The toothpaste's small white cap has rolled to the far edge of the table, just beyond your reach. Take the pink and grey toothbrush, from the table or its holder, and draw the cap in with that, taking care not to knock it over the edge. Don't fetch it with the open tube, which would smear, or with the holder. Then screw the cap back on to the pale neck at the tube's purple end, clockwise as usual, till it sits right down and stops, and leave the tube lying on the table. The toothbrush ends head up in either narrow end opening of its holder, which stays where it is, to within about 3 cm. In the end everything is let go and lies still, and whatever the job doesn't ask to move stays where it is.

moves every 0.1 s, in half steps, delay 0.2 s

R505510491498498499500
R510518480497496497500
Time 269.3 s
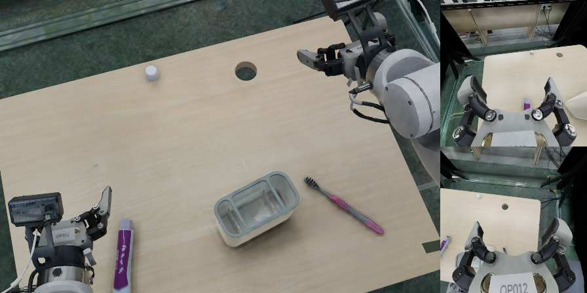C569 R544692372466559573591501542126e611700279 L438710314486526596599498515126e462705177

R520534464495492495489
R525546453493490494489e565488466
R523542461493492494492e566480472
R526544459494492492490
R523548452491490494491
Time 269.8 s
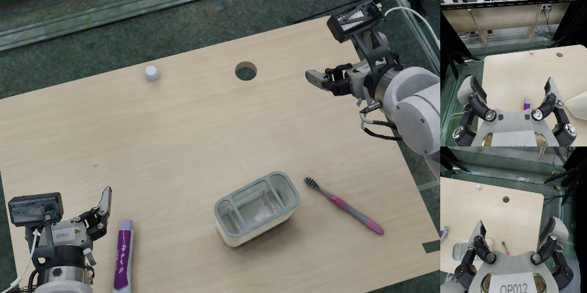C569 R549700364463564568588500548116e619700274 L438710314486526596599498515126e462705177

R526552449492490492494
R528548452494490492489e559476460
R527550447491488494490e561468458
R532550451492490492494
R528550450492490492490
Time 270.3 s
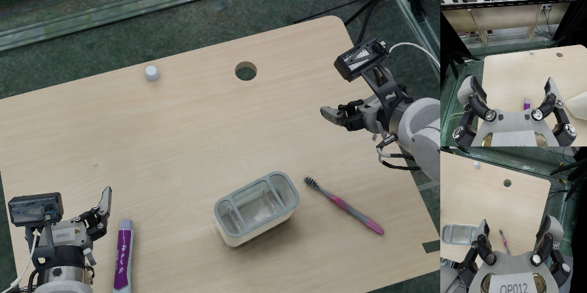C569 R554711352461570560583498556099e631696264 L438710314486526596599498515126e462705177

R527552447492490492491
R527550447491490494494
R527550447491488494489
R529552448491488494490
R529552448491490494494
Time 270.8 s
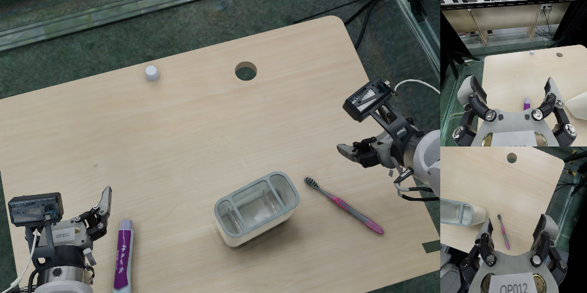C569 R561723339460576551577497564087e640691254 L438710314486526596599498515126e462705177

R529550448492490492490
R529550448492490492490
R526550449491490494494
R527550447491490494490
R529550448491490494491
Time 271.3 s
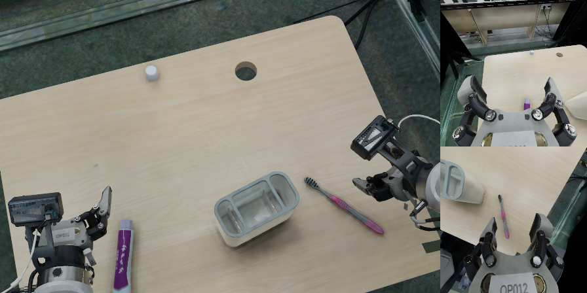C569 R567735327460582542570497571072e645687244 L438710314486526596599498515126e462705177

R526548449491490494494
R517530469493494496500
R516526473495496497491
R516526473497494495491
R514528471495494497494
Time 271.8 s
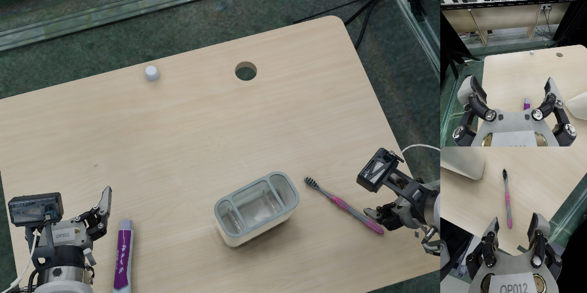C569 R572744318461585535565498576060e647684236 L438710314486526596599498515126e462705177

R513522476495496497500
R511518482
R508514486498498499500
R506512487498496499500
R507510489
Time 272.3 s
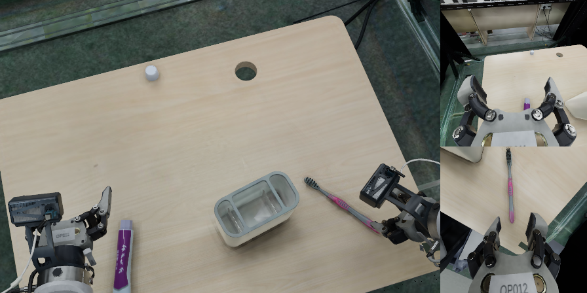C569 R575749312462587531562499578055e647683233 L438710314486526596599498515126e462705177

R507510489499498498500
R507510489
R506510491498498499500
R503506495
R502504499
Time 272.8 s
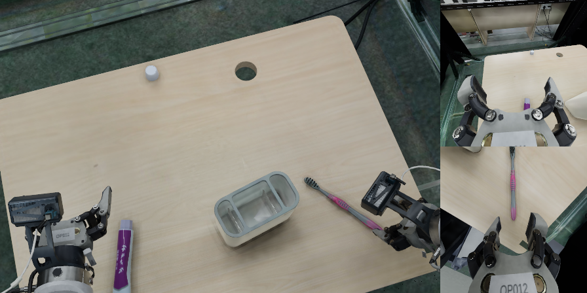C569 R576751310463588529560499580055e648682232 L438710314486526596599498515126e462705177

hold
hold
R495514503500500500492
R490528506500500500492
R484542512500500500485
R479550517500500500489
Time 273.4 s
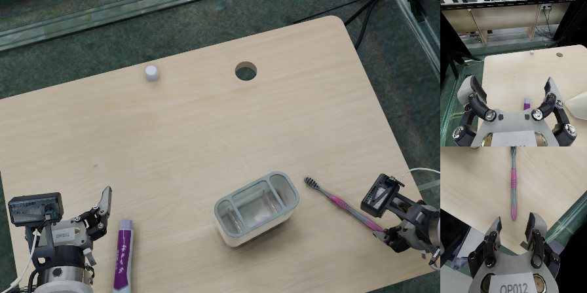C569 R576755310463588529560500580048e647683233 L438710314486526596599498515126e462705177

R482540514500500500489
R487528511500500500494
R492516508500500500494
R494512507
R495504505500500500482 L504500501499504502500
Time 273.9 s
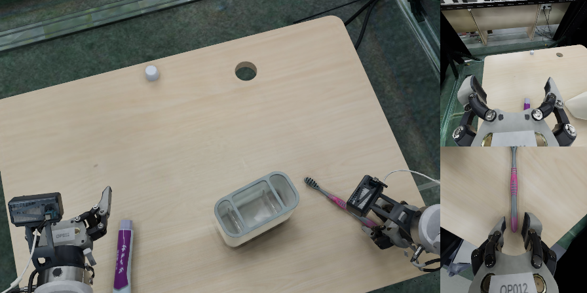C569 R572763312463589528560500580033e645688237 L438710314486526596599498515126e461705177

R497502503500500500484 L507500504497508505500
R500502500500502500480 L512500508494518509492
R500500500500502500488 L516498510492526512492
R500492500500500500487 L515498512491528516488
R500482500500500500487 L517498513491530518492
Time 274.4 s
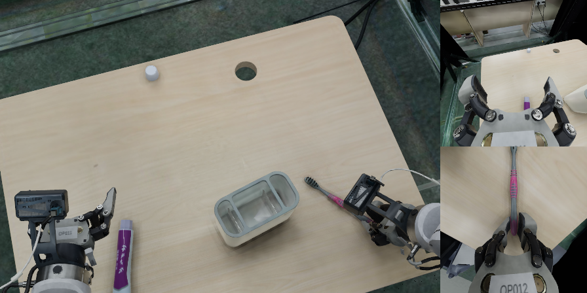C569 R572764313463588529560500580014e644688238 L441710316496529596600503503120e456704179

R497456503500498500487 L517498513491530516489
R495434505 L515498512492528514493
R496442507 L510498509493518511495
R479454517506492500490 L510500509495516511492
R464458527508486500490 L514500508493522511493
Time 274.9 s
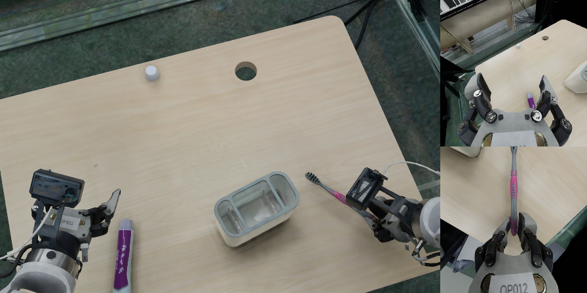C569 R571754314462588528560500580014e645687240 L446710318514537592597515479107e444702183

R453452537508484502490 L512500509493522511495
R450456538508482502490 L509498511494520513492
R447458542510480501490 L514502510493520511493
R447460544510480501490 L512500509493520511495
R463472531508488502490 L507500506496512507500
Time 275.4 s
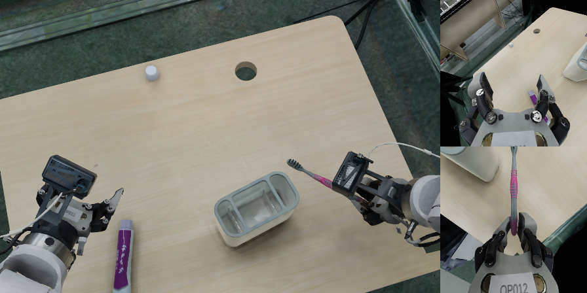C569 R561744321458587527547495588013e643688250 L450710320527544586589522460095e436700189

R463472531506488502490 L507500506496512507493
R454468533506484502490 L513502506494518509493
R442458544510482503490 L512498509495520511500
R461472531508488502490 L506498508498512508500
R463472531508488502490 L507500506496512507493
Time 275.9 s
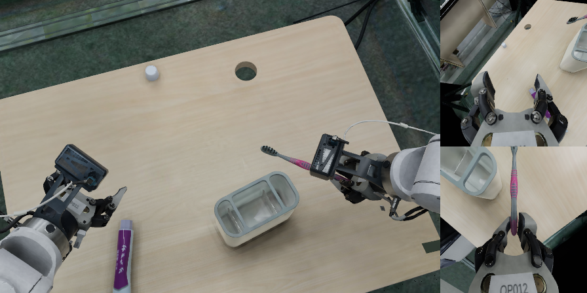C569 R549737329454585526535490593013e636693261 L453710321536550579580527447088e430697195

R455468536506484500490 L511502505493518511493
R445458543508480502490e462496562 L512500509492520512495e460470535
R461470531508488502490e483486547 L506498508496514507500e463470523
R463476529508486500490 L506500508495516509493
R448478530508480500490 L512502508493520511494
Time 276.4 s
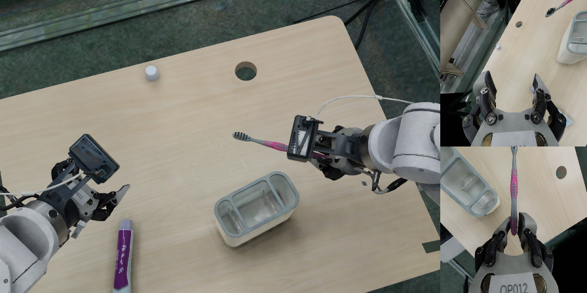C569 R539729337449582525523485596013e627695272 L455710323542556572571529436081e424693202

R443474534510480503490 L512500509493520511500
R439486527512476503490 L514500510492522512492e460456541
R432498521512472501490e460494541 L515500512492526514493e456446548
R447502513508478502490e475488532 L508500508494520513495
R449504513510478501490 L512502509495518511493
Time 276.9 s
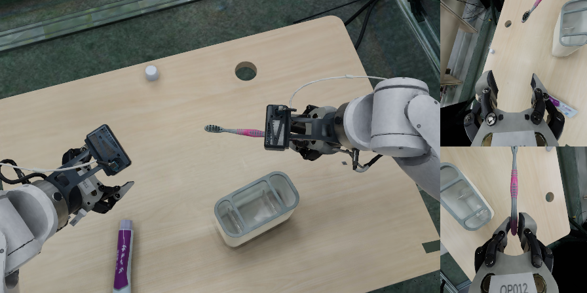C569 R525727343444580520503477597013e618695280 L460710324549564558553531421070e418686211

R440506515512474501490 L516504510492522512493e483464547
R446504508508478502490 L515500512494518509495e478458542
R456502511508482502490e478482529 L509510513496512507500
R460502512508482500490e483476531 L511518511497508505500
R464504509509482498490 L517516513497506503500e496480524
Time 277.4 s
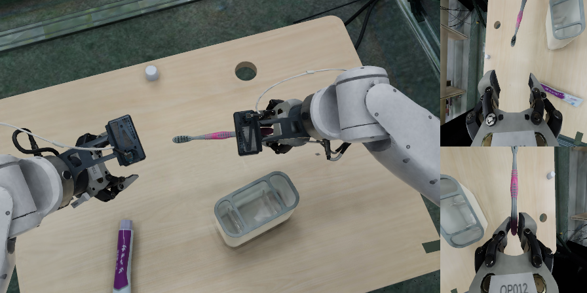C569 R512728345438577515485469594013e610694287 L463711327552571548538531413063e413678220

R469502508506486500490 L513512512499506504500e488472522
R474502505504490501490e492478523 L504512507498504506500
R479500507504492501490e500470525 L505512505
R489502509504494499490 L507510506
R488500507502494499490 L507510506e487474509
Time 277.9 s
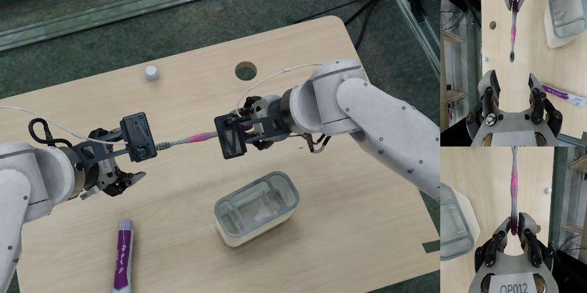C569 R504729347437577512474465590013e606690292 L466714329552573545534530411063e413674225

R484500504502494501490 L507510506e485466510
R482498504504494501490e499472520 L501512504
R489500503502494501490e504464522 L503510505
R498500506 L501504504
R501500504 Le495488505
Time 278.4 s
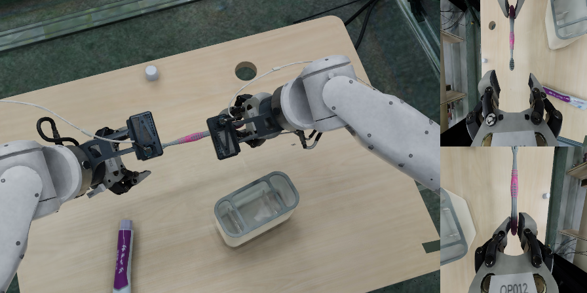C569 R501729347436576510469463588013e605686295 L468716330552573544534530411063e411671227

Le493486502
R499496502 L496502499
R499496502
hold
hold
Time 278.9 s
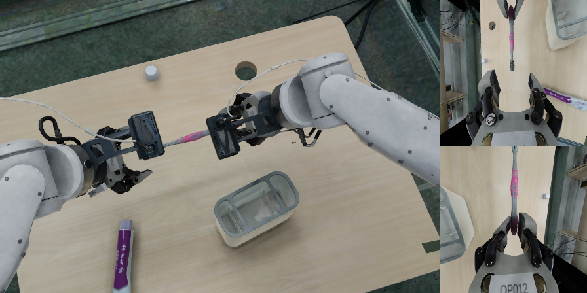C569 R501729348436576510469463588013e605684297 L468716330552573544533530411063e411671228

hold
L506512508500502500490
L515524514500502500490
L525538521500500500483
Re509476511 L530544527500500500488e518504532
Re511472513 L526540519498500499489e513496530
L517528515498500501495
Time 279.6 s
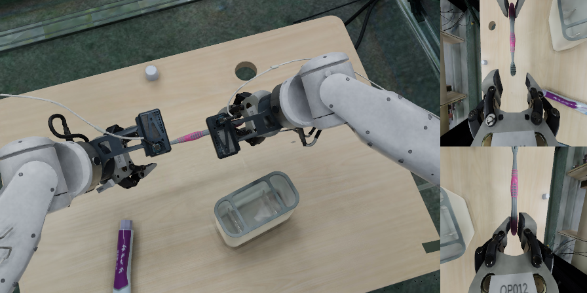C569 R500729348436576510470463588014e605683297 L472723334552572545533531411045e414672231

L510514509500500500484
L505506503500500500486
Re506480508 L500502500500500500472e495484505
Re506476510 L502502499500500500479e492482506
L498502499499502502479
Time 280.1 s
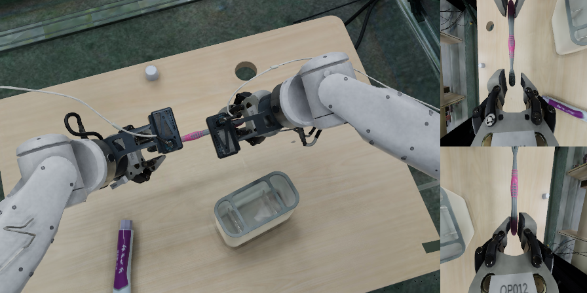C569 R501729348436576509469463588013e606680299 L474726337552573545534530411021e415671234

R503500505 L501502498500502500487
R503500505 L501502498500500500487
R503500505 L501502498498500499487
R503500505502502499514
R503500505502502499506
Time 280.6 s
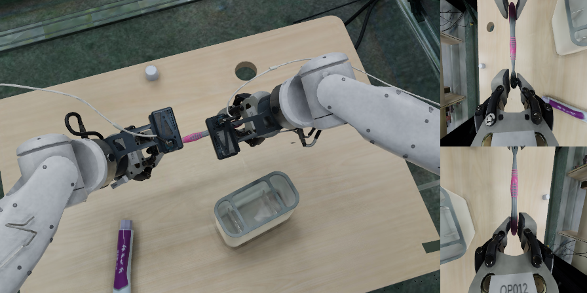C569 R501729347436576509469463588013e607677300 L474726337552573545533531411013e414669235

R503500503501500498526e504482507 Le495486505
R500500500500500500520e504478507 Le495482505
R515484500500500500531 L496502501
R529470493500500500520 L495502503
R540454498499504502519 L478510521507490506490
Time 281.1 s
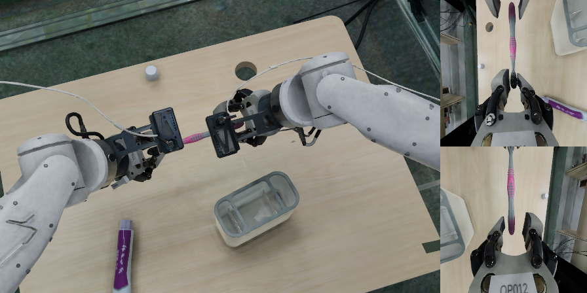C569 R502728348436576510470463588046e609674300 L474726336553573544533530410013e414668236

R543450501498508508510 L460520539511482511490
R535462509497514512506 L453528543513480514490
R525476513494518515500 L453530545513480514490
R517488507492516514500e529494485 L458528540511482511490
R520492510492518514500e529494485 L458528540509482511490
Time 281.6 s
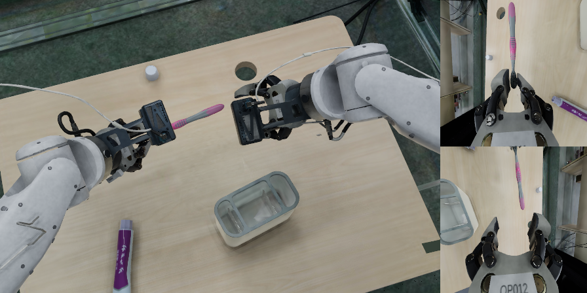C569 R510718350432571515481463591065e619671297 L465730346539572557542542419013e415669236

R520490510494518515500 L455528544511480511490
R518490509494516513500 L458526540511482511490
R518492509492516512500 L457528538511482511490
R518488511492520514500 L453530543511480511490
R518490511492518514500 L458530540509482511490
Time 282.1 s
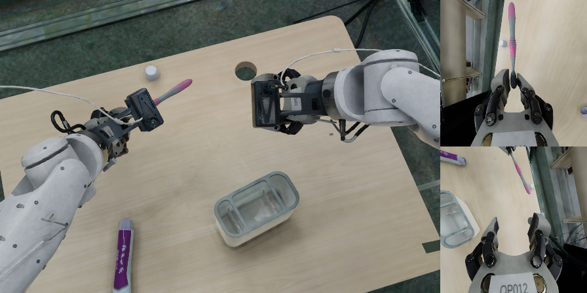C569 R515715353426563522501468595065e625670293 L453736357520568570549555432013e419672240

R516490509492516514500 L458528540511482511490
R520490512492518514500 L455528544513480512490
R518492509494518515500 L459528538511482511490
R510498503496510507500 L478520521505490505490
R512496503494512509500 L481516518503492505490
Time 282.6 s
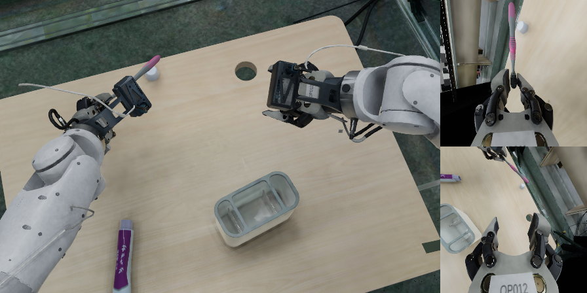C569 R520711357423555532521475594065e630670289 L441742368501561579553567448013e426676245

R516488510492518514500 L478512521507490506490
R518492509494516513500 L482510520507492506490
R515494506495514511500 L491506510
R513494506495514511500 L499502504
R513494506495512511500
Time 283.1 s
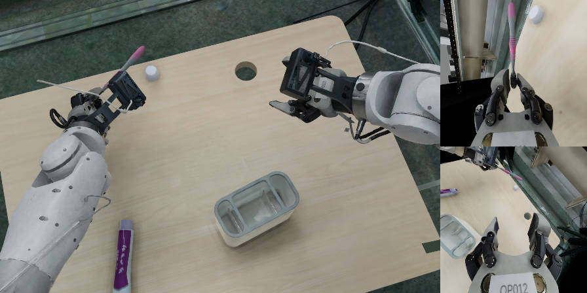C569 R524709359422549540536482592065e634670286 L437746372494558581553571454013e431678248

R511496505495510509500
R507498504496506507500
R506496502496506507500
R509496505496510507500
R509496505497508505500
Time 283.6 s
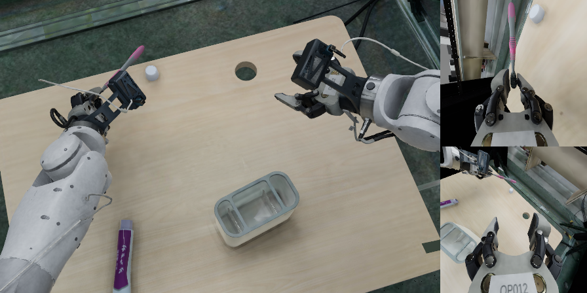C569 R527707361422544545545488589065e636670284 L437745372494558581553571454013e432678248

hold
hold
R499504498
R499504498
hold
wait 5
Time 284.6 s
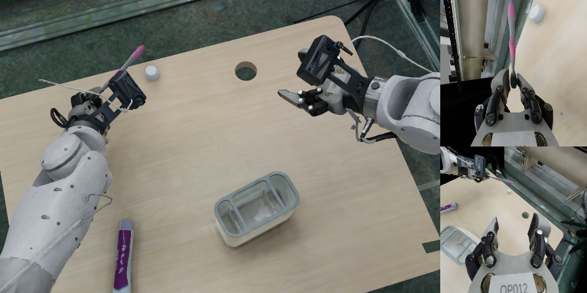C569 R528707362423543547548491587065e637670283 L437745372494558582553571454013e432678249

L502504499496496493490
L505508497493492488490
L510512494489486478490
L512518493487482472490
L515520492486482469490
L513522489486482469490
L513522491487482470490
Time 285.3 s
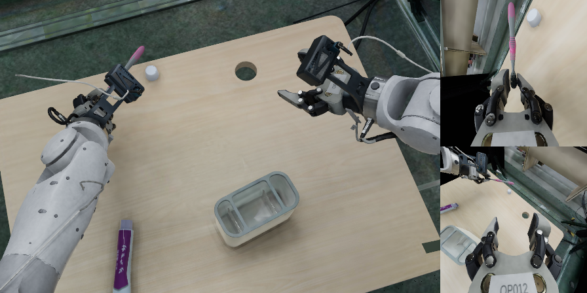C569 R528707362423543547548491587065e637670283 L440749371497566575571554455013e435678250

L513524491487482472490
L508532494489486480490
L503538497494492490490
L501534496
L503528495
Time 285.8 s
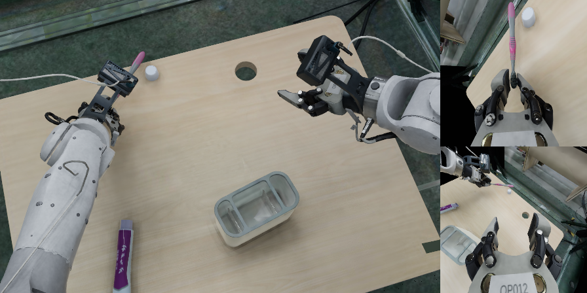C569 R528707362423543547548491587065e637670283 L442755370501573569585535461013e440679253

L515518492498502499490
L524510488498504499490
L534504489500508500490
L539502488500512500490
L546502483498518499490
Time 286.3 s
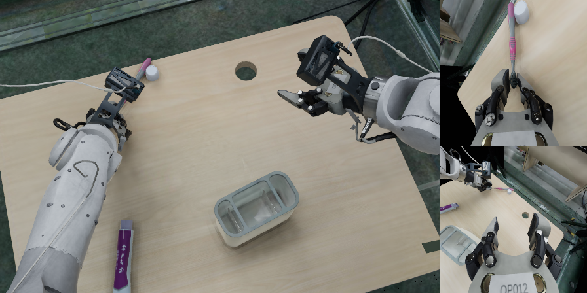C569 R528707362423543547548491587065e637670283 L447758368503573568584535459013e442681253

L550502483498522499490
L551502481500524500490
L551504479500524500490
L550504476500524500490
L550502474500524500490
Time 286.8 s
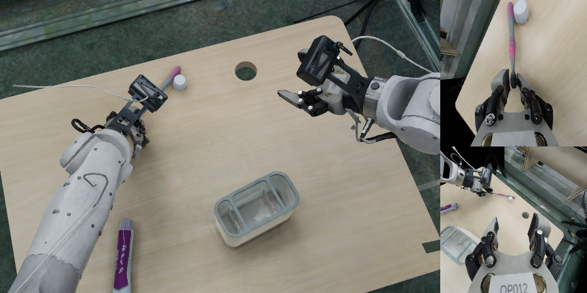C569 R528707362423543547548491587065e637670283 L459758364516573566576534444013e439682250

L547502471500524500490
L548504469498524499490
L546504467498524499490
L544502466500524500490
L541502463500524500490
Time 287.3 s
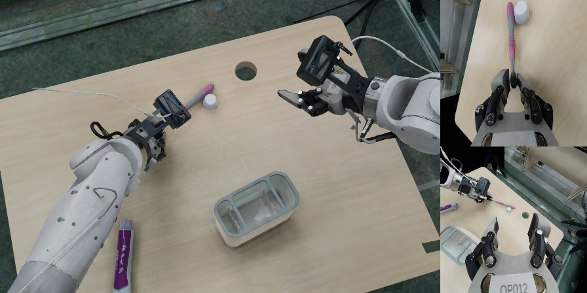C569 R528707362423543547548491587065e637670283 L472758358530573562562534430013e436682248

L541504462500524500490e492508483
L540504461500524500490e492510483
L540502461498522499490
L528500466498514499490
L523500467500508500490
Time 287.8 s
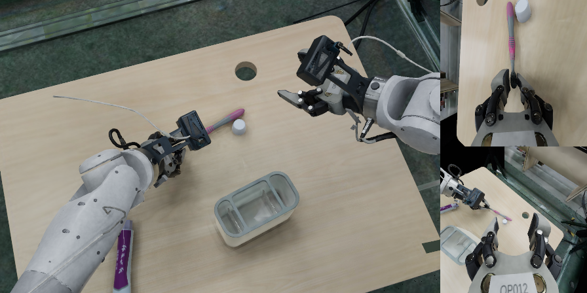C569 R528707362423543547548491587065e637670283 L482759349541573554546535418013e434683245

L516500473
L513500481
L503474497
L494450507
L490434514
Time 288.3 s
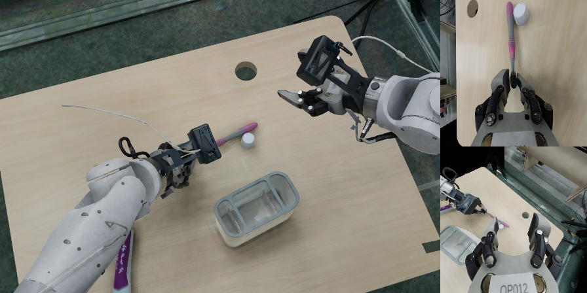C569 R528707362423543547548491587065e637670283 L486757344543574552543534416013e431683242

L494436513
L498462506
L499484504
hold
hold
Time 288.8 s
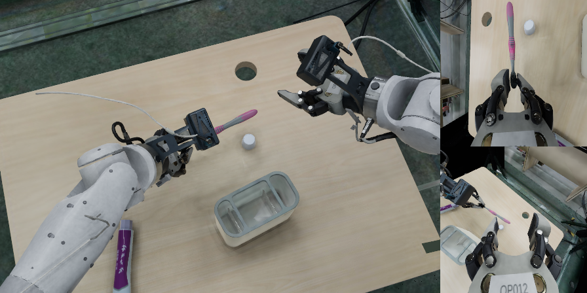C569 R528707362423543547548491587065e637670283 L485746346543573553543535417013e428681242

hold
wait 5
L501492498501504502490
L501484496503508505490
L506468491508516510490
L509456488510524515490
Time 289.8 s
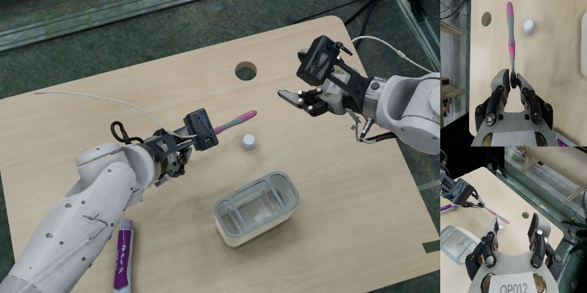C569 R528707362423543547548491587065e637670283 L484745346543573552541536416013e427679242

L512446487511528520490
L509442488513530520490
L512440487513532520490
L510440486513530520490
L512440487514530518490
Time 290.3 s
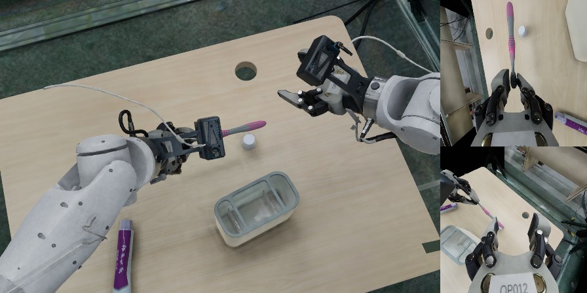C569 R528707362423543547548491587065e637670283 L486733342543576549513548414013e422673243

L512442487514530518490
L510442486513530520490
L512440487513532520490e480438513
L512440487513530520490e481430516
L506442487515530523490
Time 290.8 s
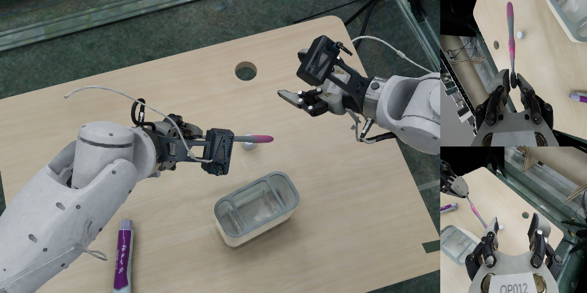C569 R528707362423543547548491587065e637670283 L489718339544577546482558420013e418663244

L508444486513532522490
L510444486513530520490
L509452488513530520490e494430509
L510464486513530520490e495424509
L504476486513530522490
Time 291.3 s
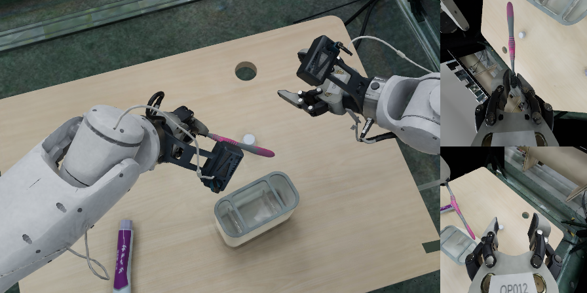C569 R528707362423543547548491587065e637670283 L491705335542580544452560436013e415649247

L507486483513530522490
L508490486513530520490
L510490484511530520490e505448505
L509490484511530520490e509444506
L508488486513532522490
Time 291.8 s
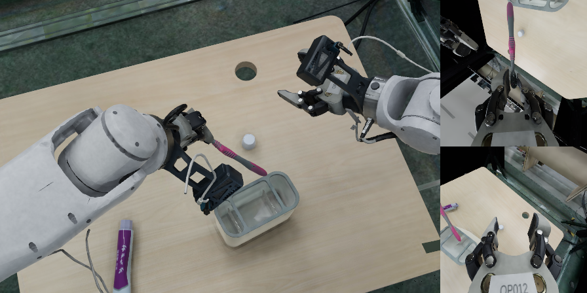C569 R528707362423543547548491587065e637670283 L492700332538582543427555459013e415636248

L509490484511530522490
L512490485511530520490
L513490483513530520490
L511492482513530520490
L513492483511532520490
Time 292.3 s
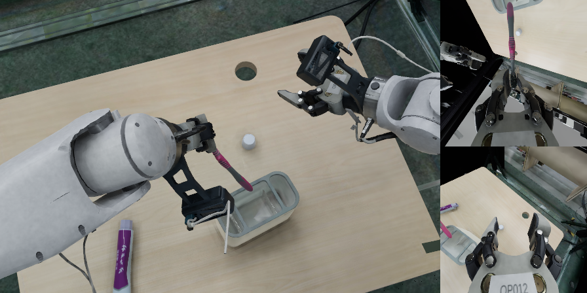C569 R528707362423543547548491587065e637670283 L493697329534584543411543487013e417625249

L510490484511532522490
L510492486511528520490
L510496486510526517490
L508504488505518512490
L505508491504512507490
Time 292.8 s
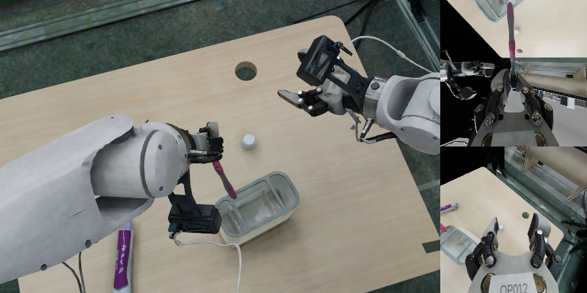C569 R528707362423543547548491587065e637670283 L495695326531584543405528514013e419619249

L503508495501506504490
L503504495
hold
hold
hold
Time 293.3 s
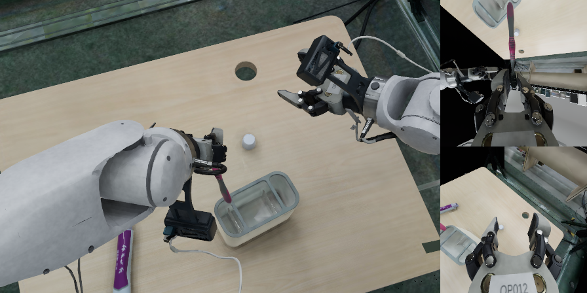C569 R528707362423543547548491587065e637670283 L495696324530585543405524519013e419618249

hold
L499508498
L495514497
L494530490
L497540487
L503552482
L506560479
L511570474
L514574473
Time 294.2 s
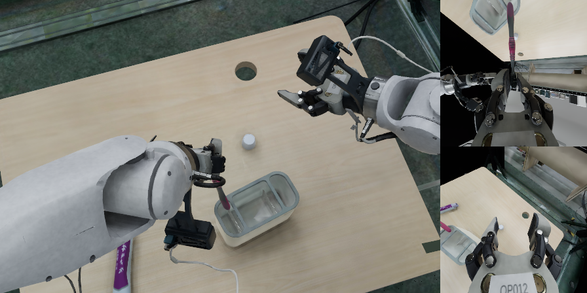C569 R528707362423543547548491587065e637670283 L495705322530585544405524519013e419622250

L511558476
L511558476
L512566478
L510554478
L507542483
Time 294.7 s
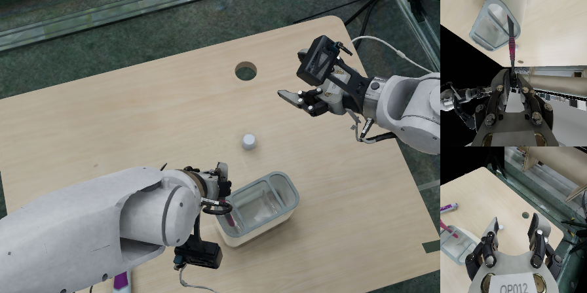C569 R528707362423543547548491587065e637670283 L498720317530585544405524519013e420629253

L507534489
L503528490500500500514
L501514496e496516499
L500504500500500500525
L498502499500500500516
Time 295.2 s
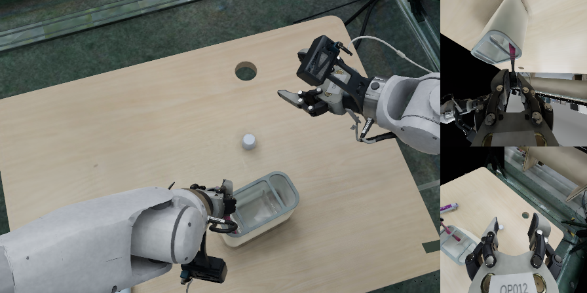C569 R528707362423543547548491587065e637670283 L499727314530585543405524520023e420634254

L494496500500500500523
L495490497500498500515
L488458484500500500515
L481428472501500498508
L480426476502500499508
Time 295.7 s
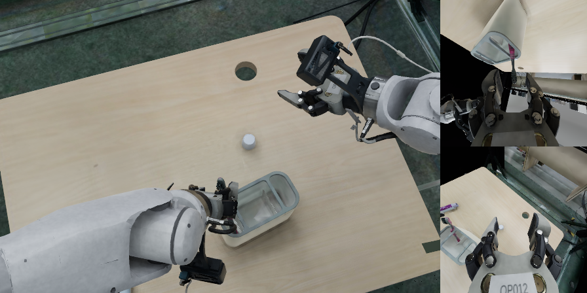C569 R528707362423543547548491587065e637670283 L498725312530585542405524519053e419633252

L485440477502500501505
L493468488
L499486498
hold
hold
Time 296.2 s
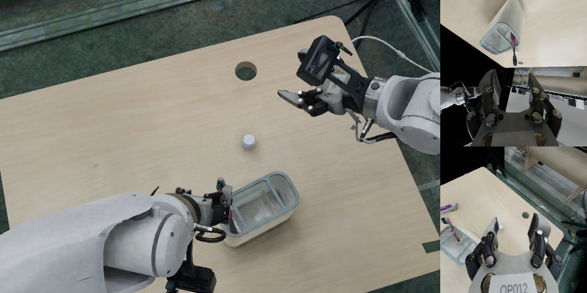C569 R528707362423543547548491587065e637670283 L495713308530585543405524519061e414627246

R499502498 L494502498499494498500
R499504498497500497500 L492504498497490495500
R497510497496500493500 L485508494496480491500
R494512498495500488500 L480510490497470489500
R492516498493500488500 L478514488495466488500
R492514500493498488500 L479514486493464486500
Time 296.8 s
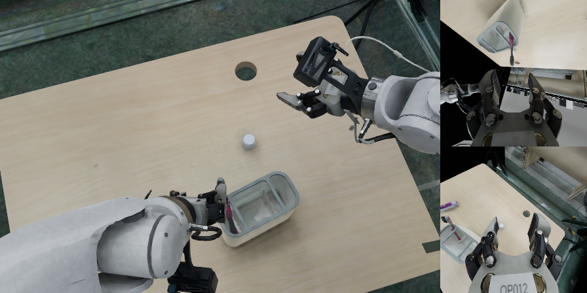C569 R527709361425548546547491588065e636670284 L492714308528584546404529505061e412630243

R494516500493498488500 L478514488493464486500
R494514498495500488500 L476514487493464486500e487522480
R493516496493500488500 L478514488493464486505e490514483
R492516498493498486500 L474514489493464486505
R492516500493498486500 L475516487493464486505
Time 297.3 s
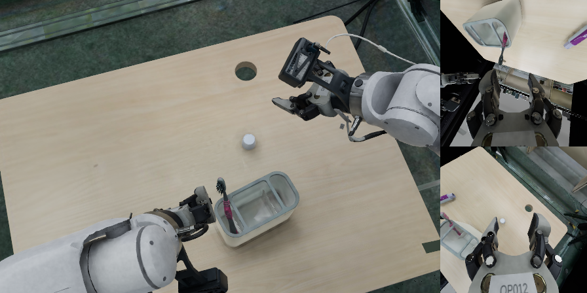C569 R526714360431559542546491589065e632671288 L486717305522584550413540472062e408638238

R494516498493498488500 L474514489493462486500
R494516498493500488500 L478516488493464486500e495510488
R494516498493500488500 L478514490495464486500e496502493
R492516498495498488500 L476516489495464488500
R494516498493498486500 L478516490493464488500
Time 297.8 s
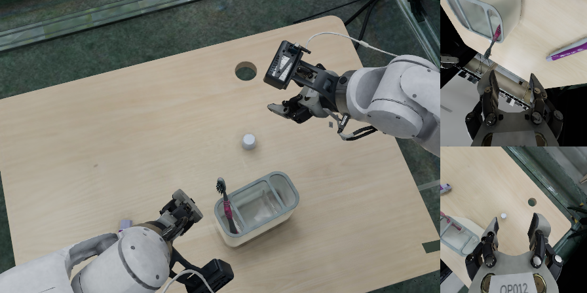C569 R524718359438569537544492590065e627671292 L481720303516584552433547443067e405643233

R494516498493500486500 L480516488493464488500
R492514500493500488500 L480516490495462486500
R492516498493500488500 L480516490493462486500
R492516498493498488500 L478516490493464486500
R494516498493498486500 L477516492495464488500
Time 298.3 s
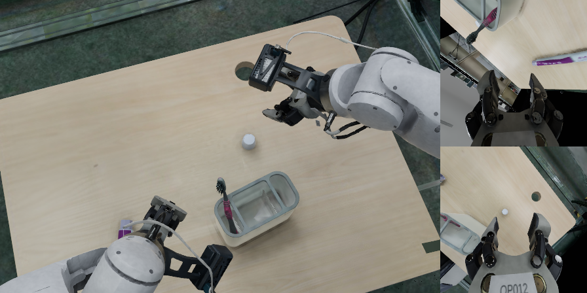C569 R522722359446578532542492591065e621672296 L476724300509586550461550422067e405647231

R494516498493498486500 L475518491493462488500
R492516498493500488500 L479516492493462486500
R494516498493500488500 L477516494495462486500
R494516498493500486500 L477518492493462488500
R494516498493498486500 L479520492493462488500
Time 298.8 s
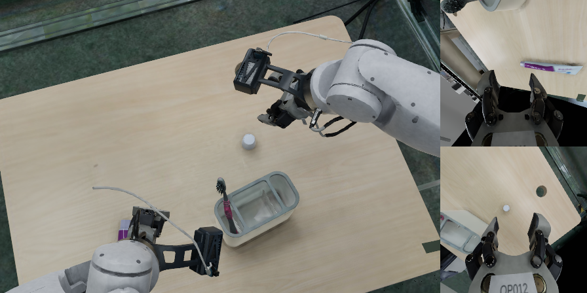C569 R521727358455586526540493591065e614672299 L471727299503588548495548413067e404650229

R494516498493498488500 L483520495495462488500
R494516498493500488500 L483520493493464488500
R494516498493500486500 L485520494493464486500
R494516498493498486500 L483520495495462486500
R494516498493498488500 L481522493493462488500
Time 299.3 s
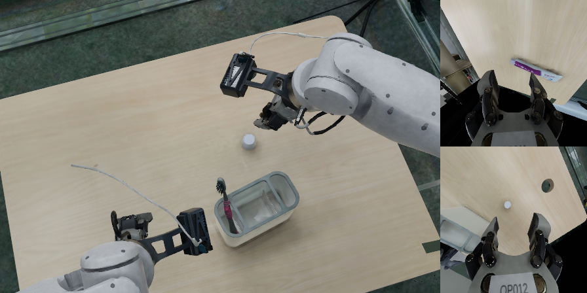C569 R519731357466592520538494592065e606671303 L467731297499590543530541414067e404653227

R494516498493500488500 L481520493493462488500
R494518498493500486500 L483520493495462488500
R494516498493498486500 L484520491493462488500
R494516498493498488500 L486522492493462488500
R496516499493500488500e463478513 L485520496495462486500
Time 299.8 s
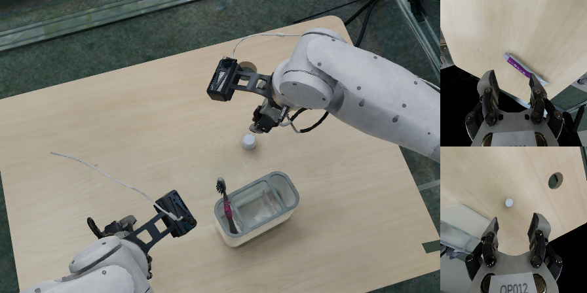C569 R518736356477596513536496593065e597670305 L463736295496593537562531428067e405656226

R496518499493500486500e461474512 L487522494493464486500
R497514503496500484500 L485522494493464488500
R496516499493498486500 L485522496493462488500
R496516499493498486500 L489522495493462486500
R496516499493500486500 L489522495493462486500
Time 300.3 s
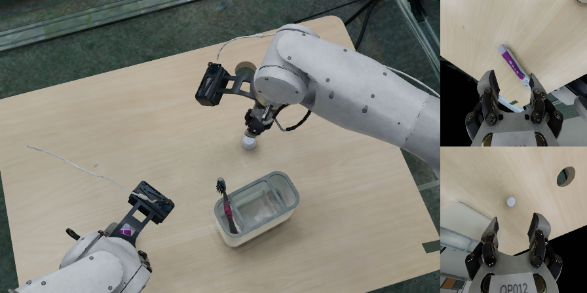C569 R516740355488599507535498594065e587667307 L459741294496595530585519451067e405660224

R494516498493500486500e451480503 L489524495493462488500
R496518499493500488500e454478502 L487524494495462488500
R502520507497500487500 L489522495495464488500
R503520505498500493500 L489518493494470490500
R500518500 L490514497496478493500e506520487
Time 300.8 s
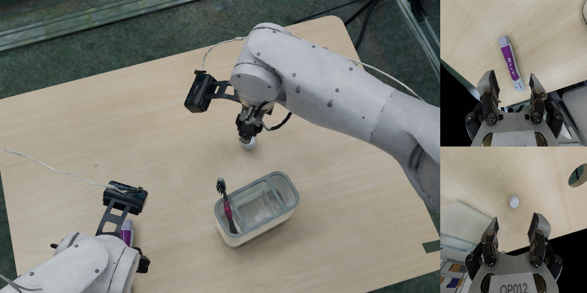C569 R515745355499600501534499594065e576665307 L457746293499597524598506482067e406663222

R502520499 L494512498497484495500e505518489
R501518498501500498500 L495510497497484495500
R502514499e489488501 L499508498497490495500
R501512498e489486501 L496508499499490498500
R506510508 L494508498499488498500
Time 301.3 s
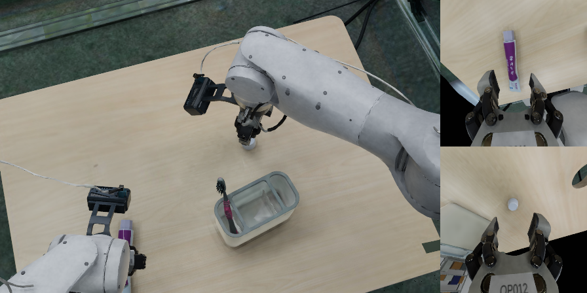C569 R514749354499600500534501594065e573666306 L455748292501598521600500496067e406666220

R503508505 L499506498499492498500
R502504501 L498504499
hold
hold
hold
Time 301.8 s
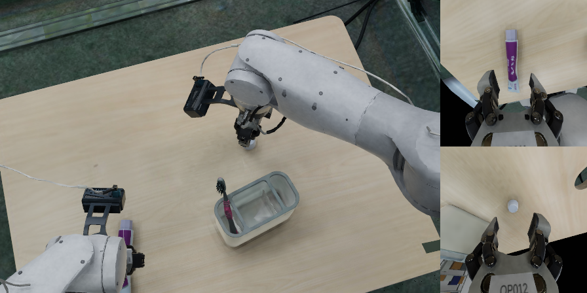C569 R515750355500600501534499594065e571666306 L454749292501598521600499501067e407668219

R500516500498500499494 L500518500498500499495
R496530499498500499494 L499530502498500499495
R497546497501500498485 L499550504500500500486
R497556497501500498488 L498564506500500500488
R501548496498500499489 L499558502498500499486
R502534499498502499495 L499544502498500499492
R503520503500502500493 L499528502498500499493
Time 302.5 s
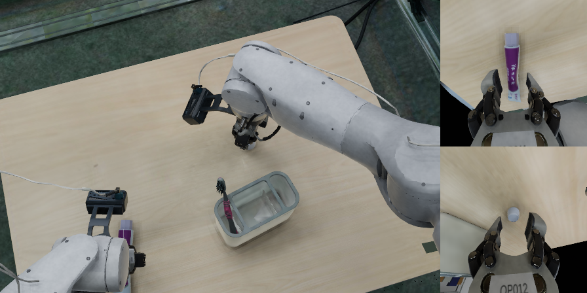C569 R513760354500600500533500594048e566669304 L454760294501598521600498501050e409671220

R500514500500500500495 L500520500
R501508498500500500477 L500512500499500502481
R501504498500500500479 L500508500499500502482
R500502500500500500471 L503506497500502500469
R502500501501500498477 L503504495498502499477
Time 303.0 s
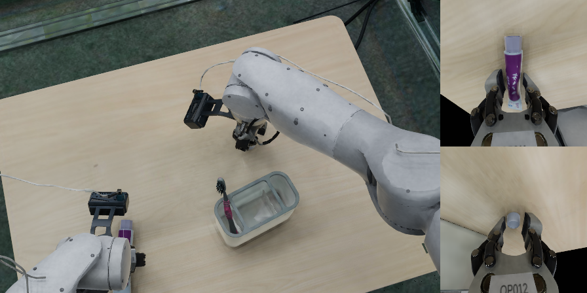C569 R514763354500600500534500594029e564671303 L453764295501598521600499502030e411674221

R502494501501500498471 L502500492498500499471
R502490501500500500471 L502496492498500499471
R499464502502500501471 L501468496500502500472
R499440504 L499440502
R483432502504494507490 L498436524515508506490
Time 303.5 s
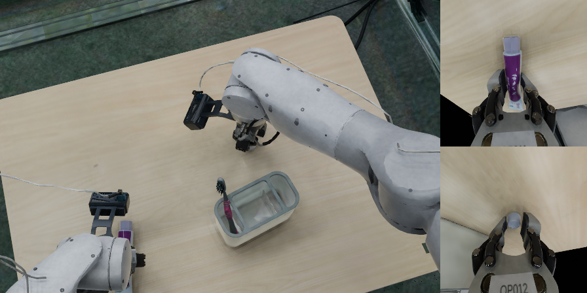C569 R514761354501600500534499594029e567670304 L454762294501598520600499501029e410673221

R475438501507488514490 L495448540524514511490e492492490
R468446497509484519490e547462519 L495464542527516514490e496498491
R465450499511482522490e546464514 L494470544529518514490
R468452497511480520490 L494474544531520517490
R468452497511482522490 L492474544531518517490
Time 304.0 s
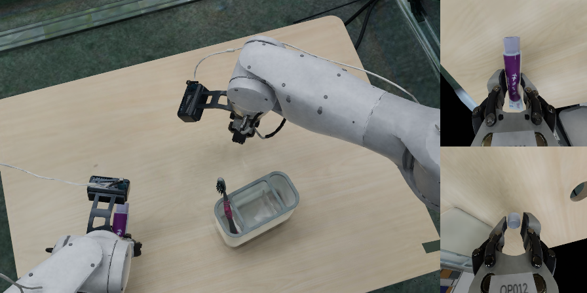C569 R508747354488599506525498597029e577663308 L453750303495592539599509490029e408670220

R464452494512482524490 L495474542529518516490
R464452496513482522490 L492474544529520516490
R464452494511480522490 L494474544531520515490
R464450496511480522490 L490474543531518515490
R466450497511482522490 L491476541529518516490
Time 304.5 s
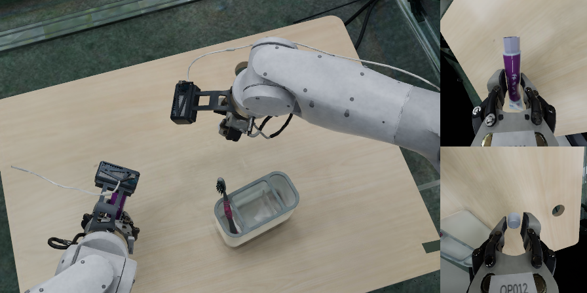C569 R499737352468594512509491599029e586659309 L451743315492576565594528479029e407669218

R464450494511482522490 L489478542529518516490
R464452494511482522490 L489478542529518516490
R466452497511482522490 L487478542529516516490
R466452497511482522490e519506497 L489478542529516516490e505514495
R466452497511482522490e518508496 L490478545529518516490e509518498
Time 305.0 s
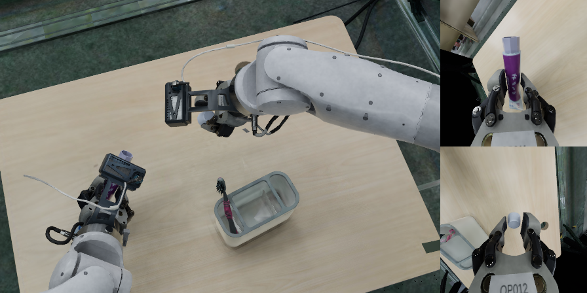C569 R491726351449585513496482598029e591657309 L449736326495554584585547474029e407669218

R465454493508482523490 L492478545529518516490
R467456493510482523490 L489476547531516517490
R466456495511484522490 L492478545531516517490
R467458493509484521490 L490478545531516517490
R465456493509482521490 L488478544529518516490
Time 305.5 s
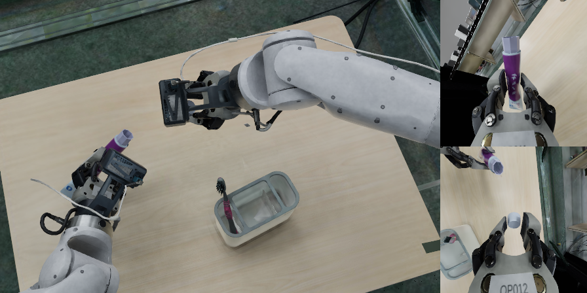C569 R482714351431572511485471594029e594658309 L448729338504529596572565477029e409672219

R468456496511482522490 L487476546529518516490
R466462497509484519490 L487474548531516517490
R466470495508486517490 L487474546531516515490
R478484498506492510490 L490484530518508509490
R481502501 L490490520511502507490
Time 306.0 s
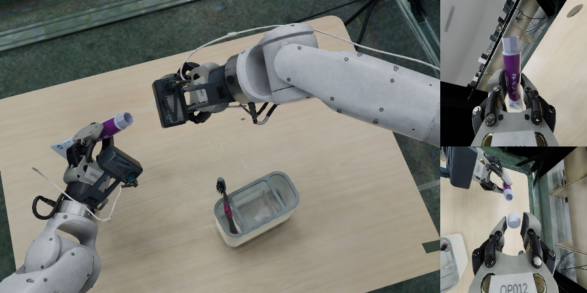C569 R473704349418557505477459588029e593658309 L447723348519504598559579485029e413676224

R477510502 L498488514509504505490
R473512499499500502490 L498488514509504505490
R479512502e480516499 L497490512507504504490
R487510503 L499492510505502503490
R489508501 L498494506
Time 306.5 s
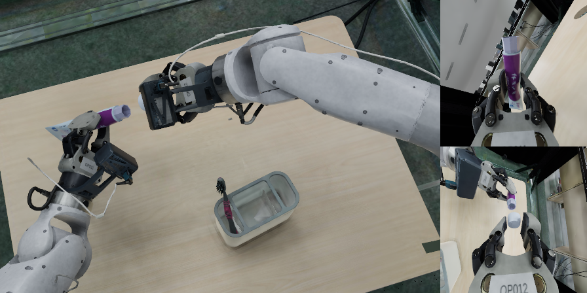C569 R468706349417556505477458588029e589660309 L446722351522498598556582489029e415677227

R489508501 L501494504
R487508501 L501494502
R485508500 L501494502
R491506502 L501496502
R496504501 L501496502
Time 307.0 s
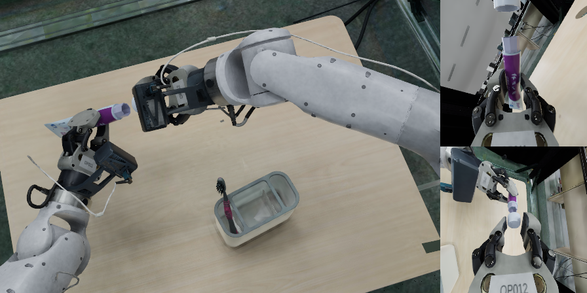C569 R465708349417556505477458588029e586662309 L445722352522498598555583489029e416678228

L501494502
L501494502
L499494502
L499496502
L501496502
L501496502
L501494502
L499494502
L499494502
L501496502
L501496502
L501494502
L501494502
L499494502
L502496501
L502496501
L502496501
L502496501
L502496501
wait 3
R496504499
R491510495
R485514494
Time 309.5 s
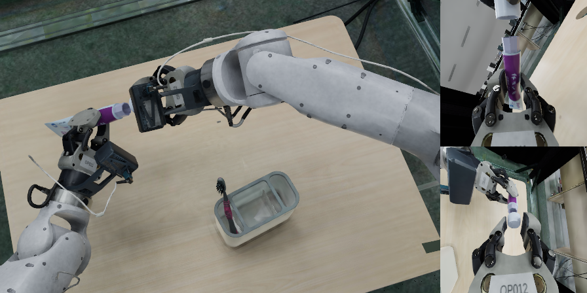C569 R464708349417555505477458588029e584662309 L446721352522497598555583490029e416678228

R485514496
R484512498
R485510500
R485510500
R487512501
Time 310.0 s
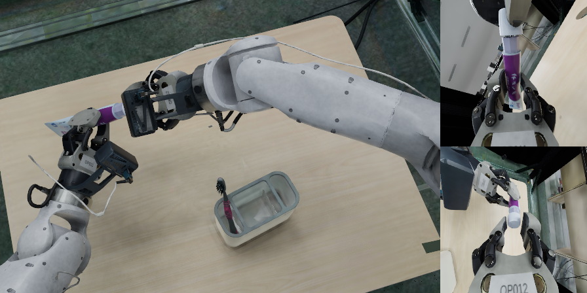C569 R460711348417555505477458588029e581663308 L446721352522497598555583490029e416678228

R492508500
R492506500
R490508499
R492508500
R494508498
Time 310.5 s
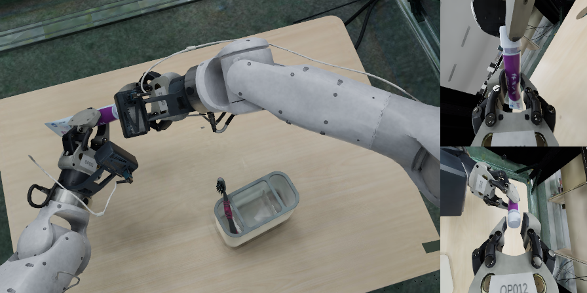C569 R457713349417555505477458588029e578664308 L445721352522498598555583490029e416678228

R492508498 L504498501
R494508498 L506498502
R499506498 L508496500
R501506496 L513496499
R501506496 L513496499
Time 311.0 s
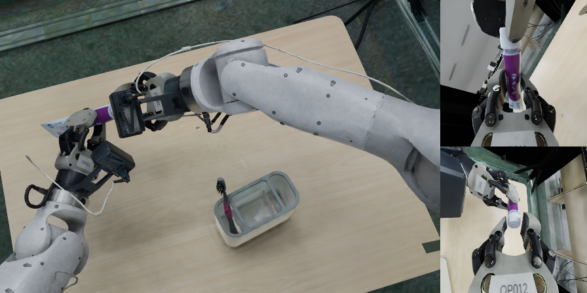C569 R456713349417555505477458588029e576665307 L444722352521498598555583490029e416678228

R501506498 L512496501
R501506498 L512496501
R501506496 L513496499
R501506496 L513496499
R499506498485508500490 L512496501
R497508497473516501490 L512496501
R497508497454528502490 L513496499
R499506496441538503490 L513494499
R499506496437542502490 L515494500
R499506496435540501490 L515494500
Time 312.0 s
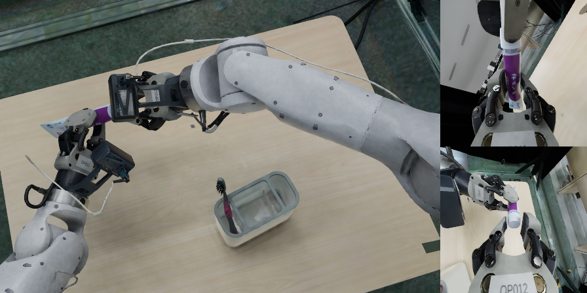C569 R456714349417555505497486599029e575667306 L444722352520498598555583490029e416678228

R500506494435540503490 L513494499
R500506494437542504490 L512494501
R498506493437540502490 L512494501
R498506491435540503490e490536483 L512494501
R498504491435540503490e488538482 L512494501
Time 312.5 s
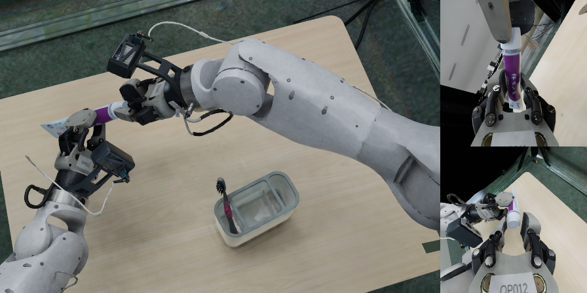C569 R456714349417556505533542584029e574674304 L444722352521498598555583490029e416678228

R498504491434540505490 L512494501
R496504491435540503490 L512494501
R496504491435540503490 L510494501
R496502491435540503490 L508496500
R496502491434540505490 L506498502
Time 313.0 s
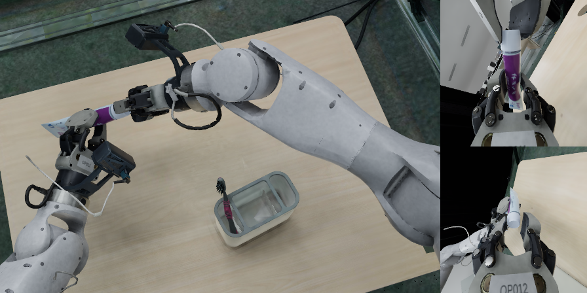C569 R456714349418556505555578530029e572681300 L445722352521498598555583490029e416678228

R496500491436540506490 L504498501
R496500493436540506490
R494500492434540505490
R494498492434540505490
R500500500500500500490
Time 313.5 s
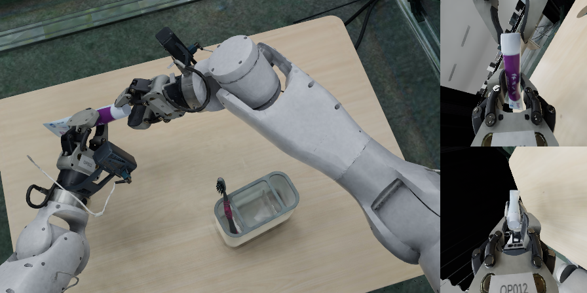C569 R456714348418557504552577462029e568687296 L445722352522498598555583490029e416678228

R500500500500500500490 L504498501
R502502499488506497490 L506500500
R501498498491506502490
hold
hold
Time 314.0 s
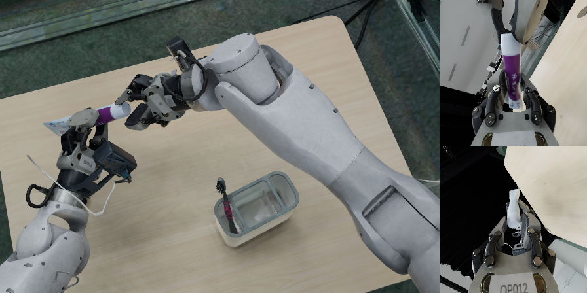C569 R456714348418557504548572450029e565689293 L445721352522498598555583490029e416678228

hold
hold
R502498499489506501490
R504498499479514501490
R502498499475518501490
R500498500477516502490
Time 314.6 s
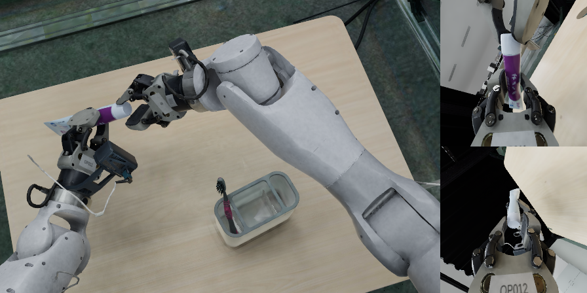C569 R457714348418557504545568443029e566690293 L446721352522497598555583490029e416678228

R500498500477514500490
R500498500477516500490
R500500500500500500490
R500500500500500500490
hold
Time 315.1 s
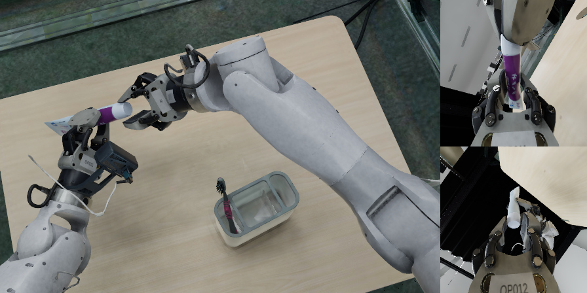C569 R457714348418557503537558427029e567689294 L446721352522497598555583490029e416678228

hold
hold
hold
R502498501489508501490
R504496501479516501490
R504496501475518501490
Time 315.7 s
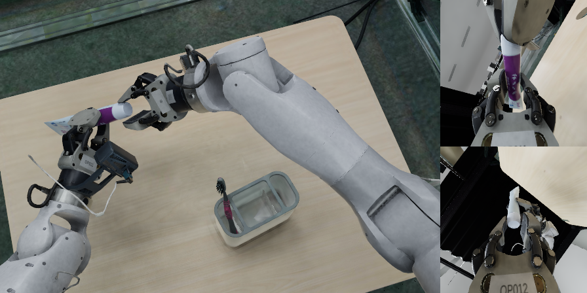C569 R457714348418557503535554424029e567689293 L446721352522497597555583490029e416678228

R502496501475518501490
R501498502485510502490 L496502501
Re507496506 L496502501
Re510494509 L496500501
L496500501
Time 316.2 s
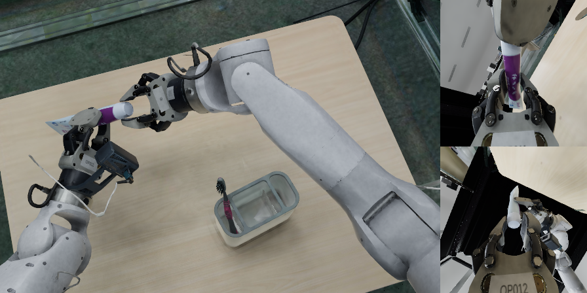C569 R457714348418557503525541412029e566691292 L446721352523497597555583490029e416678228

L496500501
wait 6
R498500499494504500490
R498500499489508501490
R498500501485510500490
R498500499485510502490e508494508
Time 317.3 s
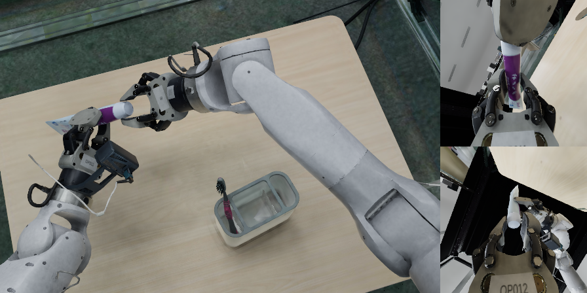C569 R457714348418557503523539411029e566690293 L446721352522497597555583490029e416678228

R498500499487510503490e515490512
R500502500490508499490
R500500500494504498490
hold
hold
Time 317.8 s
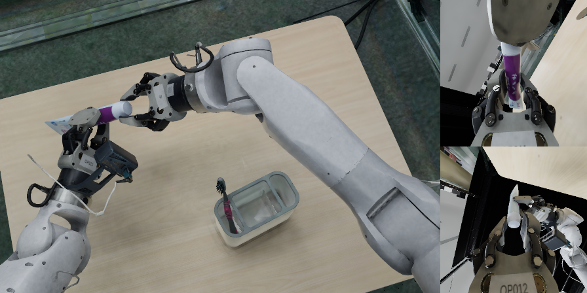C569 R457714348418557503517529406029e567690293 L446721352522497597555583490029e416678228

hold
R500500500500500500514
R500498500
R500498500500500500523
R500498500500500500514e519486515 L506500500
R519486499500500500517e538488521 L506500500
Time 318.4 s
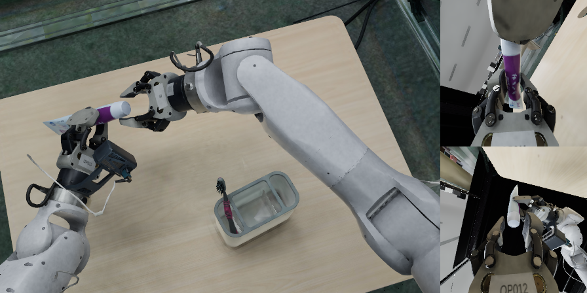C569 R457714348418557503516529406045e568690294 L445721352522497598555583490029e416677228

R539478500502500499511 L504500499
R553468504502500499506 L506504491494500498490
R559466506 L507510483488500497490
R542478507e548486515 L506506485490500497490
R541482511e551480518 L507512473482498497490
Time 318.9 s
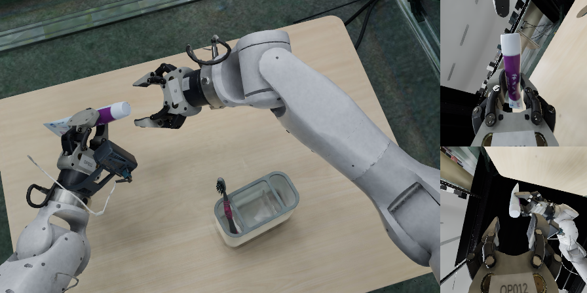C569 R467708349418557503516528405061e577688297 L445722351521501598556582487029e414676226

R554480517 L511522458470496496490
R541484515 L511512468478498496490
R541482517 L513508468478498496490
R552478516e552472514 L511518458470496496490
R540482519e548468515 L511510468480498497490
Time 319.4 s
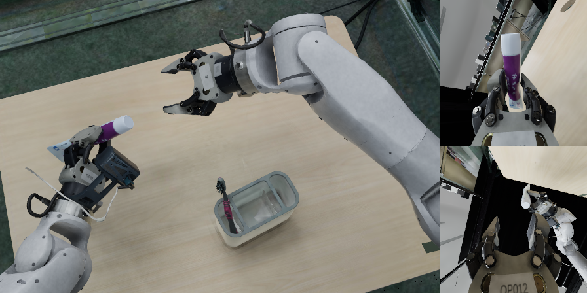C569 R477704351418557502517528405061e587685299 L446727344518520596559577474029e410671221

R527490514 L513510468480498497490
R524490504 L511520458468496496490
R519492505 L514522448464496496490
R506496502e519480507 L516518448466496497490
Re516476509 L514522448464496494490
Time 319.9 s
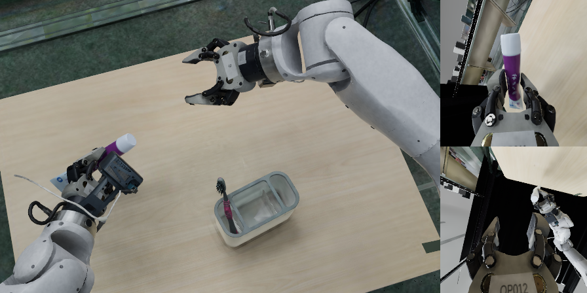C569 R486700355418557503516528405061e595680301 L448732333514544588562565457029e406666217

L514522448464496494490
L512518449464494494490e497494489
L513518452466494495490e498498493
Re509484506 L513520452466494495490
Re511480507 L512522447464496496490
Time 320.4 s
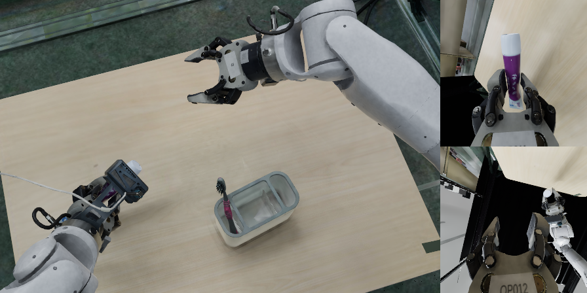C569 R485700355418557503516528406061e597677302 L450739320512571570568545442029e404663215

L511518451464496496490
L511518453464494494490
L513520454466494495490
L511522453466494497490
Re509482506 L511522451464494496490
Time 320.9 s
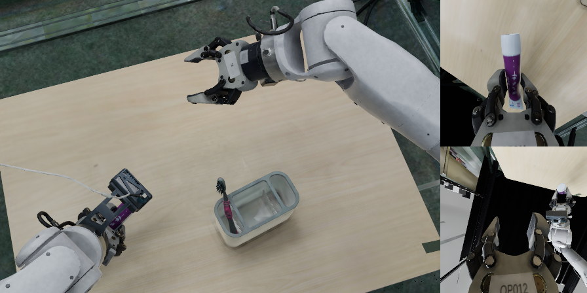C569 R485700355418557503516529406061e598675303 L453746306512590543573521435029e404662217

Re511478507 L511522453464494494490
R503502503 L508532463472496497490e513522514
L505544472478498498490e515528512
L507554483488498497490
L502556494
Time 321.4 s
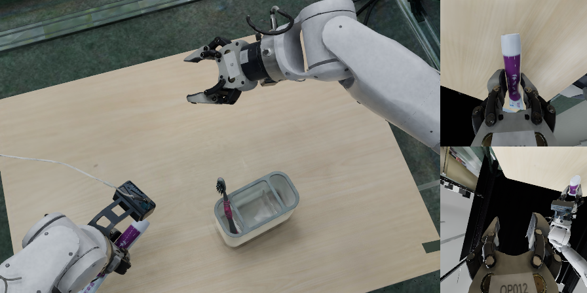C569 R485700355418557503516529406061e599672304 L455754295514598517576500436029e406665221

L502544494
Re507482504 L502532494
Re507480506 L502516499
L501508496
L502502499498502499514
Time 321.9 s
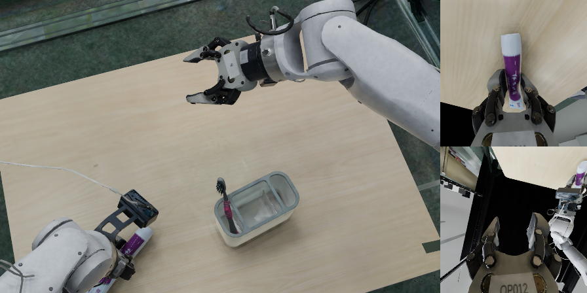C569 R485700355418557503516529406061e599671305 L455763294515598516577499436029e408669222

hold
L502500499500500500518
L502500499500500500509
Re505486503 L501484496500502500518
Re505482503 L498470493500502500514
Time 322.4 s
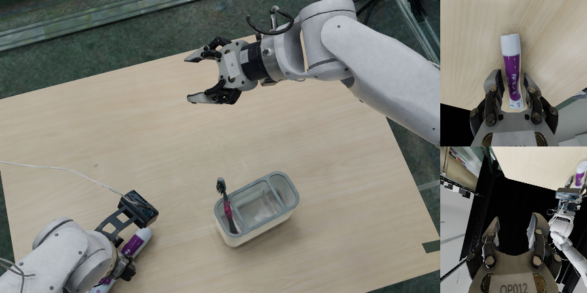C569 R485700355418557503516529406061e600670305 L455763294515598515577498436046e408669222

L493448494500500500514
L494432492500500500507
L495446497
L498450499
L499452498
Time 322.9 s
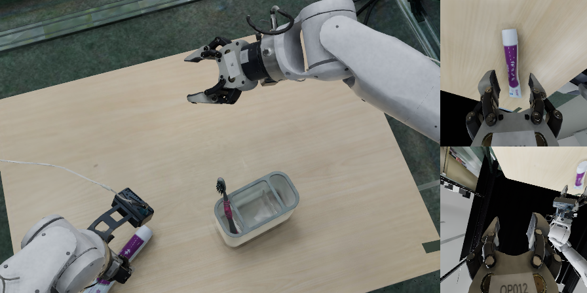C569 R485700355418557503516529406061e600668305 L453752293515598515577498436064e405664219

L498450501
Re503486503 L498460499
Re505484503 L498468499e496496493
L500482500e499500496
L502486499
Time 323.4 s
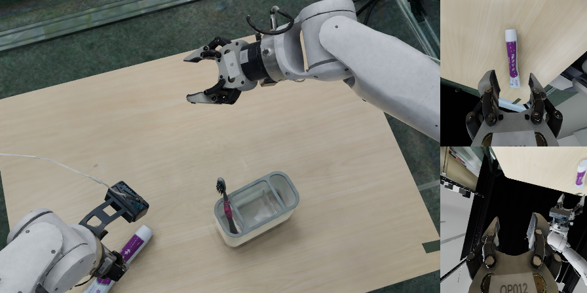C569 R485700355418557503516529406061e601667306 L453741292514598515577499436064e404661217

L501488496
L501484498
L501484498
L501484498
L498484499
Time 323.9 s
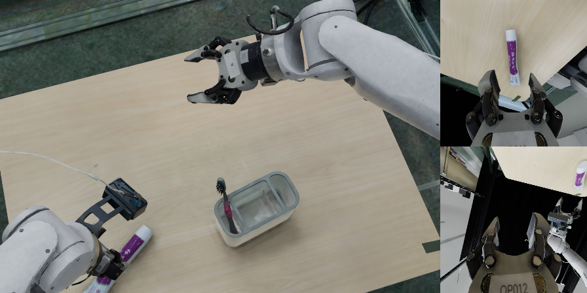C569 R485700355418557503516529406061e601665306 L453738292515598515577498436064e403660217

Re503486503 L498488499
Re503486503 L500494500
hold
hold
hold
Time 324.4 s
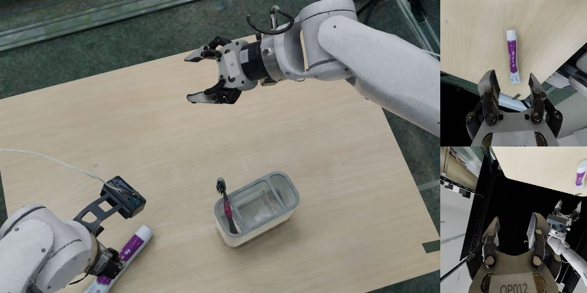C569 R485700355418557503516529406061e601664306 L453736292515598515577498436064e403659216

hold
hold
hold
hold
hold
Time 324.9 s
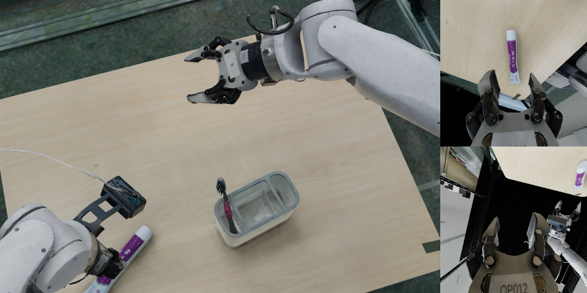C569 R485700355418557503516529406061e601664306 L453736292515598515577498436064e403659216

hold
hold
hold
hold
hold
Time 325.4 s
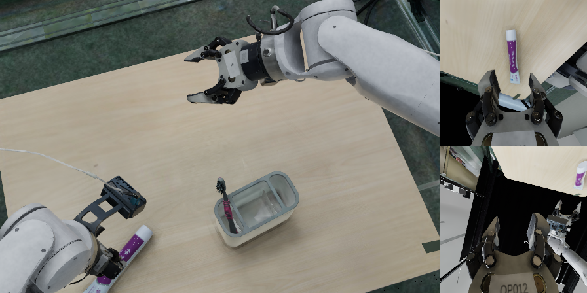C569 R485700355418557503516529406061e601664306 L453736292515598515577498436064e403659216

hold
hold
hold
hold
hold
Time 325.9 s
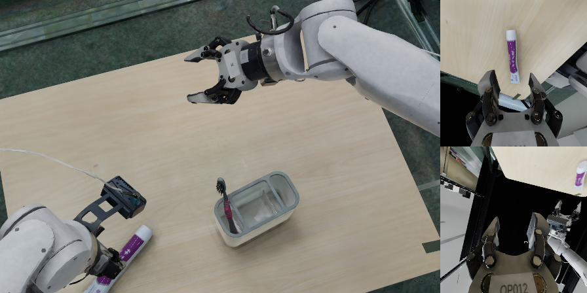C569 R485700355418557503516529406061e601664306 L453736292515598515577498436064e403659216

done
